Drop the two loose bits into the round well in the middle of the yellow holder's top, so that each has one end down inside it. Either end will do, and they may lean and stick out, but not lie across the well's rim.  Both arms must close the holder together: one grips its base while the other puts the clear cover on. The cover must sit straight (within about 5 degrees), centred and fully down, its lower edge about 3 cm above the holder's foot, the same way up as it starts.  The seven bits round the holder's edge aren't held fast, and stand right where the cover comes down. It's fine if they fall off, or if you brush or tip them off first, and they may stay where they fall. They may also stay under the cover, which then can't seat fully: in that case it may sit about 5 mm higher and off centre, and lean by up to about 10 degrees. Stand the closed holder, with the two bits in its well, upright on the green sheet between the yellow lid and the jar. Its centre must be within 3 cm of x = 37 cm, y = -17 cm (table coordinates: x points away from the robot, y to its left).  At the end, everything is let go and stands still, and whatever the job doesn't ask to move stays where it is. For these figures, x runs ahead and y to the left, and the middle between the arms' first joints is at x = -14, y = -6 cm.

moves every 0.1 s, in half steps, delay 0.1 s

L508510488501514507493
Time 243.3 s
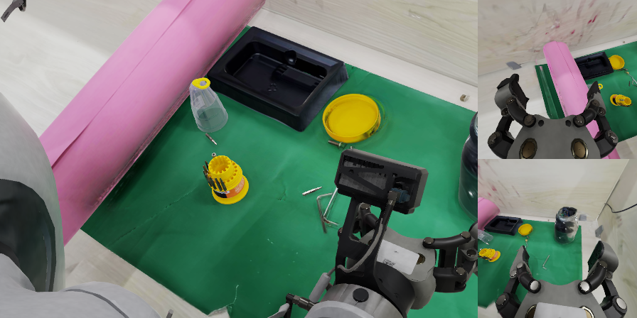C550 R511655352549526584586500450121e435635234 L418650464568557547557500418121e354649366

L515520475502530517493
L518524472502534520488e439482546
L518522472502534520492e430476551
L515528469503534521488
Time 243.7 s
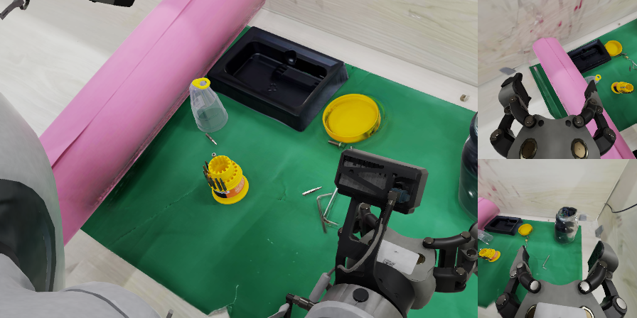C550 R511655352549526584586500450121e435635234 L421653460570562536542505409112e349648370

L515528469503534521492
L519524471503536521489e452464560
L518524472503536521492e448456567
L515526472503534521488
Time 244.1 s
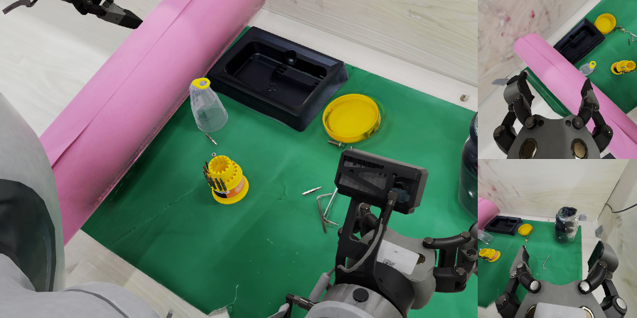C550 R511655352549526584586500450121e435635234 L425658453567571520516512402098e339642380

L517524471502534520492
L518522472502534520489e484456562
L517522474503534521492e483448567
L514524474503536521488
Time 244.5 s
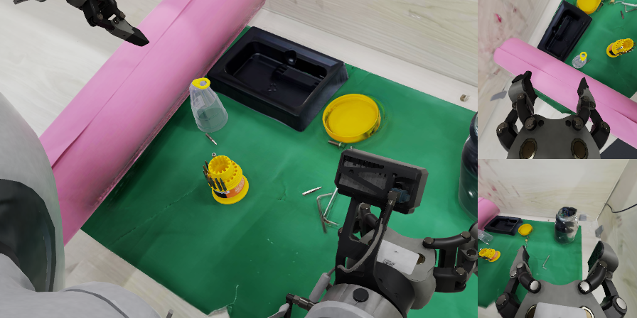C550 R511655352549526584586500450121e435635234 L429664446558581503486514402083e335634393

L517524471502536520492
L517524474503534521489e516462553
L519522474505534520492e518458554
L515522475505536520488
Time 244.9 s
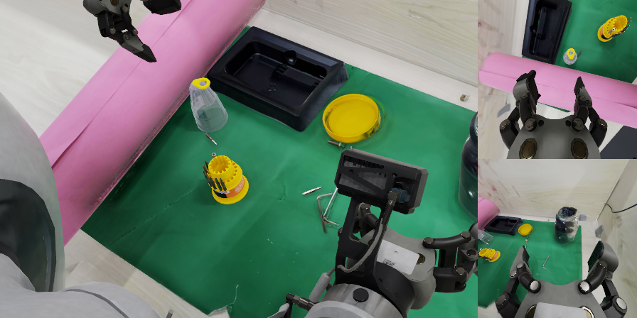C550 R511655352549526584586500450121e435635234 L433669440544589492460512409069e338626404

L518522472502534520492
L515520478504530519489
L511516482504528516492e522418562
L506514489504522513495e524428549
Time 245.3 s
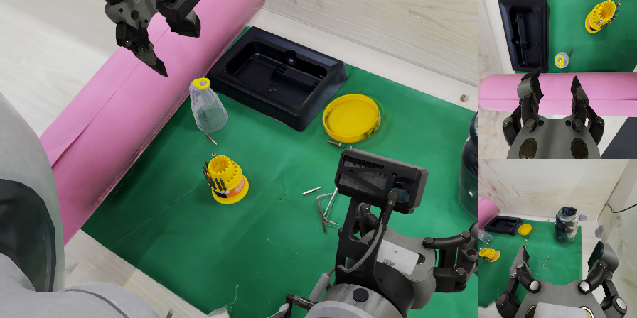C550 R511655352549526584586500450121e435635234 L437673433530594484439506421056e343616415

L500506500503512509500
L501504499501510507492
L505506493501510507493
L505508490503512509500
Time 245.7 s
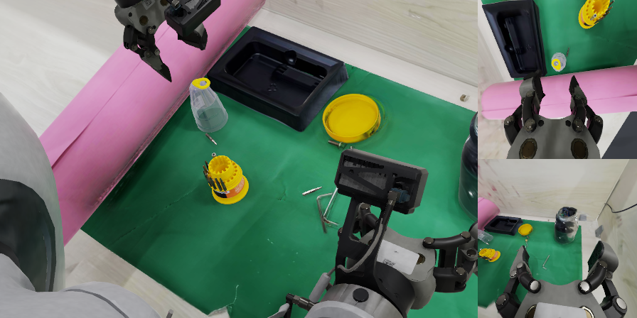C550 R511655352549526584586500450121e435635234 L438675432523596482431503427050e347607421

L508508488501514507500
L507506490501514507500
L504506496503510506500
L501502499503506503500
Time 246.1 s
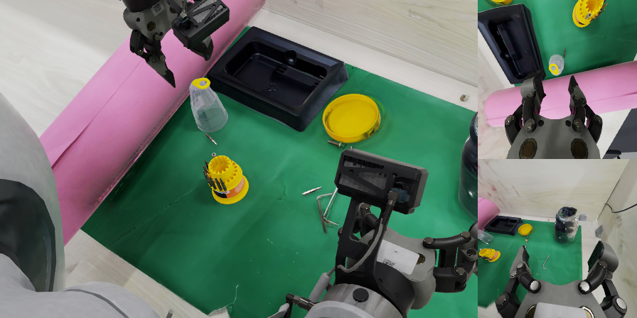C550 R511655352549526584586500450121e435635234 L439677430516597482425500434047e352599425

hold
hold
hold
hold
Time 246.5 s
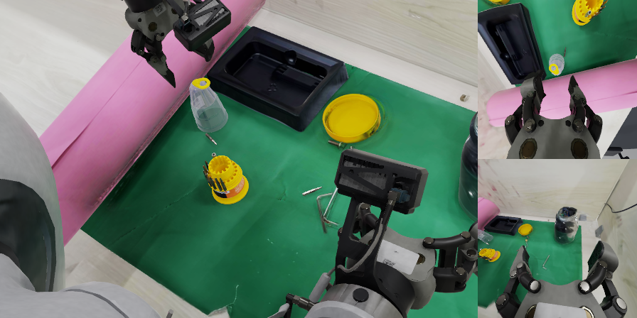C550 R511655352549526584586500450121e435635234 L439677430515597483424500435047e353598425

L504516496
L510530496
L506524495
L504518496e510492505
L504520499e510486505
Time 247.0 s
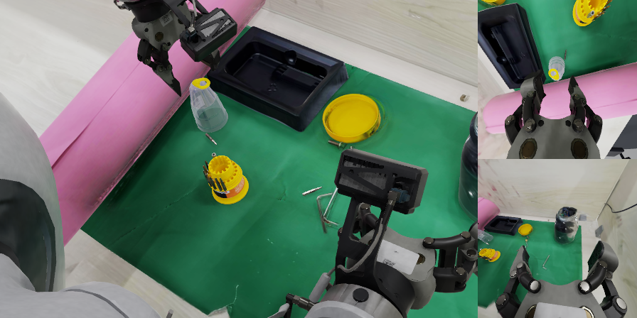C550 R511655352549526584586500450121e435635234 L440681429515597482423500436047e355600425

L499520501
L500516500
L501516499
L501512499e510486505
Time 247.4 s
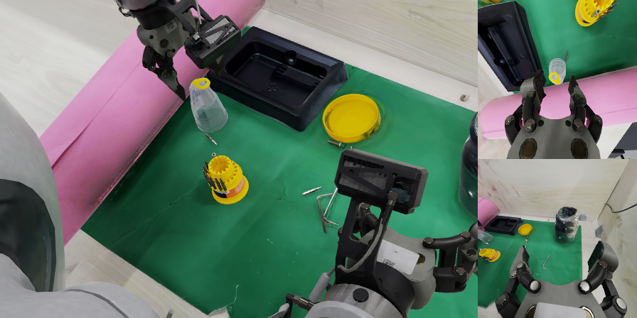C550 R511655352549526584586500450121e435635234 L440685429515597482423500436047e357598426

L500512500499498501488e511480506
L500510503500500500488
L500510500500500500492
L500508500500500500481
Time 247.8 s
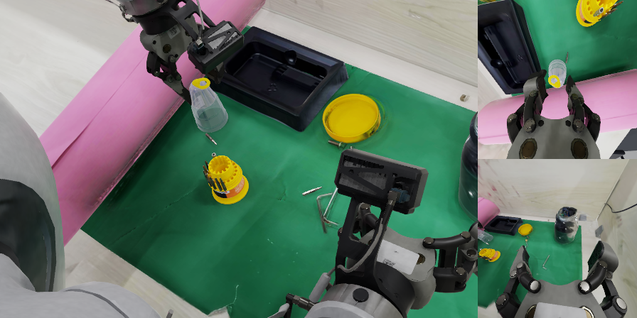C550 R511655352549526584586500450121e435635234 L441687429515597482423500436036e358597426

L500504500500500500482e508482506
L499502499500498500489e507480505
L497502500501500501489
L497502500500500500489
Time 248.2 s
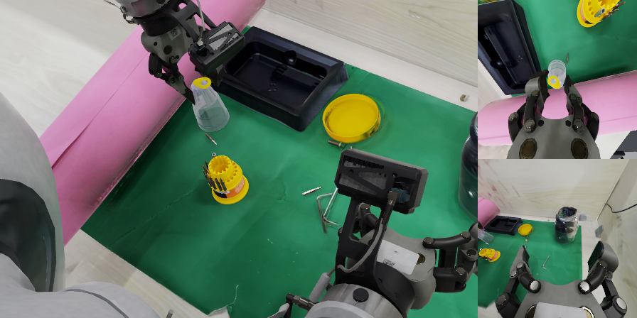C550 R511655352549526584586500450121e435635234 L441687429515597482424500435029e359595427

hold
hold
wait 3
L509464492
L519428485
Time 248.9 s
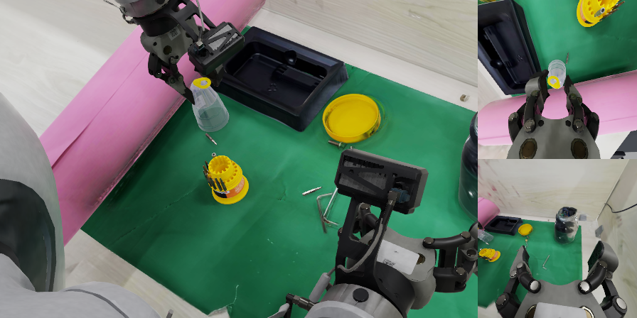C550 R511655352549526584586500450121e435635234 L441687428515597482424499435029e359594427

L545442478
L558482468
L554502458
L534502474
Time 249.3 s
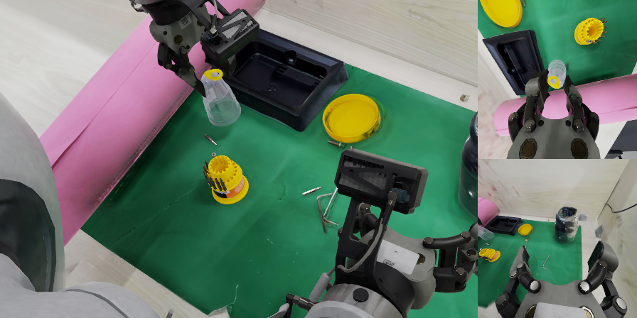C550 R511655352549526584586500450121e435635234 L449679422516597482424500435029e364591427

L528502483e533490500
L528502483e535488500
L529498481
L525498485
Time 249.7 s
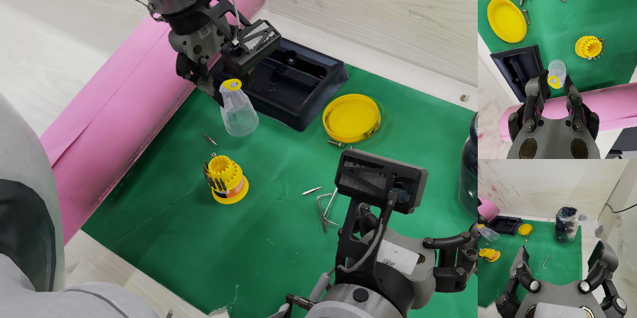C550 R511655352549526584586500450121e435635234 L454680418515597482424500435029e370590427

L520500489
L516500491
L514500492
L513500493
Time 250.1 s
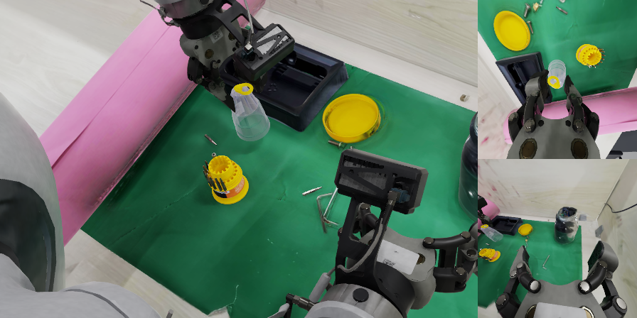C550 R511655352549526584586500450121e435635234 L458680415516597482424500435029e373591427

L512500492e520488498
L512500492e520488498
L510496496
L507496499
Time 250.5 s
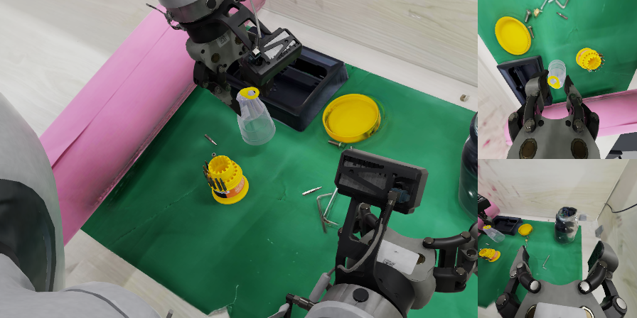C550 R511655352549526584586500450121e435635234 L460681414515597482424500435029e376589426

L504498502
L504498502
L503498500
L504498499
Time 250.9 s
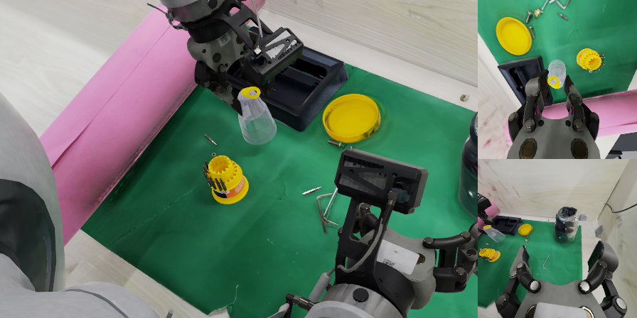C550 R511655352549526584586500450121e435635234 L460681414515597482424500435029e376590426

L503498500
L503496500
L503496500
L503498500
L503498500
L503498500
L503498500
L503508500
L503518500
L500522497
L500518497
L501516499
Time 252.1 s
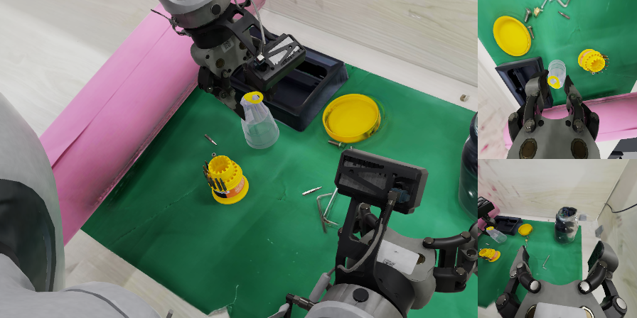C550 R511655352549526584586500450121e435635234 L460684414515597482424500435029e377591426

L501514499
L500514497
L500514497e511496498
L500510500e510490499
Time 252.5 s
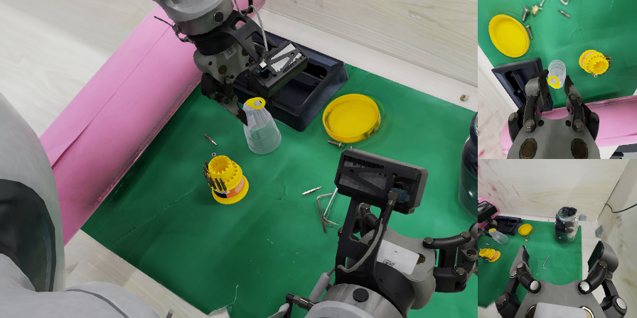C550 R511655352549526584586500450121e435635234 L460687413516597482424500435029e378592425

hold
hold
hold
hold
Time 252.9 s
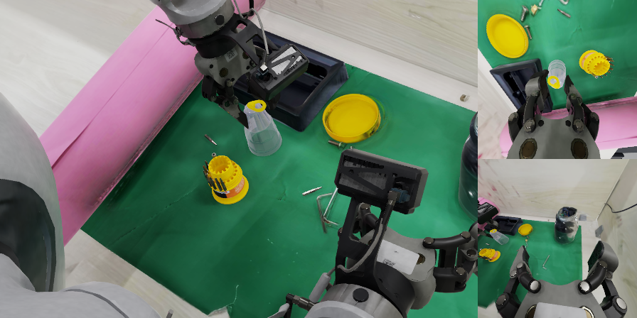C550 R511655352549526584586500450121e435635234 L460687413516597482424500435029e379591425

L500498500501500501514
L500496500501500501514
L500454500500500500520
L500414500500500500512
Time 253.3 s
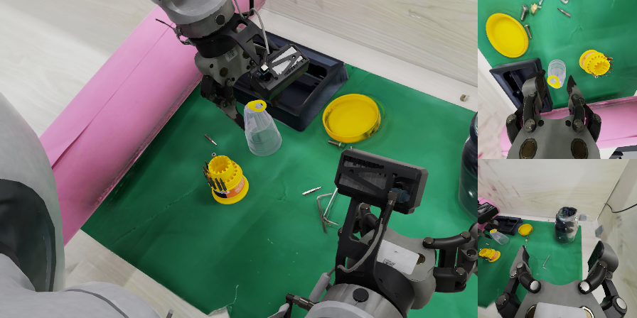C550 R511655352549526584586500450121e435635234 L460686413515597482424499435043e379590425

L505434506501500499506
L506474503
hold
hold
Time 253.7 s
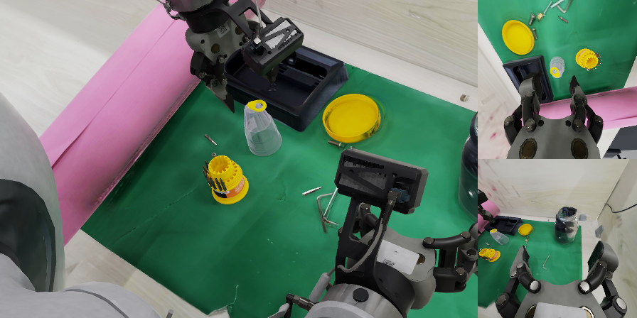C550 R511655352549526584586500450121e435635234 L461676413515597482424500435051e377585427

hold
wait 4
L471500507508502500484
L441500513517504501484
L426502514520506504490
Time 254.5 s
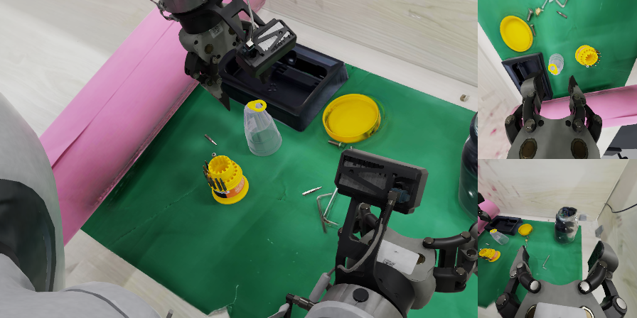C550 R511655352549526584586500450121e435635234 L457676415515598486423503436041e374584427

L452502507511504503500
L462522506514502503487
L456542511521504502487
L446550504518506505492
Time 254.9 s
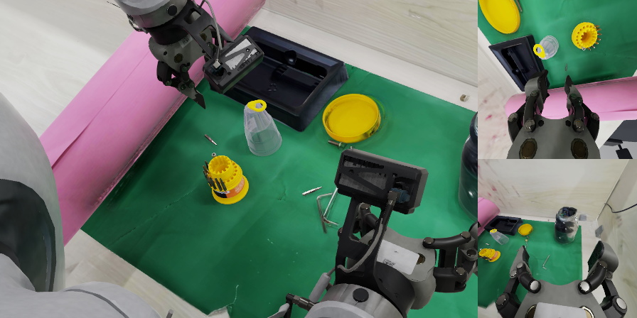C550 R511655352549526584586500450121e435635234 L447678417513599499422510439028e367583428

L466532499510502505500
L483530499506500503492
L491536503506502500492
L487540498504502502495e500528497
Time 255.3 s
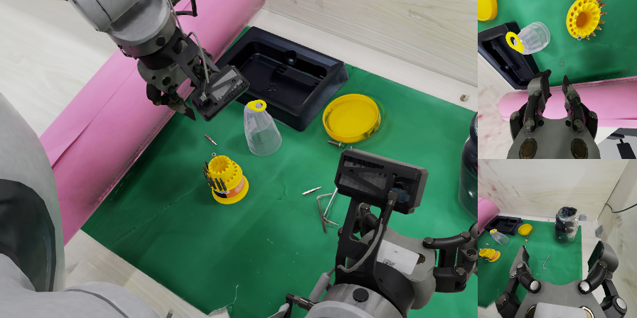C550 R511655352549526584586500450121e435635234 L441684418512599506421513441021e365585428

L492532497504502502500e500526497
L496524498
L499518499503500500500
L499516499
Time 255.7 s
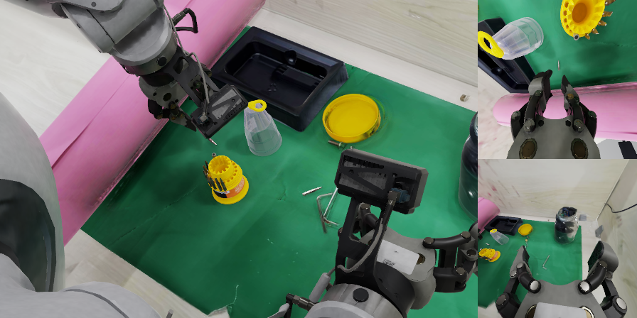C550 R511655352549526584586500450121e435635234 L439691419511599510420515442016e365590428

L494518497501500501500
L496518498503500500500
L497518497503502500500
L497514497
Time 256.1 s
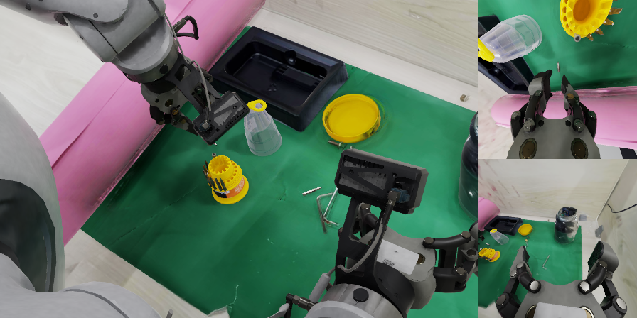C550 R511655352549526584586500450121e435635234 L439693419511599512420516442016e365591427

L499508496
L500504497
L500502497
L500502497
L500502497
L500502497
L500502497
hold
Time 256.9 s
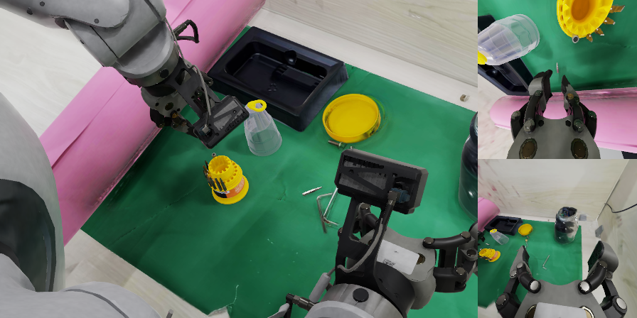C550 R511655352549526584586500450121e435635234 L439695419510599512419516443016e365591427

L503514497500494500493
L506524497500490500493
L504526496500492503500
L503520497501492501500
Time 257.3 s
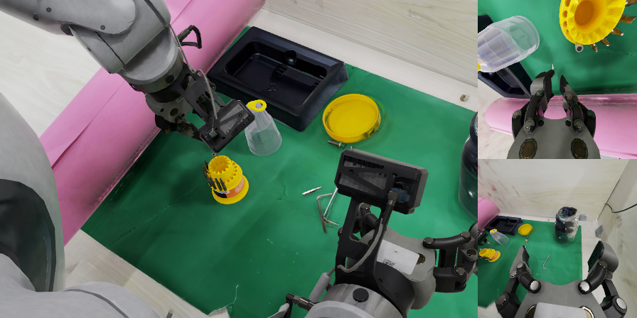C550 R511655352549526584586500450121e435635234 L439698418510599513422516440010e367593427

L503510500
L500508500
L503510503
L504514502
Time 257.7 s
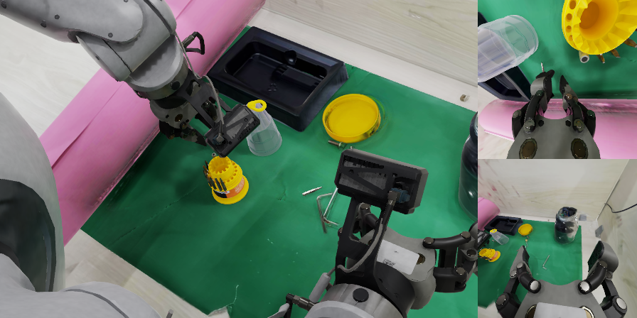C550 R511655352549526584586500450121e435635234 L439700418509599513424516438010e368595426

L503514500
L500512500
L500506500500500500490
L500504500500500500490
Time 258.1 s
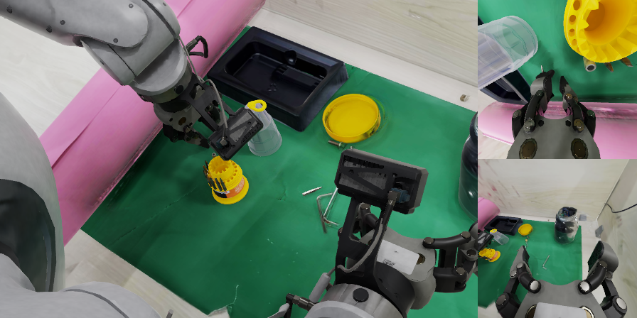C550 R511655352549526584586500450121e435635234 L440702419509599513424516438006e369596426

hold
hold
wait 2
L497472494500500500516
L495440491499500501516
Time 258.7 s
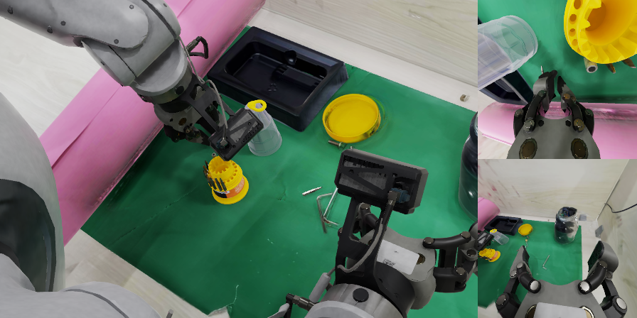C550 R511655352549526584586500450121e435635234 L440702418509599513423515438002e369596426

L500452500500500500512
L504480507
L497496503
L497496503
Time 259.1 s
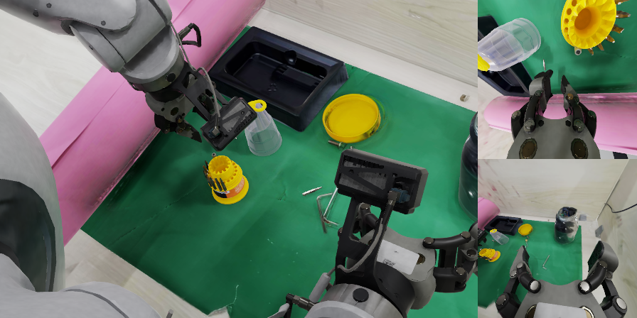C550 R511655352549526584586500450121e435635234 L439696417509599512423515438015e367593427

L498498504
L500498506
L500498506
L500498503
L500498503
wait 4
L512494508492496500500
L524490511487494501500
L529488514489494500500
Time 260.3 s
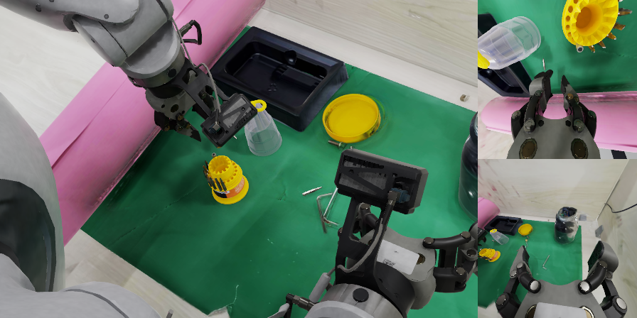C550 R511655352549526584586500450121e435635234 L440695418508599509424512436015e367592427

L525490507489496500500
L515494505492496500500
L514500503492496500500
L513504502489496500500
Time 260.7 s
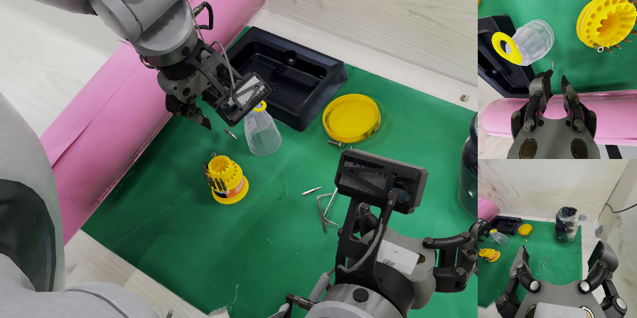C550 R511655352549526584586500450121e435635234 L444694420507600503426507433015e370592427

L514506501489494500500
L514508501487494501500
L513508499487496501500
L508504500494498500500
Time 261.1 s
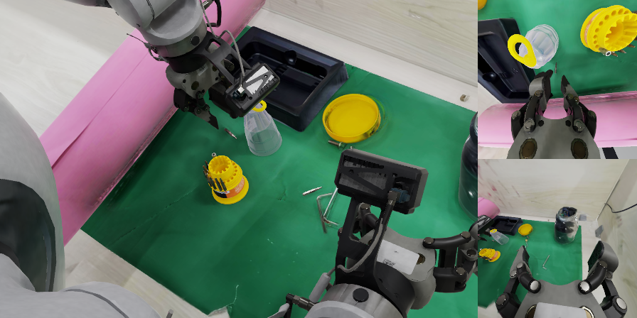C550 R511655352549526584586500450121e435635234 L446695421506600495429501430015e372593426

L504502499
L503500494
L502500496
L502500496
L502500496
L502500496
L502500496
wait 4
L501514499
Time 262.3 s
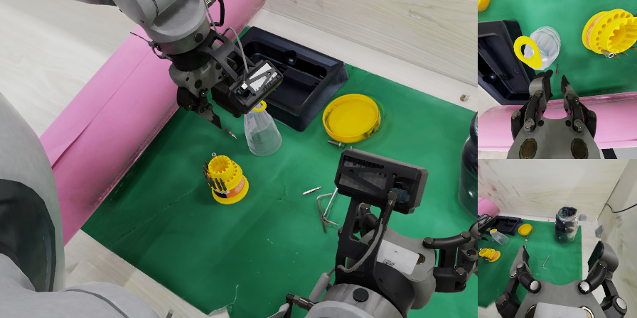C550 R511655352549526584586500450121e435635234 L447695421507600493429500429015e373594426

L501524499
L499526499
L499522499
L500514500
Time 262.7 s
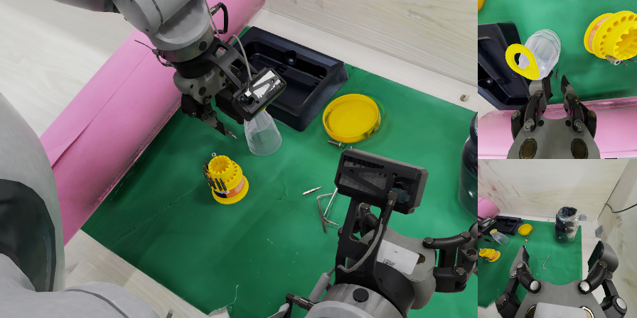C550 R511655352549526584586500450121e435635234 L447699420507599493429500429015e374595425

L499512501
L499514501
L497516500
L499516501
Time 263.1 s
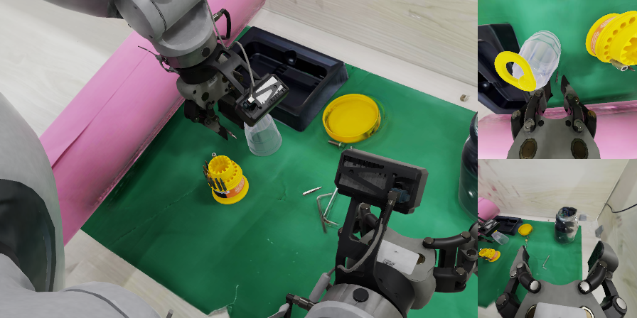C550 R511655352549526584586500450121e435635234 L448701420507599493429500429015e375597425

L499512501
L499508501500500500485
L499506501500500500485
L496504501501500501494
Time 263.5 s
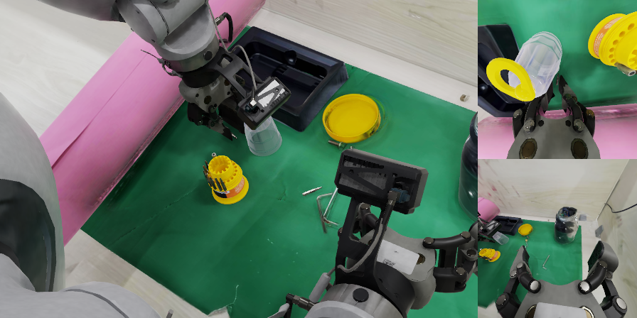C550 R511655352549526584586500450121e435635234 L448703420508599493429500429004e375598425

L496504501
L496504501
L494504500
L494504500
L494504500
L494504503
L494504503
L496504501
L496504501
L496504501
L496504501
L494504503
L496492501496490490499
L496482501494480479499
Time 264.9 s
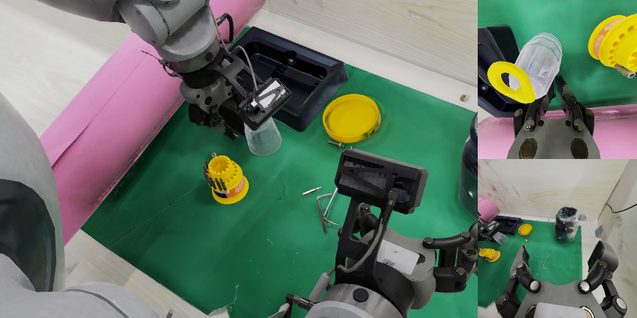C550 R511655352549526584586500450121e435635234 L448703420508599493429501429002e376598424

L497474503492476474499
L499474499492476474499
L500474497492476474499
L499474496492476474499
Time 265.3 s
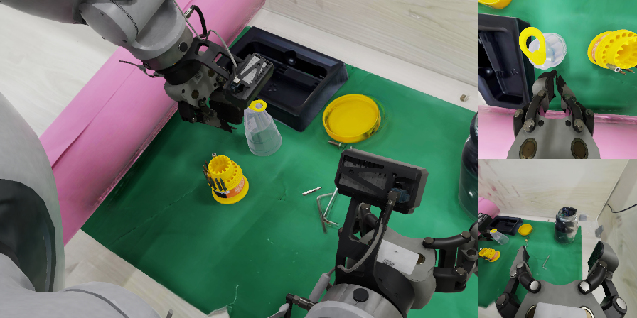C550 R511655352549526584586500450121e435635234 L448698420528595491444509417002e362597426

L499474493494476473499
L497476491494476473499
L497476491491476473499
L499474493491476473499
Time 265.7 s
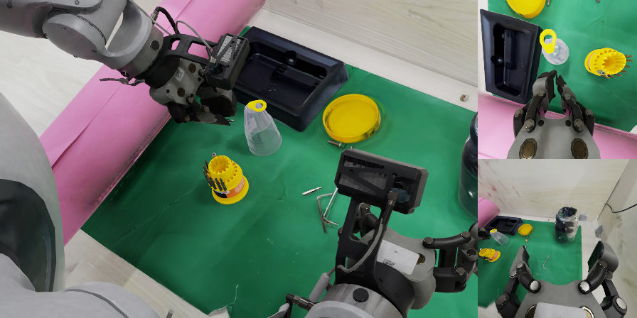C550 R511655352549526584586500450121e435635234 L449692419549587494463514408002e349597425

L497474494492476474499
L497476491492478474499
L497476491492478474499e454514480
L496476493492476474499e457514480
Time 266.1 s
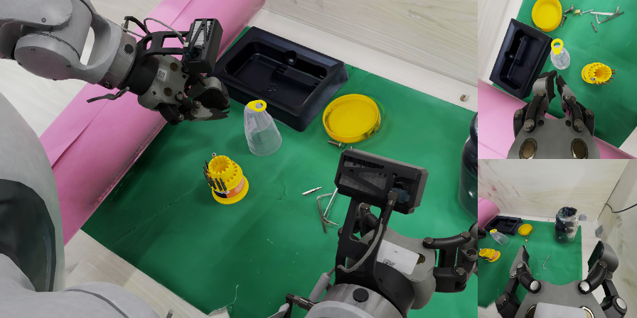C550 R511655352549526584586500450121e435635234 L449687418566575499482515403001e340598422

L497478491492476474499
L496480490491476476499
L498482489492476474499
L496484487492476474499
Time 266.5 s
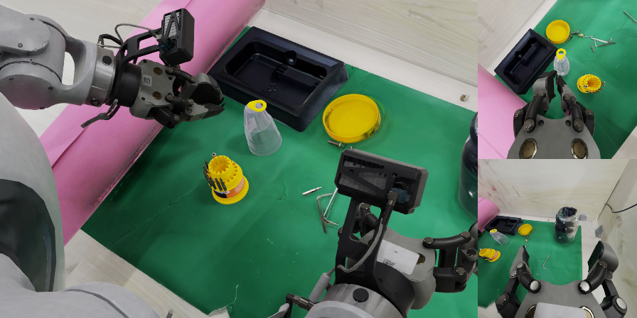C550 R511655352549526584586500450121e435635234 L449681416579561509503511401001e333600419

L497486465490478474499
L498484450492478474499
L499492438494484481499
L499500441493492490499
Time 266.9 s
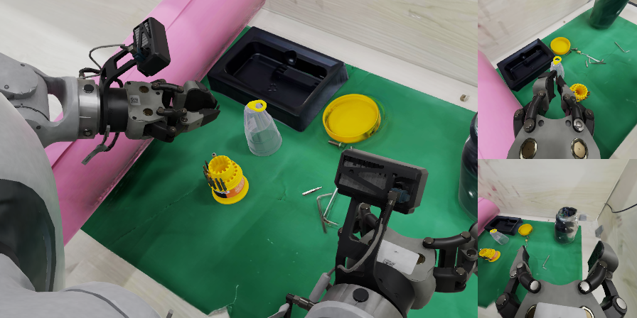C550 R511655352549526584586500450121e435635234 L448678410586546521521504402001e331605416

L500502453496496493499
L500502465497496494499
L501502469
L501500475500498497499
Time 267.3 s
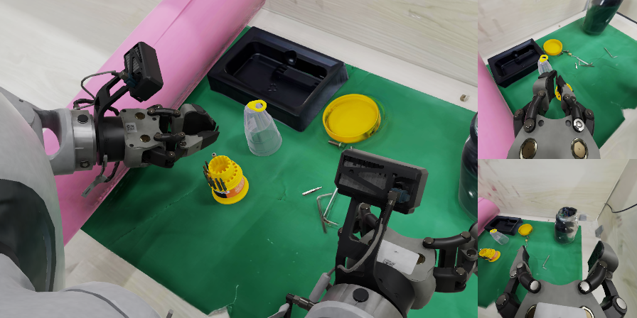C550 R511655352549526584586500450121e435635234 L448678401588542523525501403001e331610414

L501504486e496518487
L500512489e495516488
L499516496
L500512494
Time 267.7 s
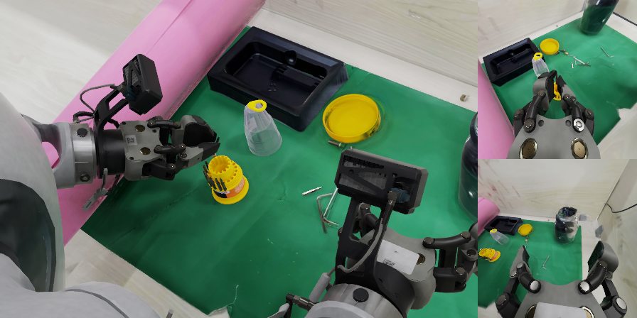C550 R511655352549526584586500450121e435635234 L448679398588541524526500403001e331613412

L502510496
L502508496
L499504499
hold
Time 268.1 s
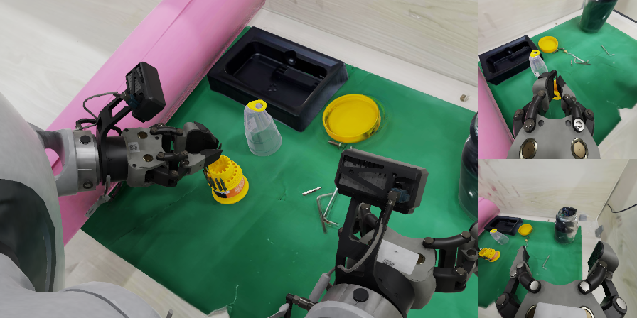C550 R511655352549526584586500450121e435635234 L448681397588541524526500403001e332614411

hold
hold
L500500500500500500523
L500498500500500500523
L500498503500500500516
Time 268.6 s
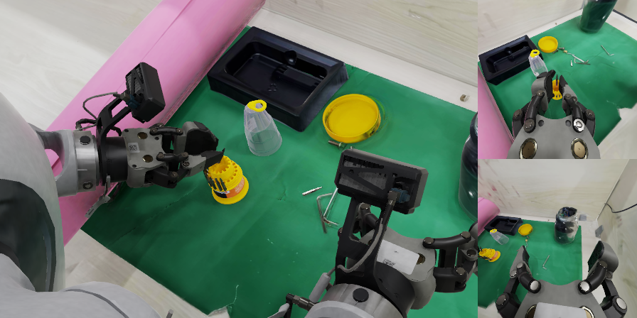C550 R511655352549526584586500450121e435635234 L448681397588541524526500403014e332614411

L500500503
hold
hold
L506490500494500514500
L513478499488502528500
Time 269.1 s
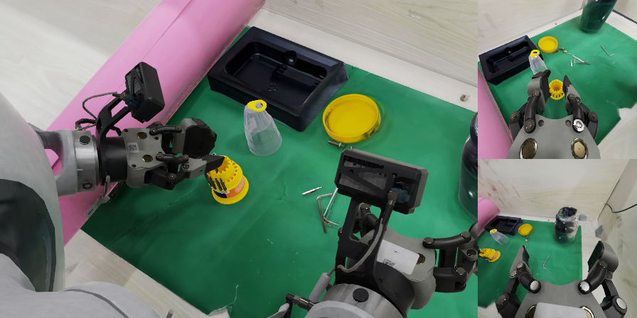C550 R511655352549526584586500450121e435635234 L448681397587544523526500403023e333614412

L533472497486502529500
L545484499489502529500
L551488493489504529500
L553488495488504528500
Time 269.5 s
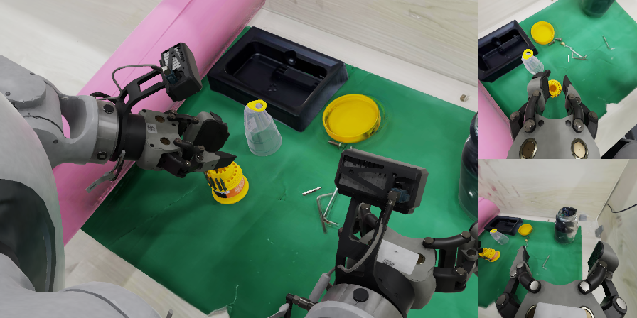C550 R511655352549526584586500450121e435635234 L453680396573566516525496403023e340611417

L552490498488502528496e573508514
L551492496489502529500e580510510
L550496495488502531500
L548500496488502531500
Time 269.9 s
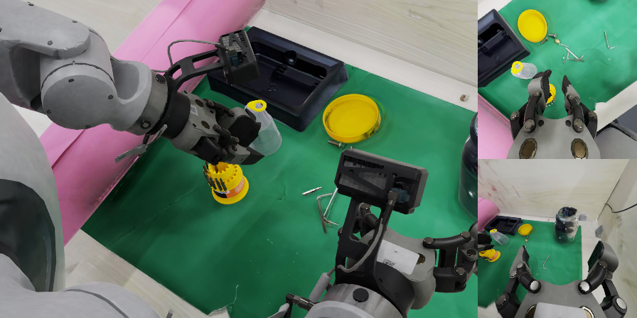C550 R511655352549526584586500450121e435635234 L462680394556583508525492404020e355612420

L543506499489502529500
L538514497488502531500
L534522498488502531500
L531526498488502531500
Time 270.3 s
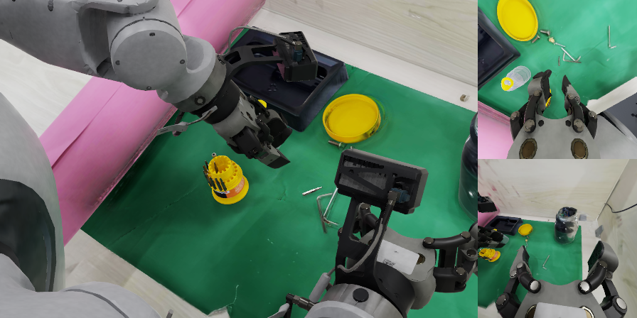C550 R511655352549526584586500450121e435635234 L469684393535594498526488404019e373611420

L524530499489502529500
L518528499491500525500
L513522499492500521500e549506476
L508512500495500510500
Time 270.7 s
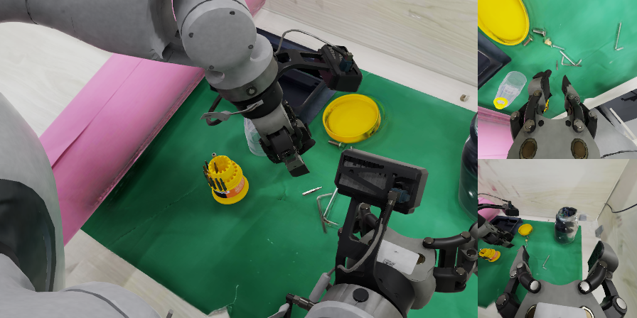C550 R511655352549526584586500450121e435635234 L473690392516598490527486405019e387610416

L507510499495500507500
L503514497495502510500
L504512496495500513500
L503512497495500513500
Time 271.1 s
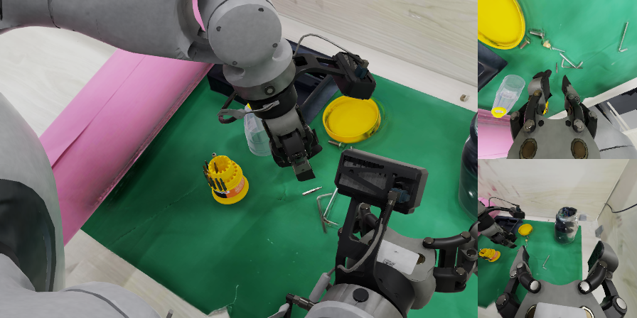C550 R511655352549526584586500450121e435635234 L475693392509599487528485405019e393611412

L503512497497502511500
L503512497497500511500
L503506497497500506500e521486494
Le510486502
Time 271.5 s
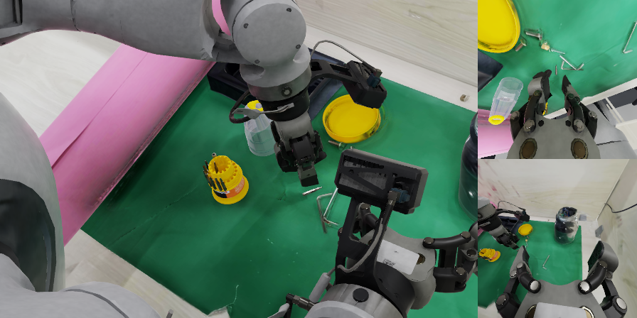C550 R511655352549526584586500450121e435635234 L475695391501599483529484406019e398611409

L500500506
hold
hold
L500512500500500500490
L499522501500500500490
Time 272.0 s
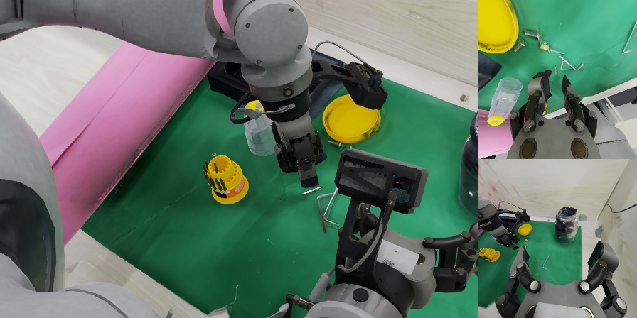C550 R511655352549526584586500450121e435635234 L475696392501599483529484406018e399610409

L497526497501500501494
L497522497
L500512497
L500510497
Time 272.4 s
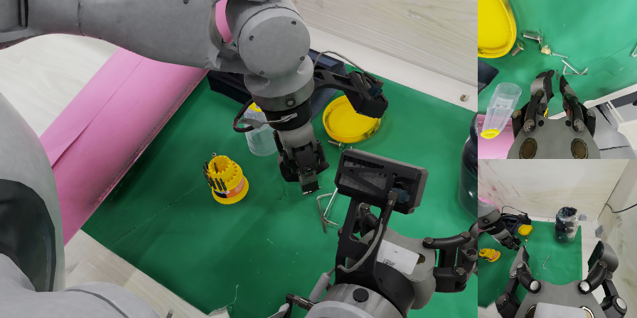C550 R511655352549526584586500450121e435635234 L475700392501599484529484406010e399611408

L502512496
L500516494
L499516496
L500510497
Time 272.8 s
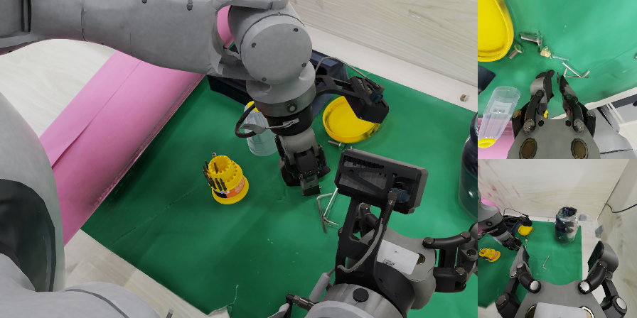C550 R511655352549526584586500450121e435635234 L475702391501599484529485406010e400612407

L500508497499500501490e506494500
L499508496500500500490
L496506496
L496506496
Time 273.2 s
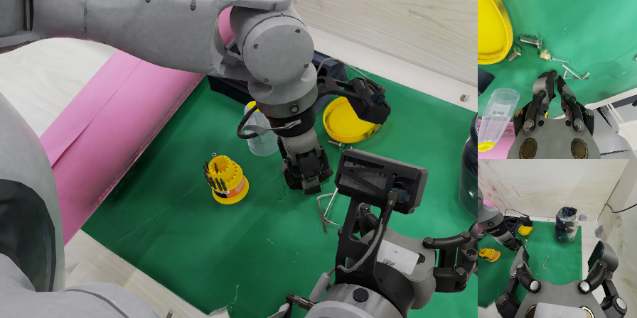C550 R511655352549526584586500450121e435635234 L476703391501599484529484406001e401612407

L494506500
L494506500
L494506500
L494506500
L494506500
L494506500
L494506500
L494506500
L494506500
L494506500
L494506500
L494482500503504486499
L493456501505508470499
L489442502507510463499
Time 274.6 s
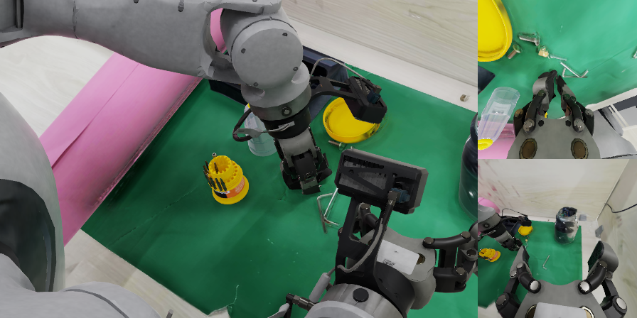C550 R511655352549526584586500450121e435635234 L475701391508599486526484405001e396611410

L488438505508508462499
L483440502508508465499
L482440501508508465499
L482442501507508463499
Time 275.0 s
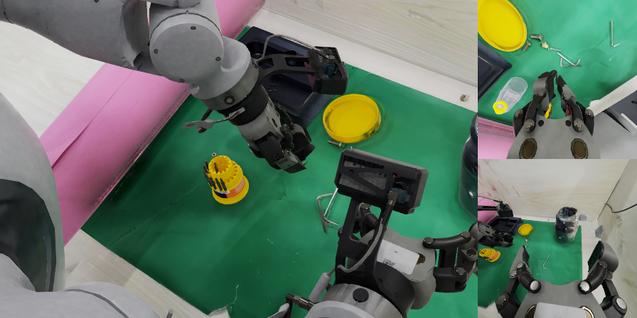C550 R511655352549526584586500450121e435635234 L473688392533594491516485402001e378609420

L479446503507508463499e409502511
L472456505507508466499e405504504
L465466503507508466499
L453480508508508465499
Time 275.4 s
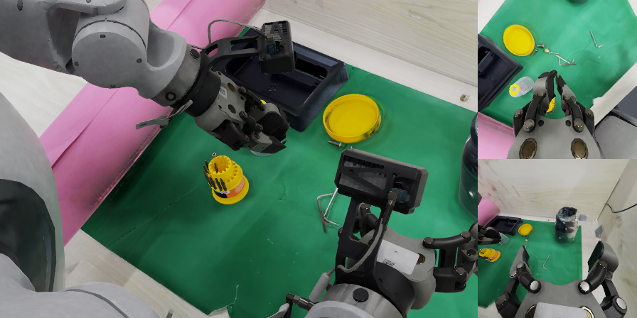C550 R511655352549526584586500450121e435635234 L469677393557582493505488401001e359608422

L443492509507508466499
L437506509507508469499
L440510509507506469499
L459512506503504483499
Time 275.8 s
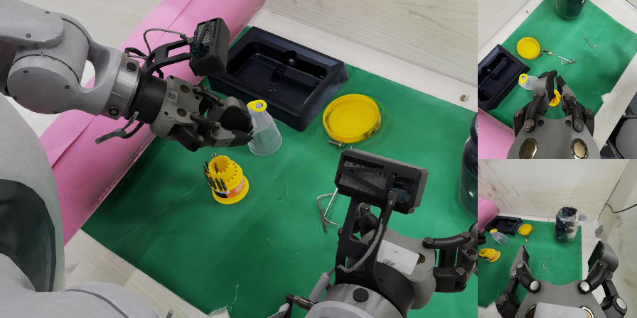C550 R511655352549526584586500450121e435635234 L459674395577564494496494400001e340605420

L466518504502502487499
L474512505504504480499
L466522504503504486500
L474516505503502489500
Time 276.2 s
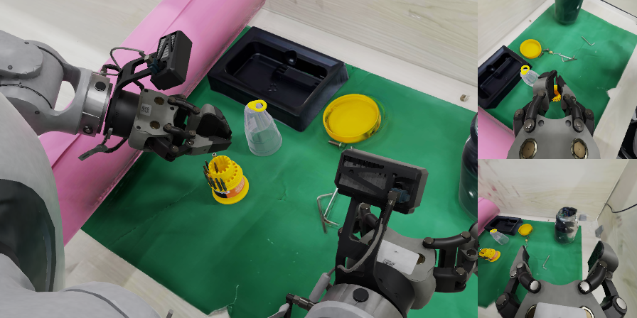C550 R511655352549526584586500450121e435635234 L452676396585553493493498400001e332604417

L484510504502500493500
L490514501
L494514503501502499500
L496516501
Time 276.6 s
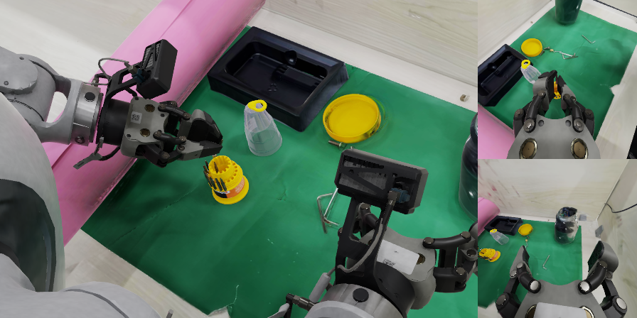C550 R511655352549526584586500450121e435635234 L449678397587549493492499400001e330604416

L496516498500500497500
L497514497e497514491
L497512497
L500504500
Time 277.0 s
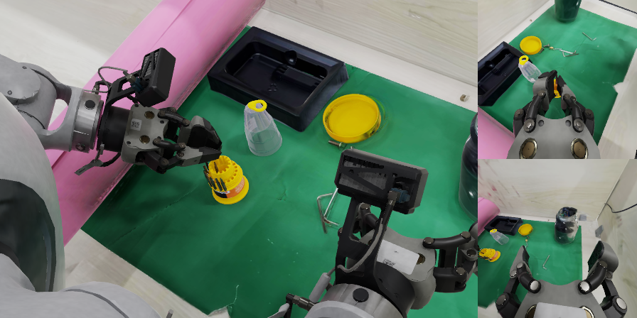C550 R511655352549526584586500450121e435635234 L449681397588548493492500400001e330606415

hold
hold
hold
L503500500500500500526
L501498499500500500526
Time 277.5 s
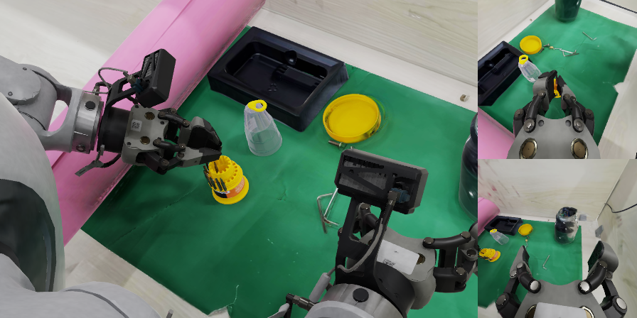C550 R511655352549526584586500450121e435635234 L449681397588548493492500400001e330606415

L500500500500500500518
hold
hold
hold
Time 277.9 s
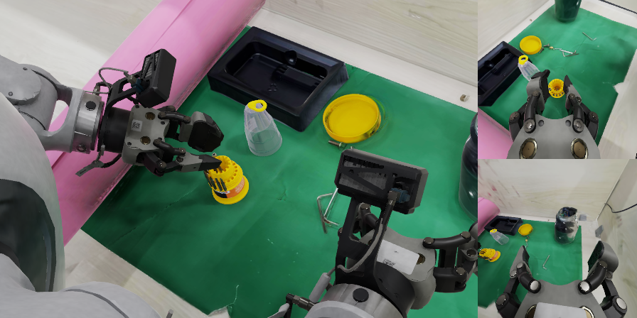C550 R511655352549526584586500450121e435635234 L449681397588548493492500400025e330606415

hold
L497500517504506516508
L493500534506512530508
L497488549509512530513
L498488548509512530509
L497490547509514533513
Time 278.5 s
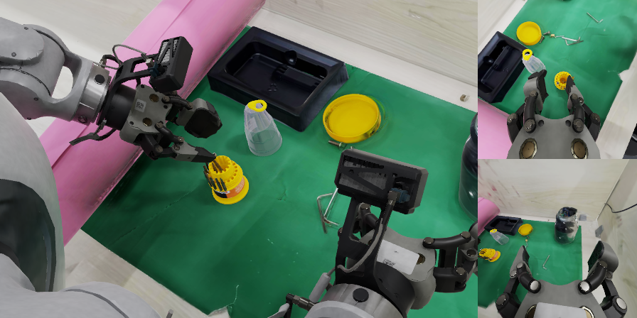C550 R511655352549526584586500450121e435635234 L447683401577563488485500401035e331602417

L498490548509514533509
L503498541506512527510
L502508534506510524506
L502528517504504513500
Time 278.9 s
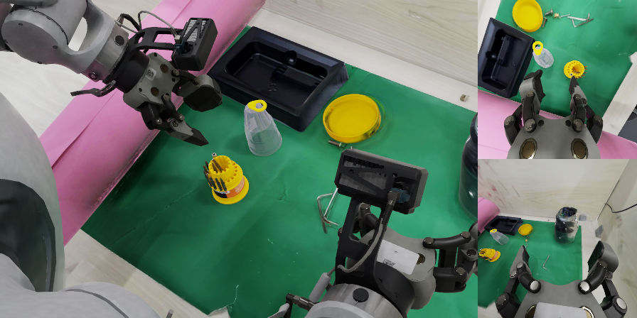C550 R511655352549526584586500450121e435635234 L445683410556581484474499404051e337599421

L507540502
L498540486
L497526479e502522493
L492512477e492514491
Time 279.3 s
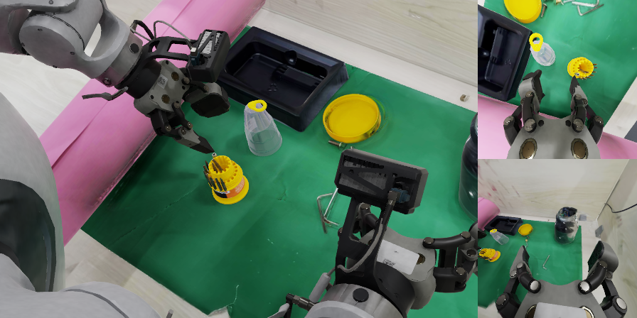C550 R511655352549526584586500450121e435635234 L446689411553583485473500404052e340602421

L487504477
L487500480
L488500478
L492502474
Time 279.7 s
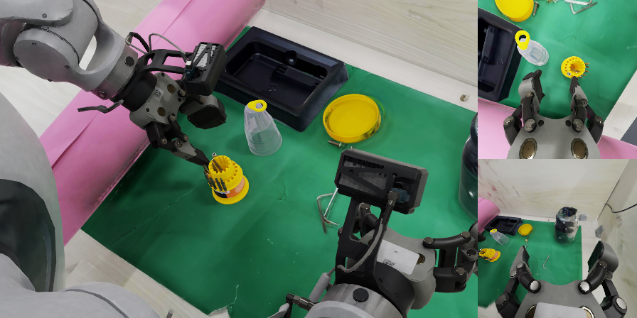C550 R511655352549526584586500450121e435635234 L444690406554583485473500404052e339603420

L495504474
L501502475
L508502473
L514502476
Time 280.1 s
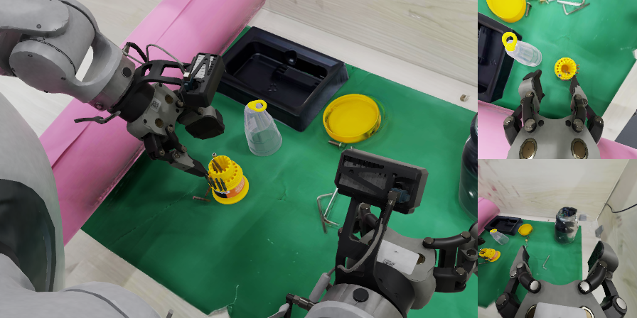C550 R511655352549526584586500450121e435635234 L444690402554583485473500404052e339604420

L518502481
L520500484
L522500488
L523498490
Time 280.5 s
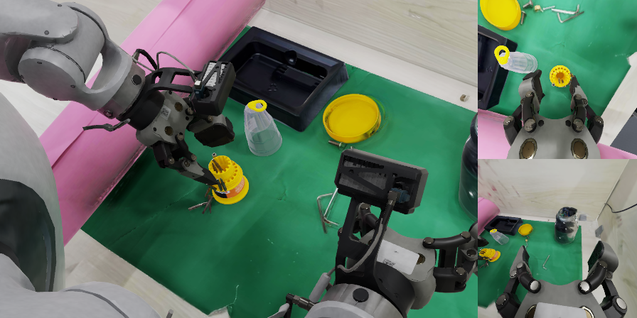C550 R511655352549526584586500450121e435635234 L448690398553583484473499404052e342606420

L524494491
L520460492
L517426495
L513442499e493494501
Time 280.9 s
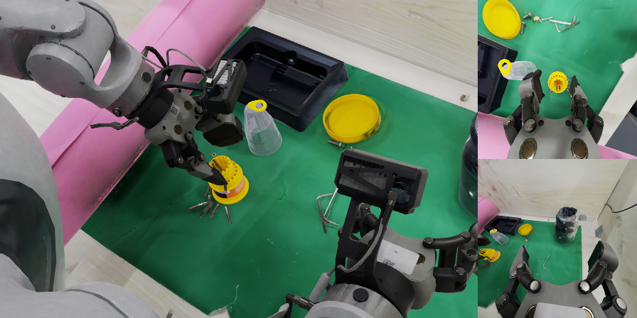C550 R511655352549526584586500450121e435635234 L451686396553584484473499404052e345606421

L506480503e494506497
L496502498
hold
hold
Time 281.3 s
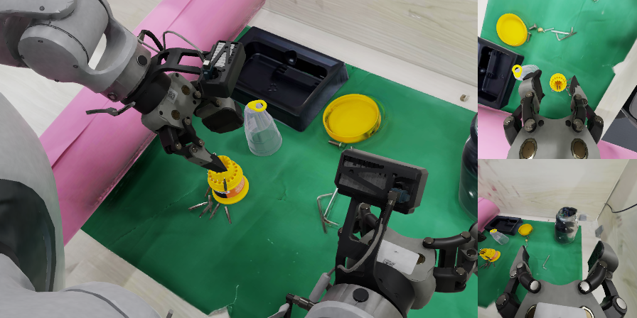C550 R511655352549526584586500450121e435635234 L453681396553583484473499404052e344606421

hold
L487502501501484501500
L477504502501466501500
L469506493499464501500
L469506493497464500500
L470506495499462499500
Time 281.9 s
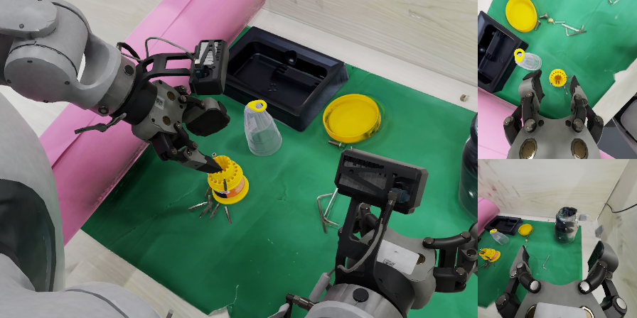C550 R511655352549526584586500450121e435635234 L448682397555583498496500400052e340607419

L472506493500462500500
L473508492499464501500
L476512492497466500500
L489530494499482499500e494532479
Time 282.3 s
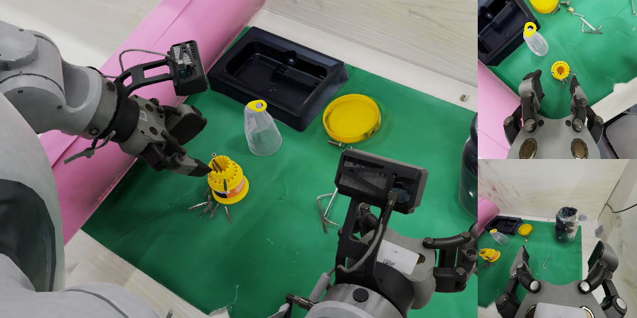C550 R511655352549526584586500450121e435635234 L442683398553583514525501403052e337610416

L499546496e495532480
L506538503
L514520506
L524506505
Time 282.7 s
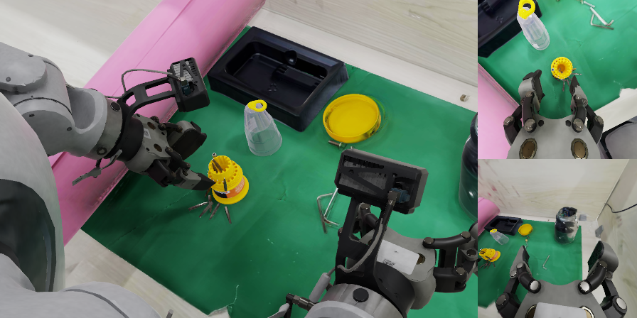C550 R511655352549526584586500450121e435635234 L441690398552584516530500405052e337615413

L525500504
L527498502
L524498502
L524498502
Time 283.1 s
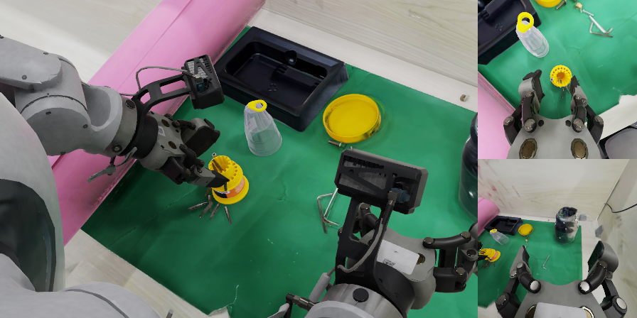C550 R511655352549526584586500450121e435635234 L446691399553583517530500405052e341616414

L524498505
L521460505
L520424504e504490507
L517440503e500496503
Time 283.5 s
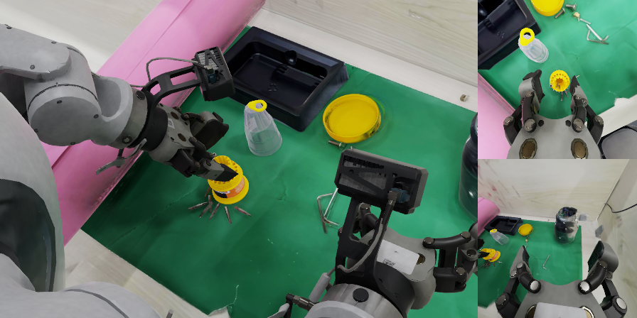C550 R511655352549526584586500450121e435635234 L450686399552584516530500405052e344617415

L507478502
hold
hold
hold
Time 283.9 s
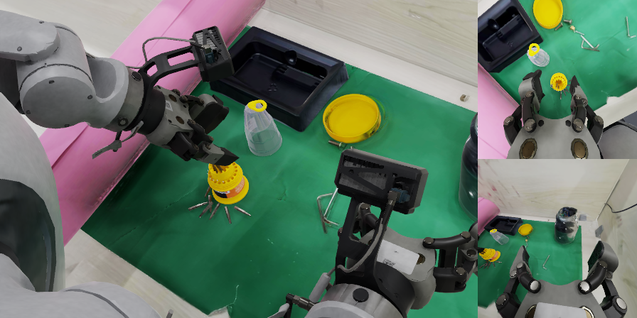C550 R511655352549526584586500450121e435635234 L451681400553583516530500404052e344616415

hold
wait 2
R477514513500494500492 L500494503500502503500
R454528527500488500492 L500484503498504504500
R439536532499484501494 L504476504498504504500
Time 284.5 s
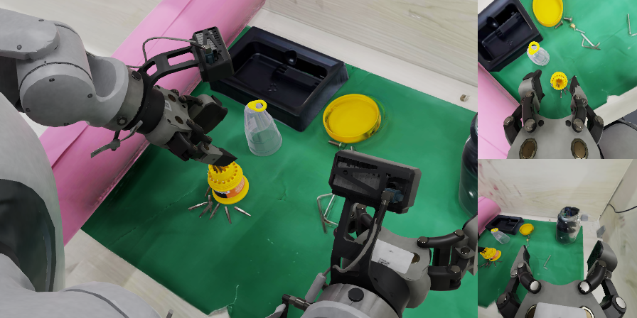C550 R509657354547525585588500452116e435635234 L451680400552584515529500404052e344616415

R461524520500488500500 L506484503
R462522521500488500492 L508486506500502503500
R451530529499486499492 L507484507498502504500
R439534535500484500495 L512478513498504504500
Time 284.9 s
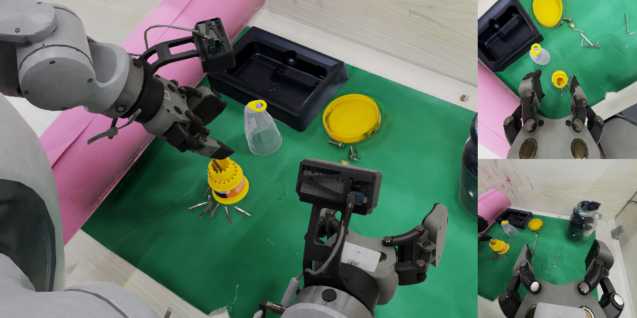C550 R501661358540526588591500459110e436635234 L451678400549586514527500404052e345614417

R462522521500490500500 L510486507
R462522521500490500492 L511488512501502501500
R451528529500486500492 L508490512500502506500
R441536533499484501495 L512486516500502506500
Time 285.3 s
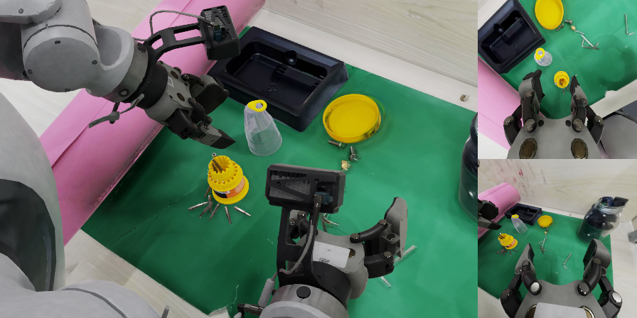C550 R490668364531526591595499468100e437636235 L452675403546588512526500403052e347613418

R464522520499490499500 L512488510
R462520521500490500491 L511492512499502501495e508504500
R449528528500486500491 L511496512498504504495e511506500
R441534533500484500495 L513496517497504506500
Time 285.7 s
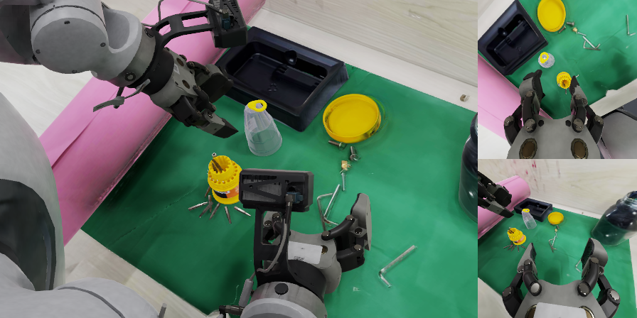C550 R481673369524526594597499476092e438638237 L453674405544589511524500403050e349612419

R462522521500490500500 L511496512
R462520521500490500492 L511496515500500503500
R451526529500486500492 L509500513500502506500
R441534533500484500495 L513500517498504504500
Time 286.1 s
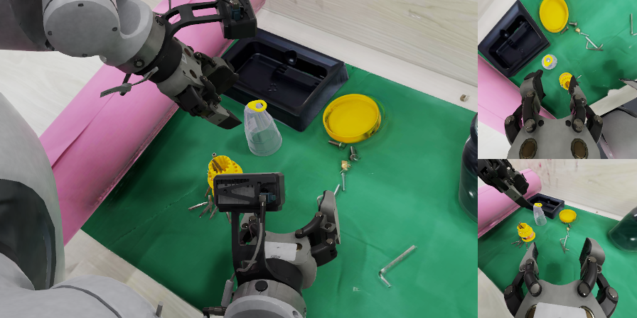C550 R473678373517526595599498483087e439640239 L455673408541591509523500403048e351612419

R464520523500490500500 L511498512
R462520521500490500491 L511500512500502503500
R451528529500488500492 L511506512500504506500
R444532530500486500495 L511506515
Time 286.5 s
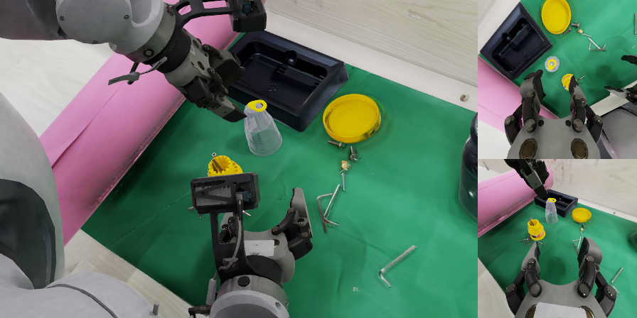C550 R463684379507527596600498493077e441643244 L457674411538592508520500402048e354612420

R464518523500490500500 L508506509500502503500
R471516519500492500491 L505506506498502504500
R471516519500492500492 L505506506
R470514517500492500495 L505506506499502501500
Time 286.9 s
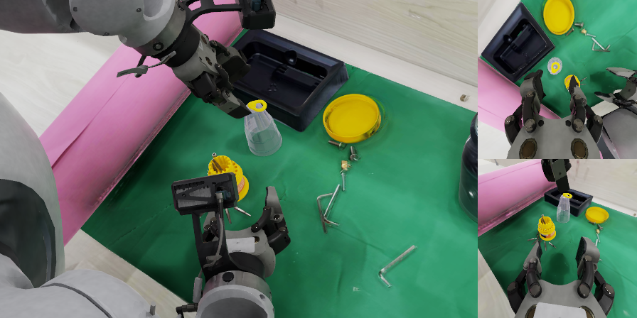C550 R455689383500527596600498500069e441646248 L458675413535593507519500402048e357612420

R475510515500494500500 L506504503
R480508513 L507502502500502503500
R484506509501496501500 L507502502
R487506509 L506502500
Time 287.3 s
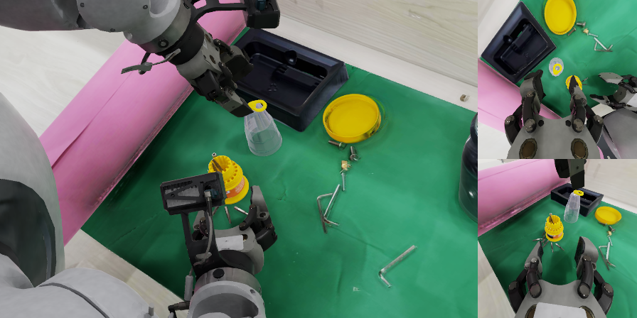C550 R450691386497527596600498504066e441647250 L458676414534594506519500402048e358612420

R488508508500496500500 L504504502
R488506508 L504502502
R488504508500496500500 L504502502
R490502507 L504502499
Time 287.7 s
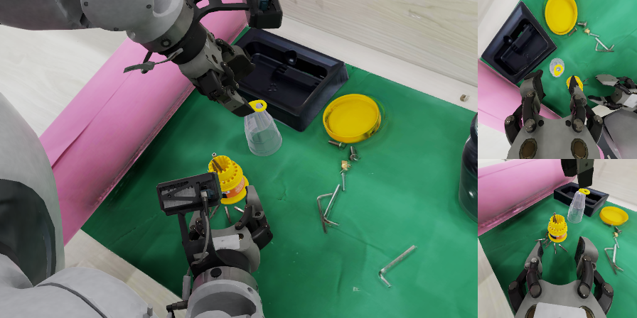C550 R448693387494527596600498506066e442648252 L458677415533594506518500402048e359611420

R496500504 L504500499e505490506
L504500499e505490506
L503498503
hold
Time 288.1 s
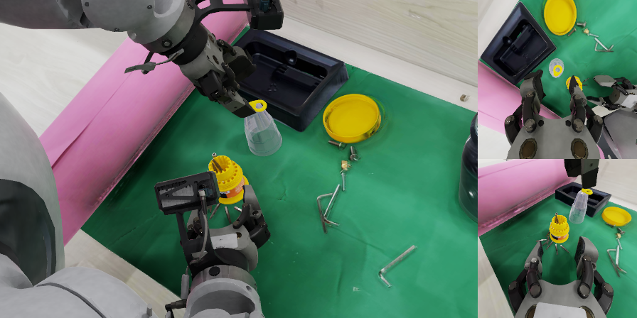C550 R448693387494527596600498507066e442648253 L459677414533594506518500402048e359611421

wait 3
R498504515 L503516503
R497508532 L503532503
R498508542 L504546499
R498506542 L506546497
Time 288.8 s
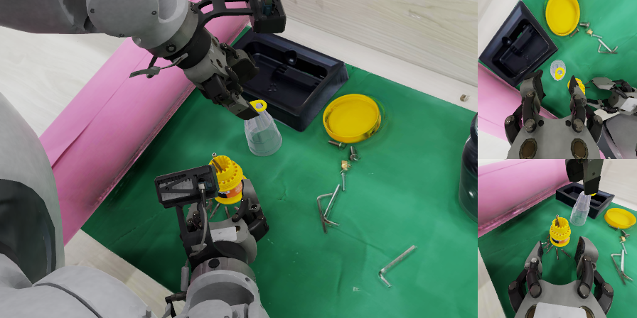C550 R447694390493527596600498508066e442649255 L459680415534594507518500402048e359611421

R500504527 L503530497
R501502524 L502516496499502501486
R501506524 L504510496499502501486
R499504525 L503510497500500500492
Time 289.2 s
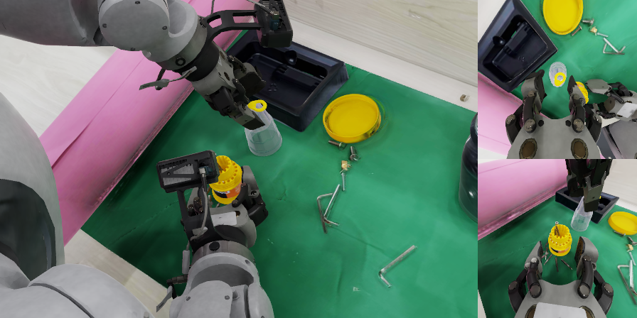C550 R446695397493527596600498508066e442651261 L460686415533594506518500402043e361613419

R501502516 L502508496
R501502513 L500504497500500500482
R501504513 L500502497500502500482
R499502514 L501502499500502500489
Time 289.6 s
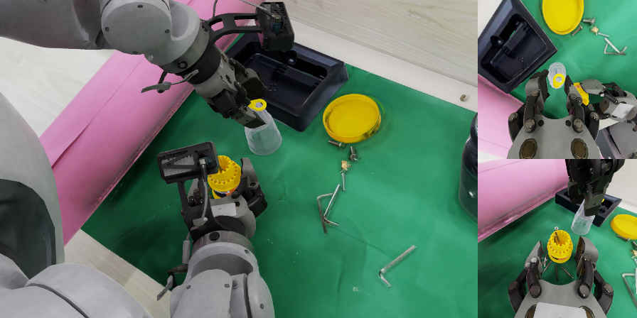C550 R446696401493527596600498508066e442652265 L460687415533594506518500402029e361614419

R499502514 L501502499500500500489
R501504516 L501502499500500500489
R501504513
R501500507
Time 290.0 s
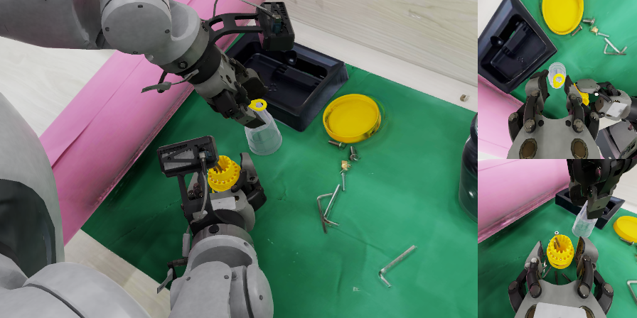C550 R446696403493527596600498508066e442652268 L460687415533594506518500402029e361614419

hold
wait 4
L499486499499516501490
R501500499 L500470497499532501490
R501500499500500500486 L498460507503534500490
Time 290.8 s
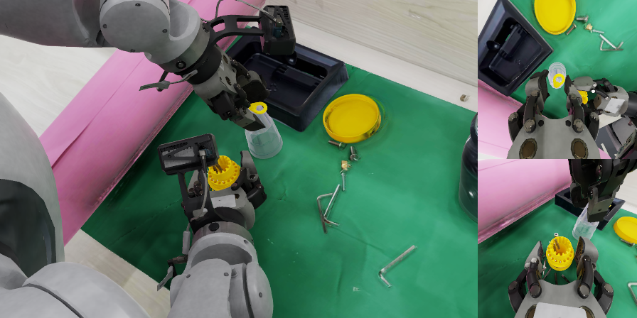C550 R446696404493527596600498507066e442653269 L460687414533594503512499401029e361614419

R501500499500500500486 L497458506501534499490
R501502499500500500485 L493460501500536500490
R501502499500500500492 L491458503503536500490
R501502499500500500494 L490458501503534500490
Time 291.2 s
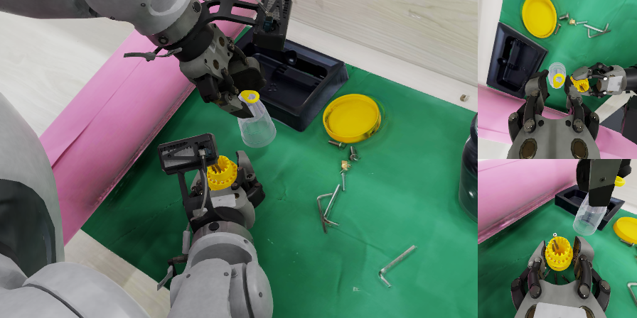C550 R446696404493527596600498507052e442653269 L460679413533594493481499402029e360608422

R501502499500500500494 L490460498501534499490
R501502499500500500494 L490462498501536499490e496488504
R501502499500500500504 L489462500500536500490e498488504
L489466497500534500490
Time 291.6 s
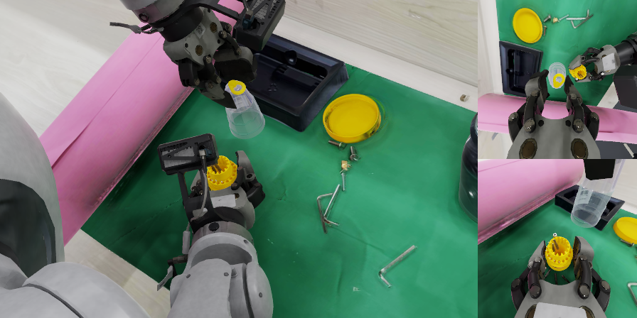C550 R446696404493527596600498507052e442653269 L457672411529594484454499411029e359604424

L485472498503534500490
L479480492501536499490
L475488488501536499490
L474494483501534499490
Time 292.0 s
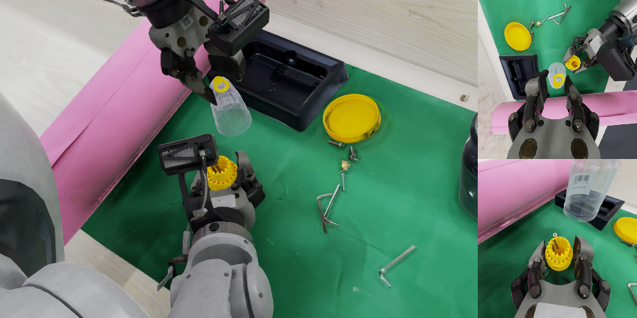C550 R446696404493527596600498507052e442653268 L454667408524594476432499427029e359602425

L472494482501536499490
L470496482500536500490
L472496482501534499490
L486496491501520499490
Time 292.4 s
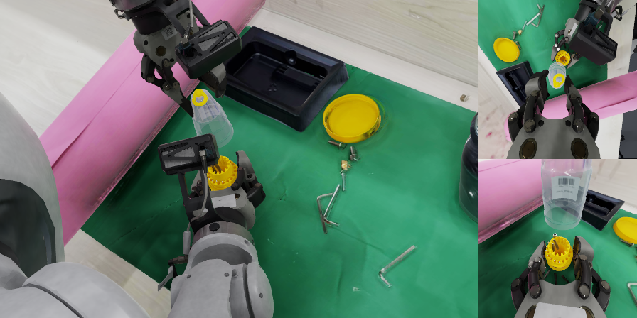C550 R446696404493527596600498507052e442653268 L448667404518594471416499446029e358601425

L498498486500508500490e505480506
L502498485503506500490
L502498482501506499490
L503496483
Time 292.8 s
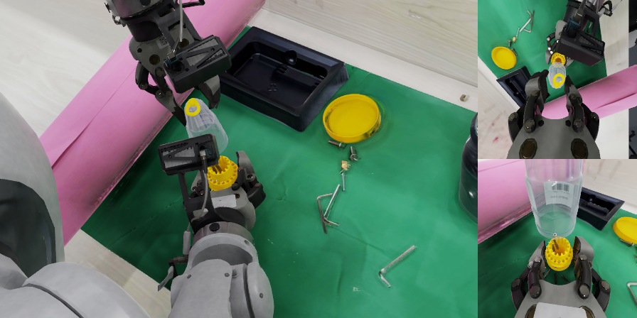C550 R446696404493527596600498507052e442653268 L446667400514594470411499455029e358599426

L503498486500504500490
L503498486e511480506
L502498487501504499490e510476507
L502496490503504500490
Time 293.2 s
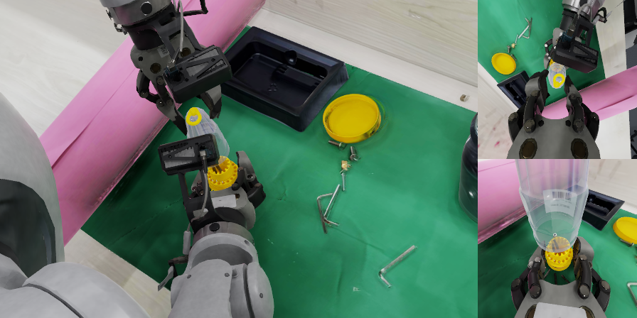C550 R446696404493527596600498507052e442653268 L447667396514594469410499457029e360597426

L502498493
L504496499
L501496501
L503496503
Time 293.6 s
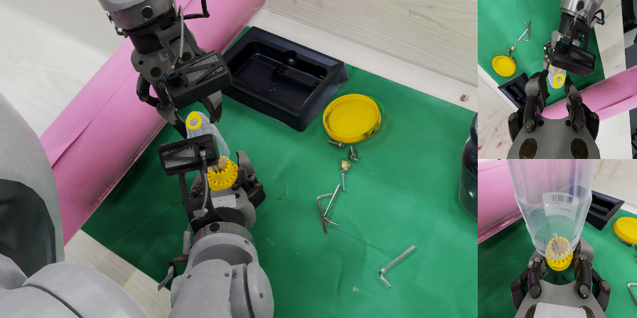C550 R446696404493527596600498507052e442653268 L447667395513594469409499459029e361596426

L500498503
L500498503
L501498504
L501498504
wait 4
L501508501
L500520500
L500528494
L500528494
L504524496e510494502
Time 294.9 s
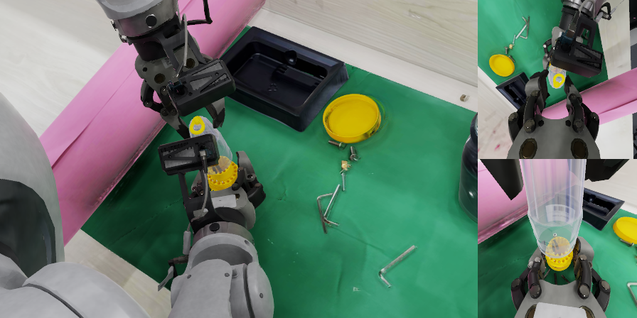C550 R446696404493527596600498507052e442653268 L447671396513595470409500459029e361598426

L507520496e514488503
L506518500
L504516499
L502510496
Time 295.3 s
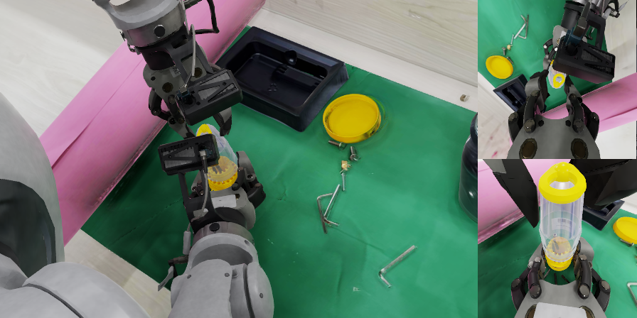C550 R446696404493527596600498507052e442653268 L448675396513595470409500459029e363597426

L499510496e507482505
L500514497e508478506
L499510501
L499510499
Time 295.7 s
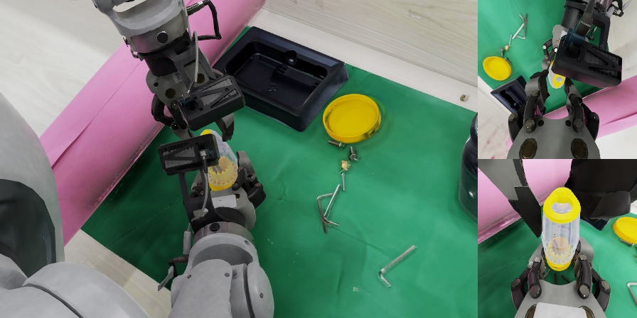C550 R446696404493527596600498507052e442653268 L448677396513594470409500459029e364596426

L499512499
L499512499e508484503
L499512499e508484503
L496510498
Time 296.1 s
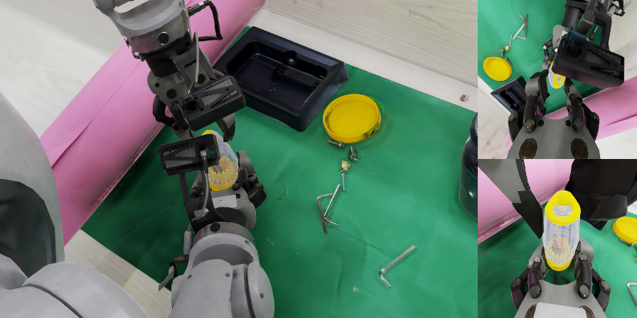C550 R446696404494527596600498507052e442653268 L448678396514594469409500459029e364594427

L496510498
L496510498
L496510498
L496510498
L496510498
L496510498
L496510498
L496510498
L496510498
L496510498
L496510498
L496504498
L496498498
L496492498
L497488500
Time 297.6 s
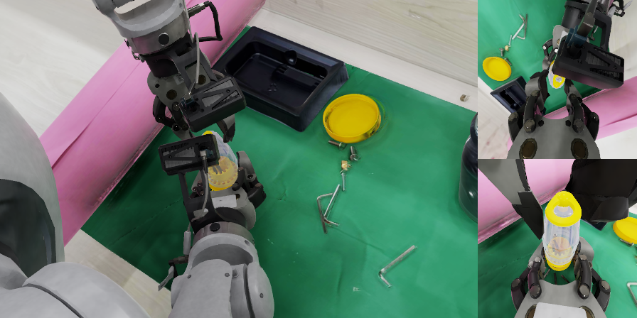C550 R446696404493527596600498507052e442653268 L448678395513594470409500459029e365592427

L500492500e504476504
Le506480503
hold
hold
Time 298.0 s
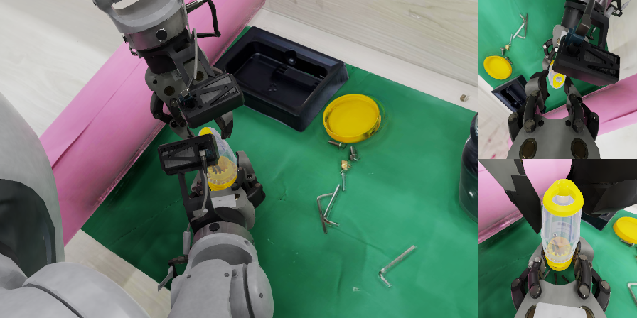C550 R446696404493527596600498507052e442653268 L448677396513594470409499459029e366590428

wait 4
L499502499
L500506497
L500510497
L497512497
L499514499e510486502
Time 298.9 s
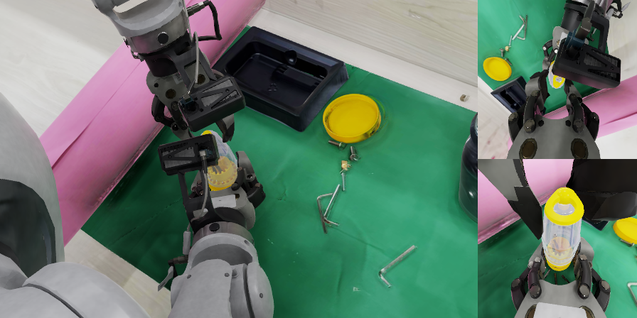C550 R446696404493527596600498507052e442653268 L448678395513594470409500459029e366590427

L497516500e513482502
L496508501
L496504501
L496504501
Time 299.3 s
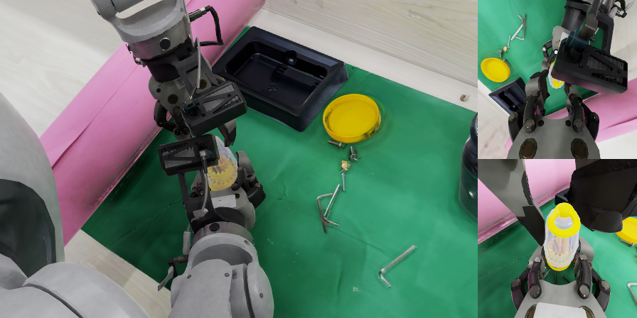C550 R446696404493527596600498507052e442653268 L448679395514594469409500458029e368588428

L496504501
L496504501
L496502501
L496502501
L496502501
L497504500
L497504500
L497502500
L497502500
L497502503
L497502503500502500515
L497500500500502500515
L495494510500500500517
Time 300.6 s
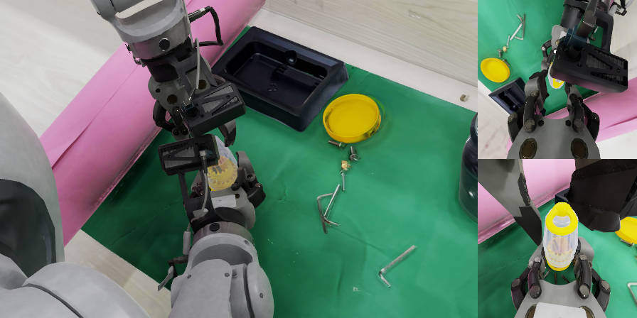C550 R446696404493527596600498507052e442653268 L448680395513594469409500459036e367588428

L492490518500498500509
L486478541500498500505e483466505
L478470556e474458505
L479468566
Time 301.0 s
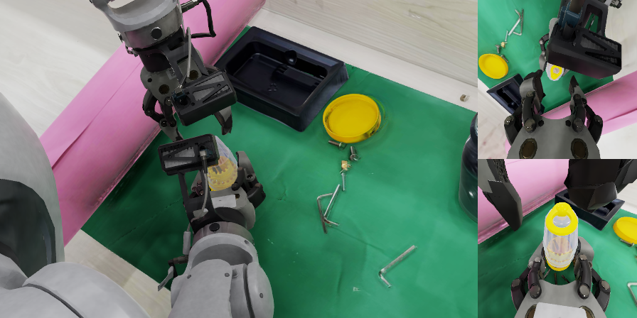C550 R446696404493527596600498507052e442653268 L445677399513594468409499460049e365585428

L489482538
L487458539
L477426554e472432499
L491442546e482440498
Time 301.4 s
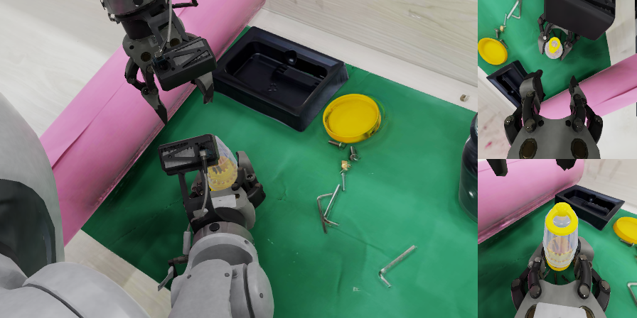C550 R446696404493527596600498507052e442653268 L440670408512594468409498460049e360580429

L498478524
hold
hold
hold
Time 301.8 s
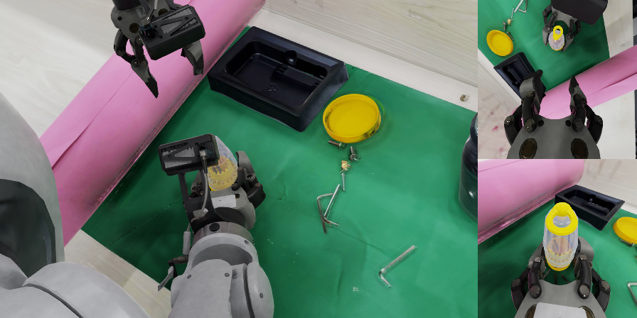C550 R446696404493527596600498507052e442653268 L440665413513594469409499459049e359573428

R506468500500504500500
R508436500500508500500
R532438505504514499500
R556460508506518500500
R566478507503520500500
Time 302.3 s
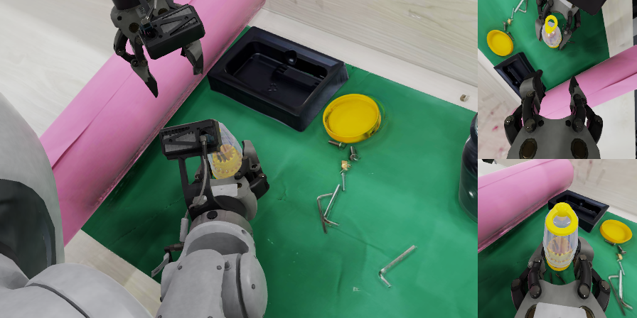C550 R450690403500529596600498501052e440652266 L439665413513594469409499459049e359573428

R568480508506520500500
R566482510506518500500
R569484510504518499500
R569484510504518499500
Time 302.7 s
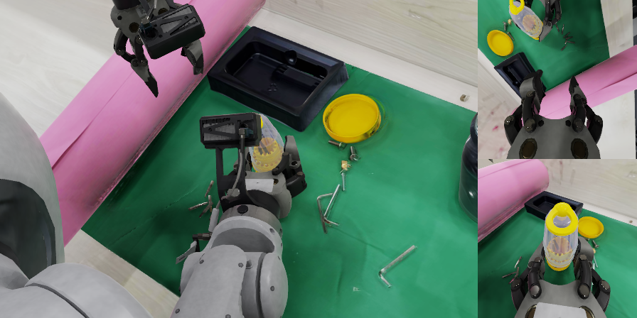C550 R467689403516529594599497485052e439652268 L440665413513594469409499459049e359573428

R569484510504518502500
R569484510504518502500
R570484511504518499500
R570484511504520499500
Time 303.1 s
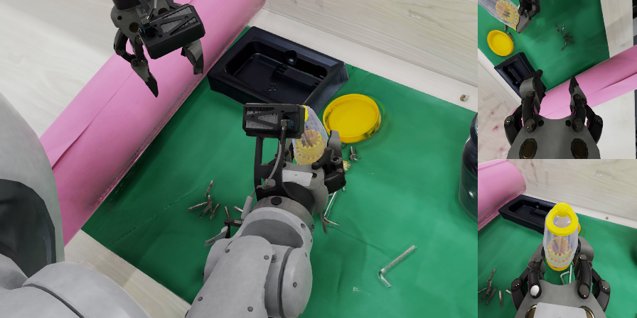C550 R482689403529529591596497471052e440652271 L440665413513594469409499459049e359573428

R569484510504518499500
R568486511504518499500
R570490511504518499500
R563488512506514500500
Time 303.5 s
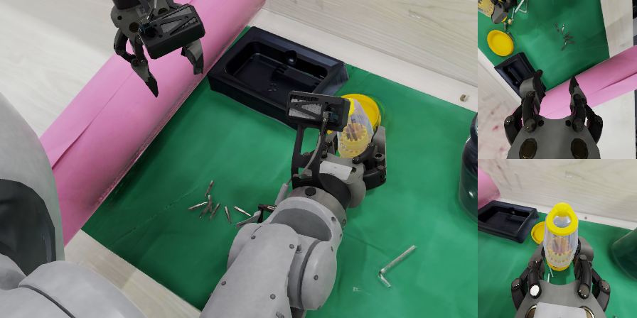C550 R497690403542529586590497457052e441653276 L440665413513594469409499459049e359573428

R541486511504508499500
R532488511504506499500
R529494511504506499500
R531492510504506499500
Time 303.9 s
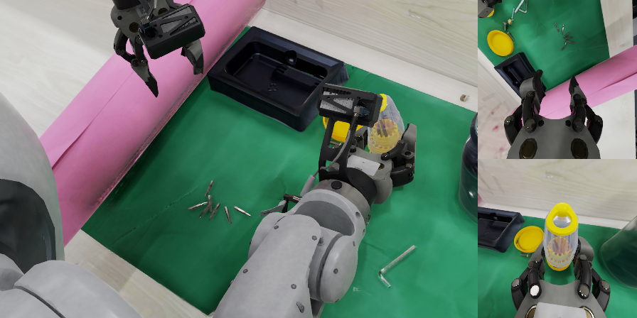C550 R506691403548529583587497451052e443654280 L440665413513594469409499459049e359573428

R524490511504504499500
R518488511
R515488510504502499500
R512488510
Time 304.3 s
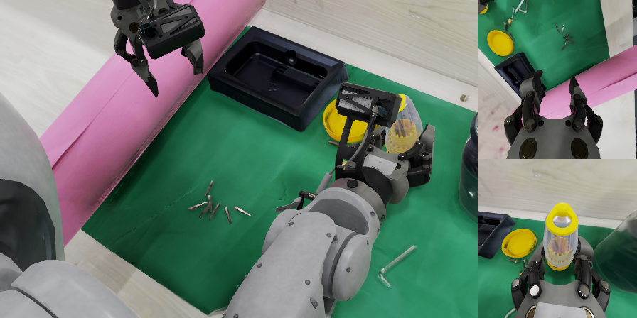C550 R511692403551529581585497448052e445654282 L440665413513594469409499459049e359573428

R512488510504502499500
R512488510
R511488509504502499500
R507486510
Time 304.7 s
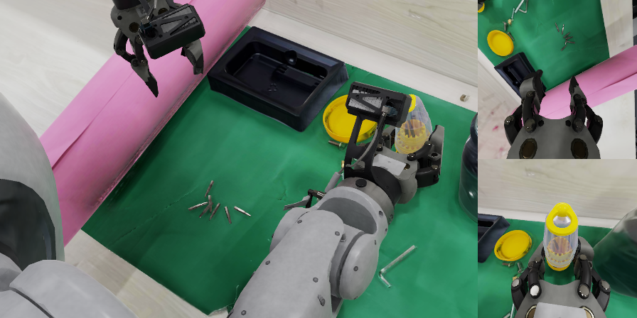C550 R514693403552529580584497446052e446654284 L440665413513594469409499459049e359573428

R500484511
R497482511
R497484511
R498484510
R498482510
R498482510
R498484510
R495484510
R497484508
R497484508
R495484510
R495484510
R498492510
R498500510
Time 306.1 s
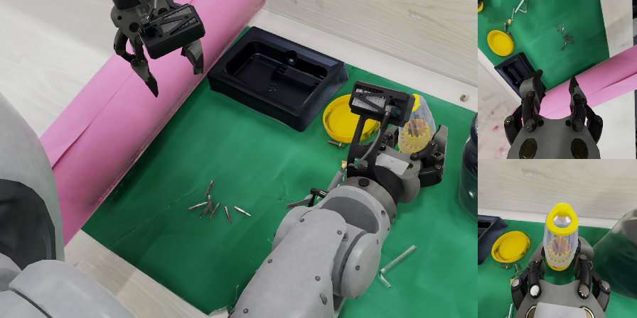C550 R515694403553529580584497445052e446654284 L440665413513594469409499459049e359573428

R497502508
R498500510
R498498510
R498500510
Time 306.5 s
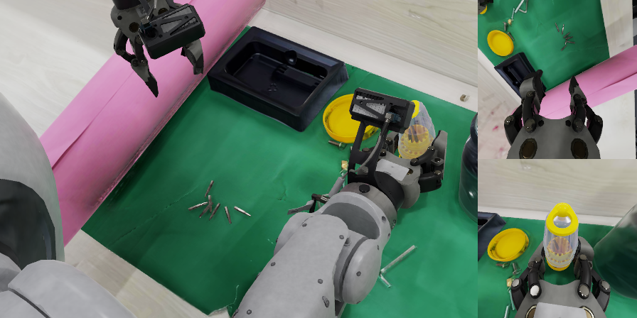C550 R515696403553528580584497446052e447654285 L440665413513594469409499459049e359573428

R497502508
R495502507
R494502503
R494502503
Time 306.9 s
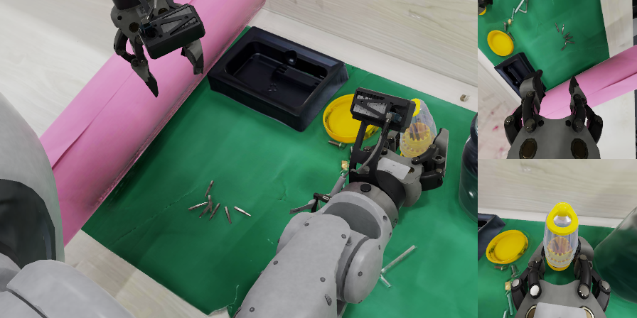C550 R515696404553527580584497446052e447654286 L440665413513594469409499459049e359573428

R494502503
R494502503
R494502503
R494500503
R494500503
R494502503
R494502503
R494500503
R494500503
R494502503
R494500503500500500514
R494498503500500500514
R486492491500498500510
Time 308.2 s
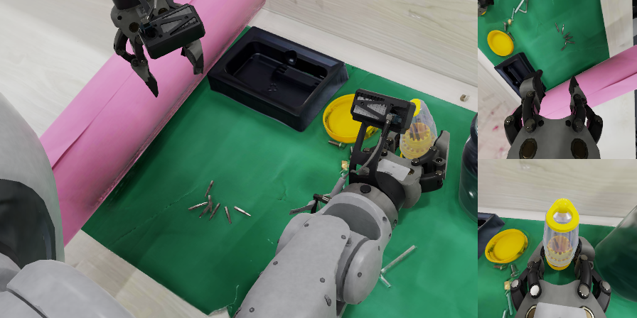C550 R515697404553527580584497445059e447654285 L440665413513594469409499459049e359573428

R480488478
R470478462
R462470453
R465472456
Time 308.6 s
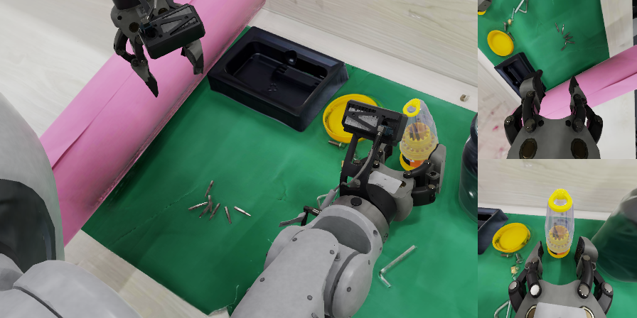C550 R511695397553529580584497445065e443653279 L440665413513594469409499459049e359573428

R466442458
R466406458
R477426478506498497500
R489468497
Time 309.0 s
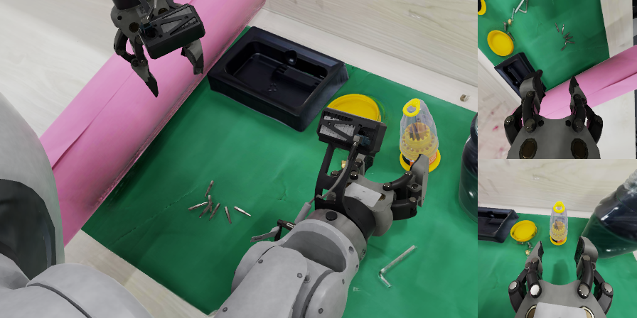C550 R505685388553529580584497445065e436651268 L440665413513594469409499459049e359573428

R496488504
R497486506
R498486507
R497486508
R497486508
R498486507
R498486507
R497486508
R497486508
R498486507
R498486507
R497486508
R497486508
R498486507
R498486507
R498486507
R497486508
R497486508
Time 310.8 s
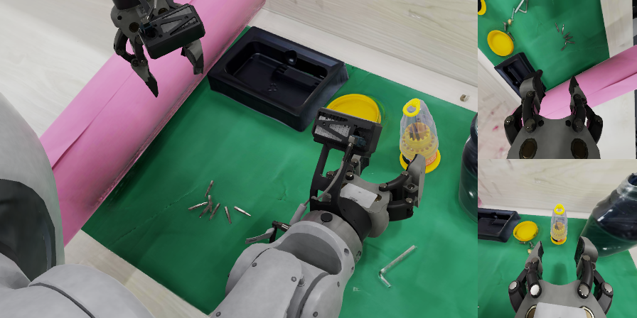C550 R505684387553529580584497445065e435651267 L440665413513594469409499459049e359573428

R498488507
R500488506
R498488504
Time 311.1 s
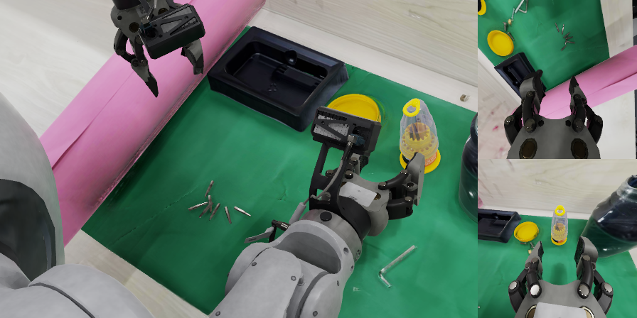C550 R504684388553528580584498445065e435651267 L440665413513594469409499459049e359573428

done
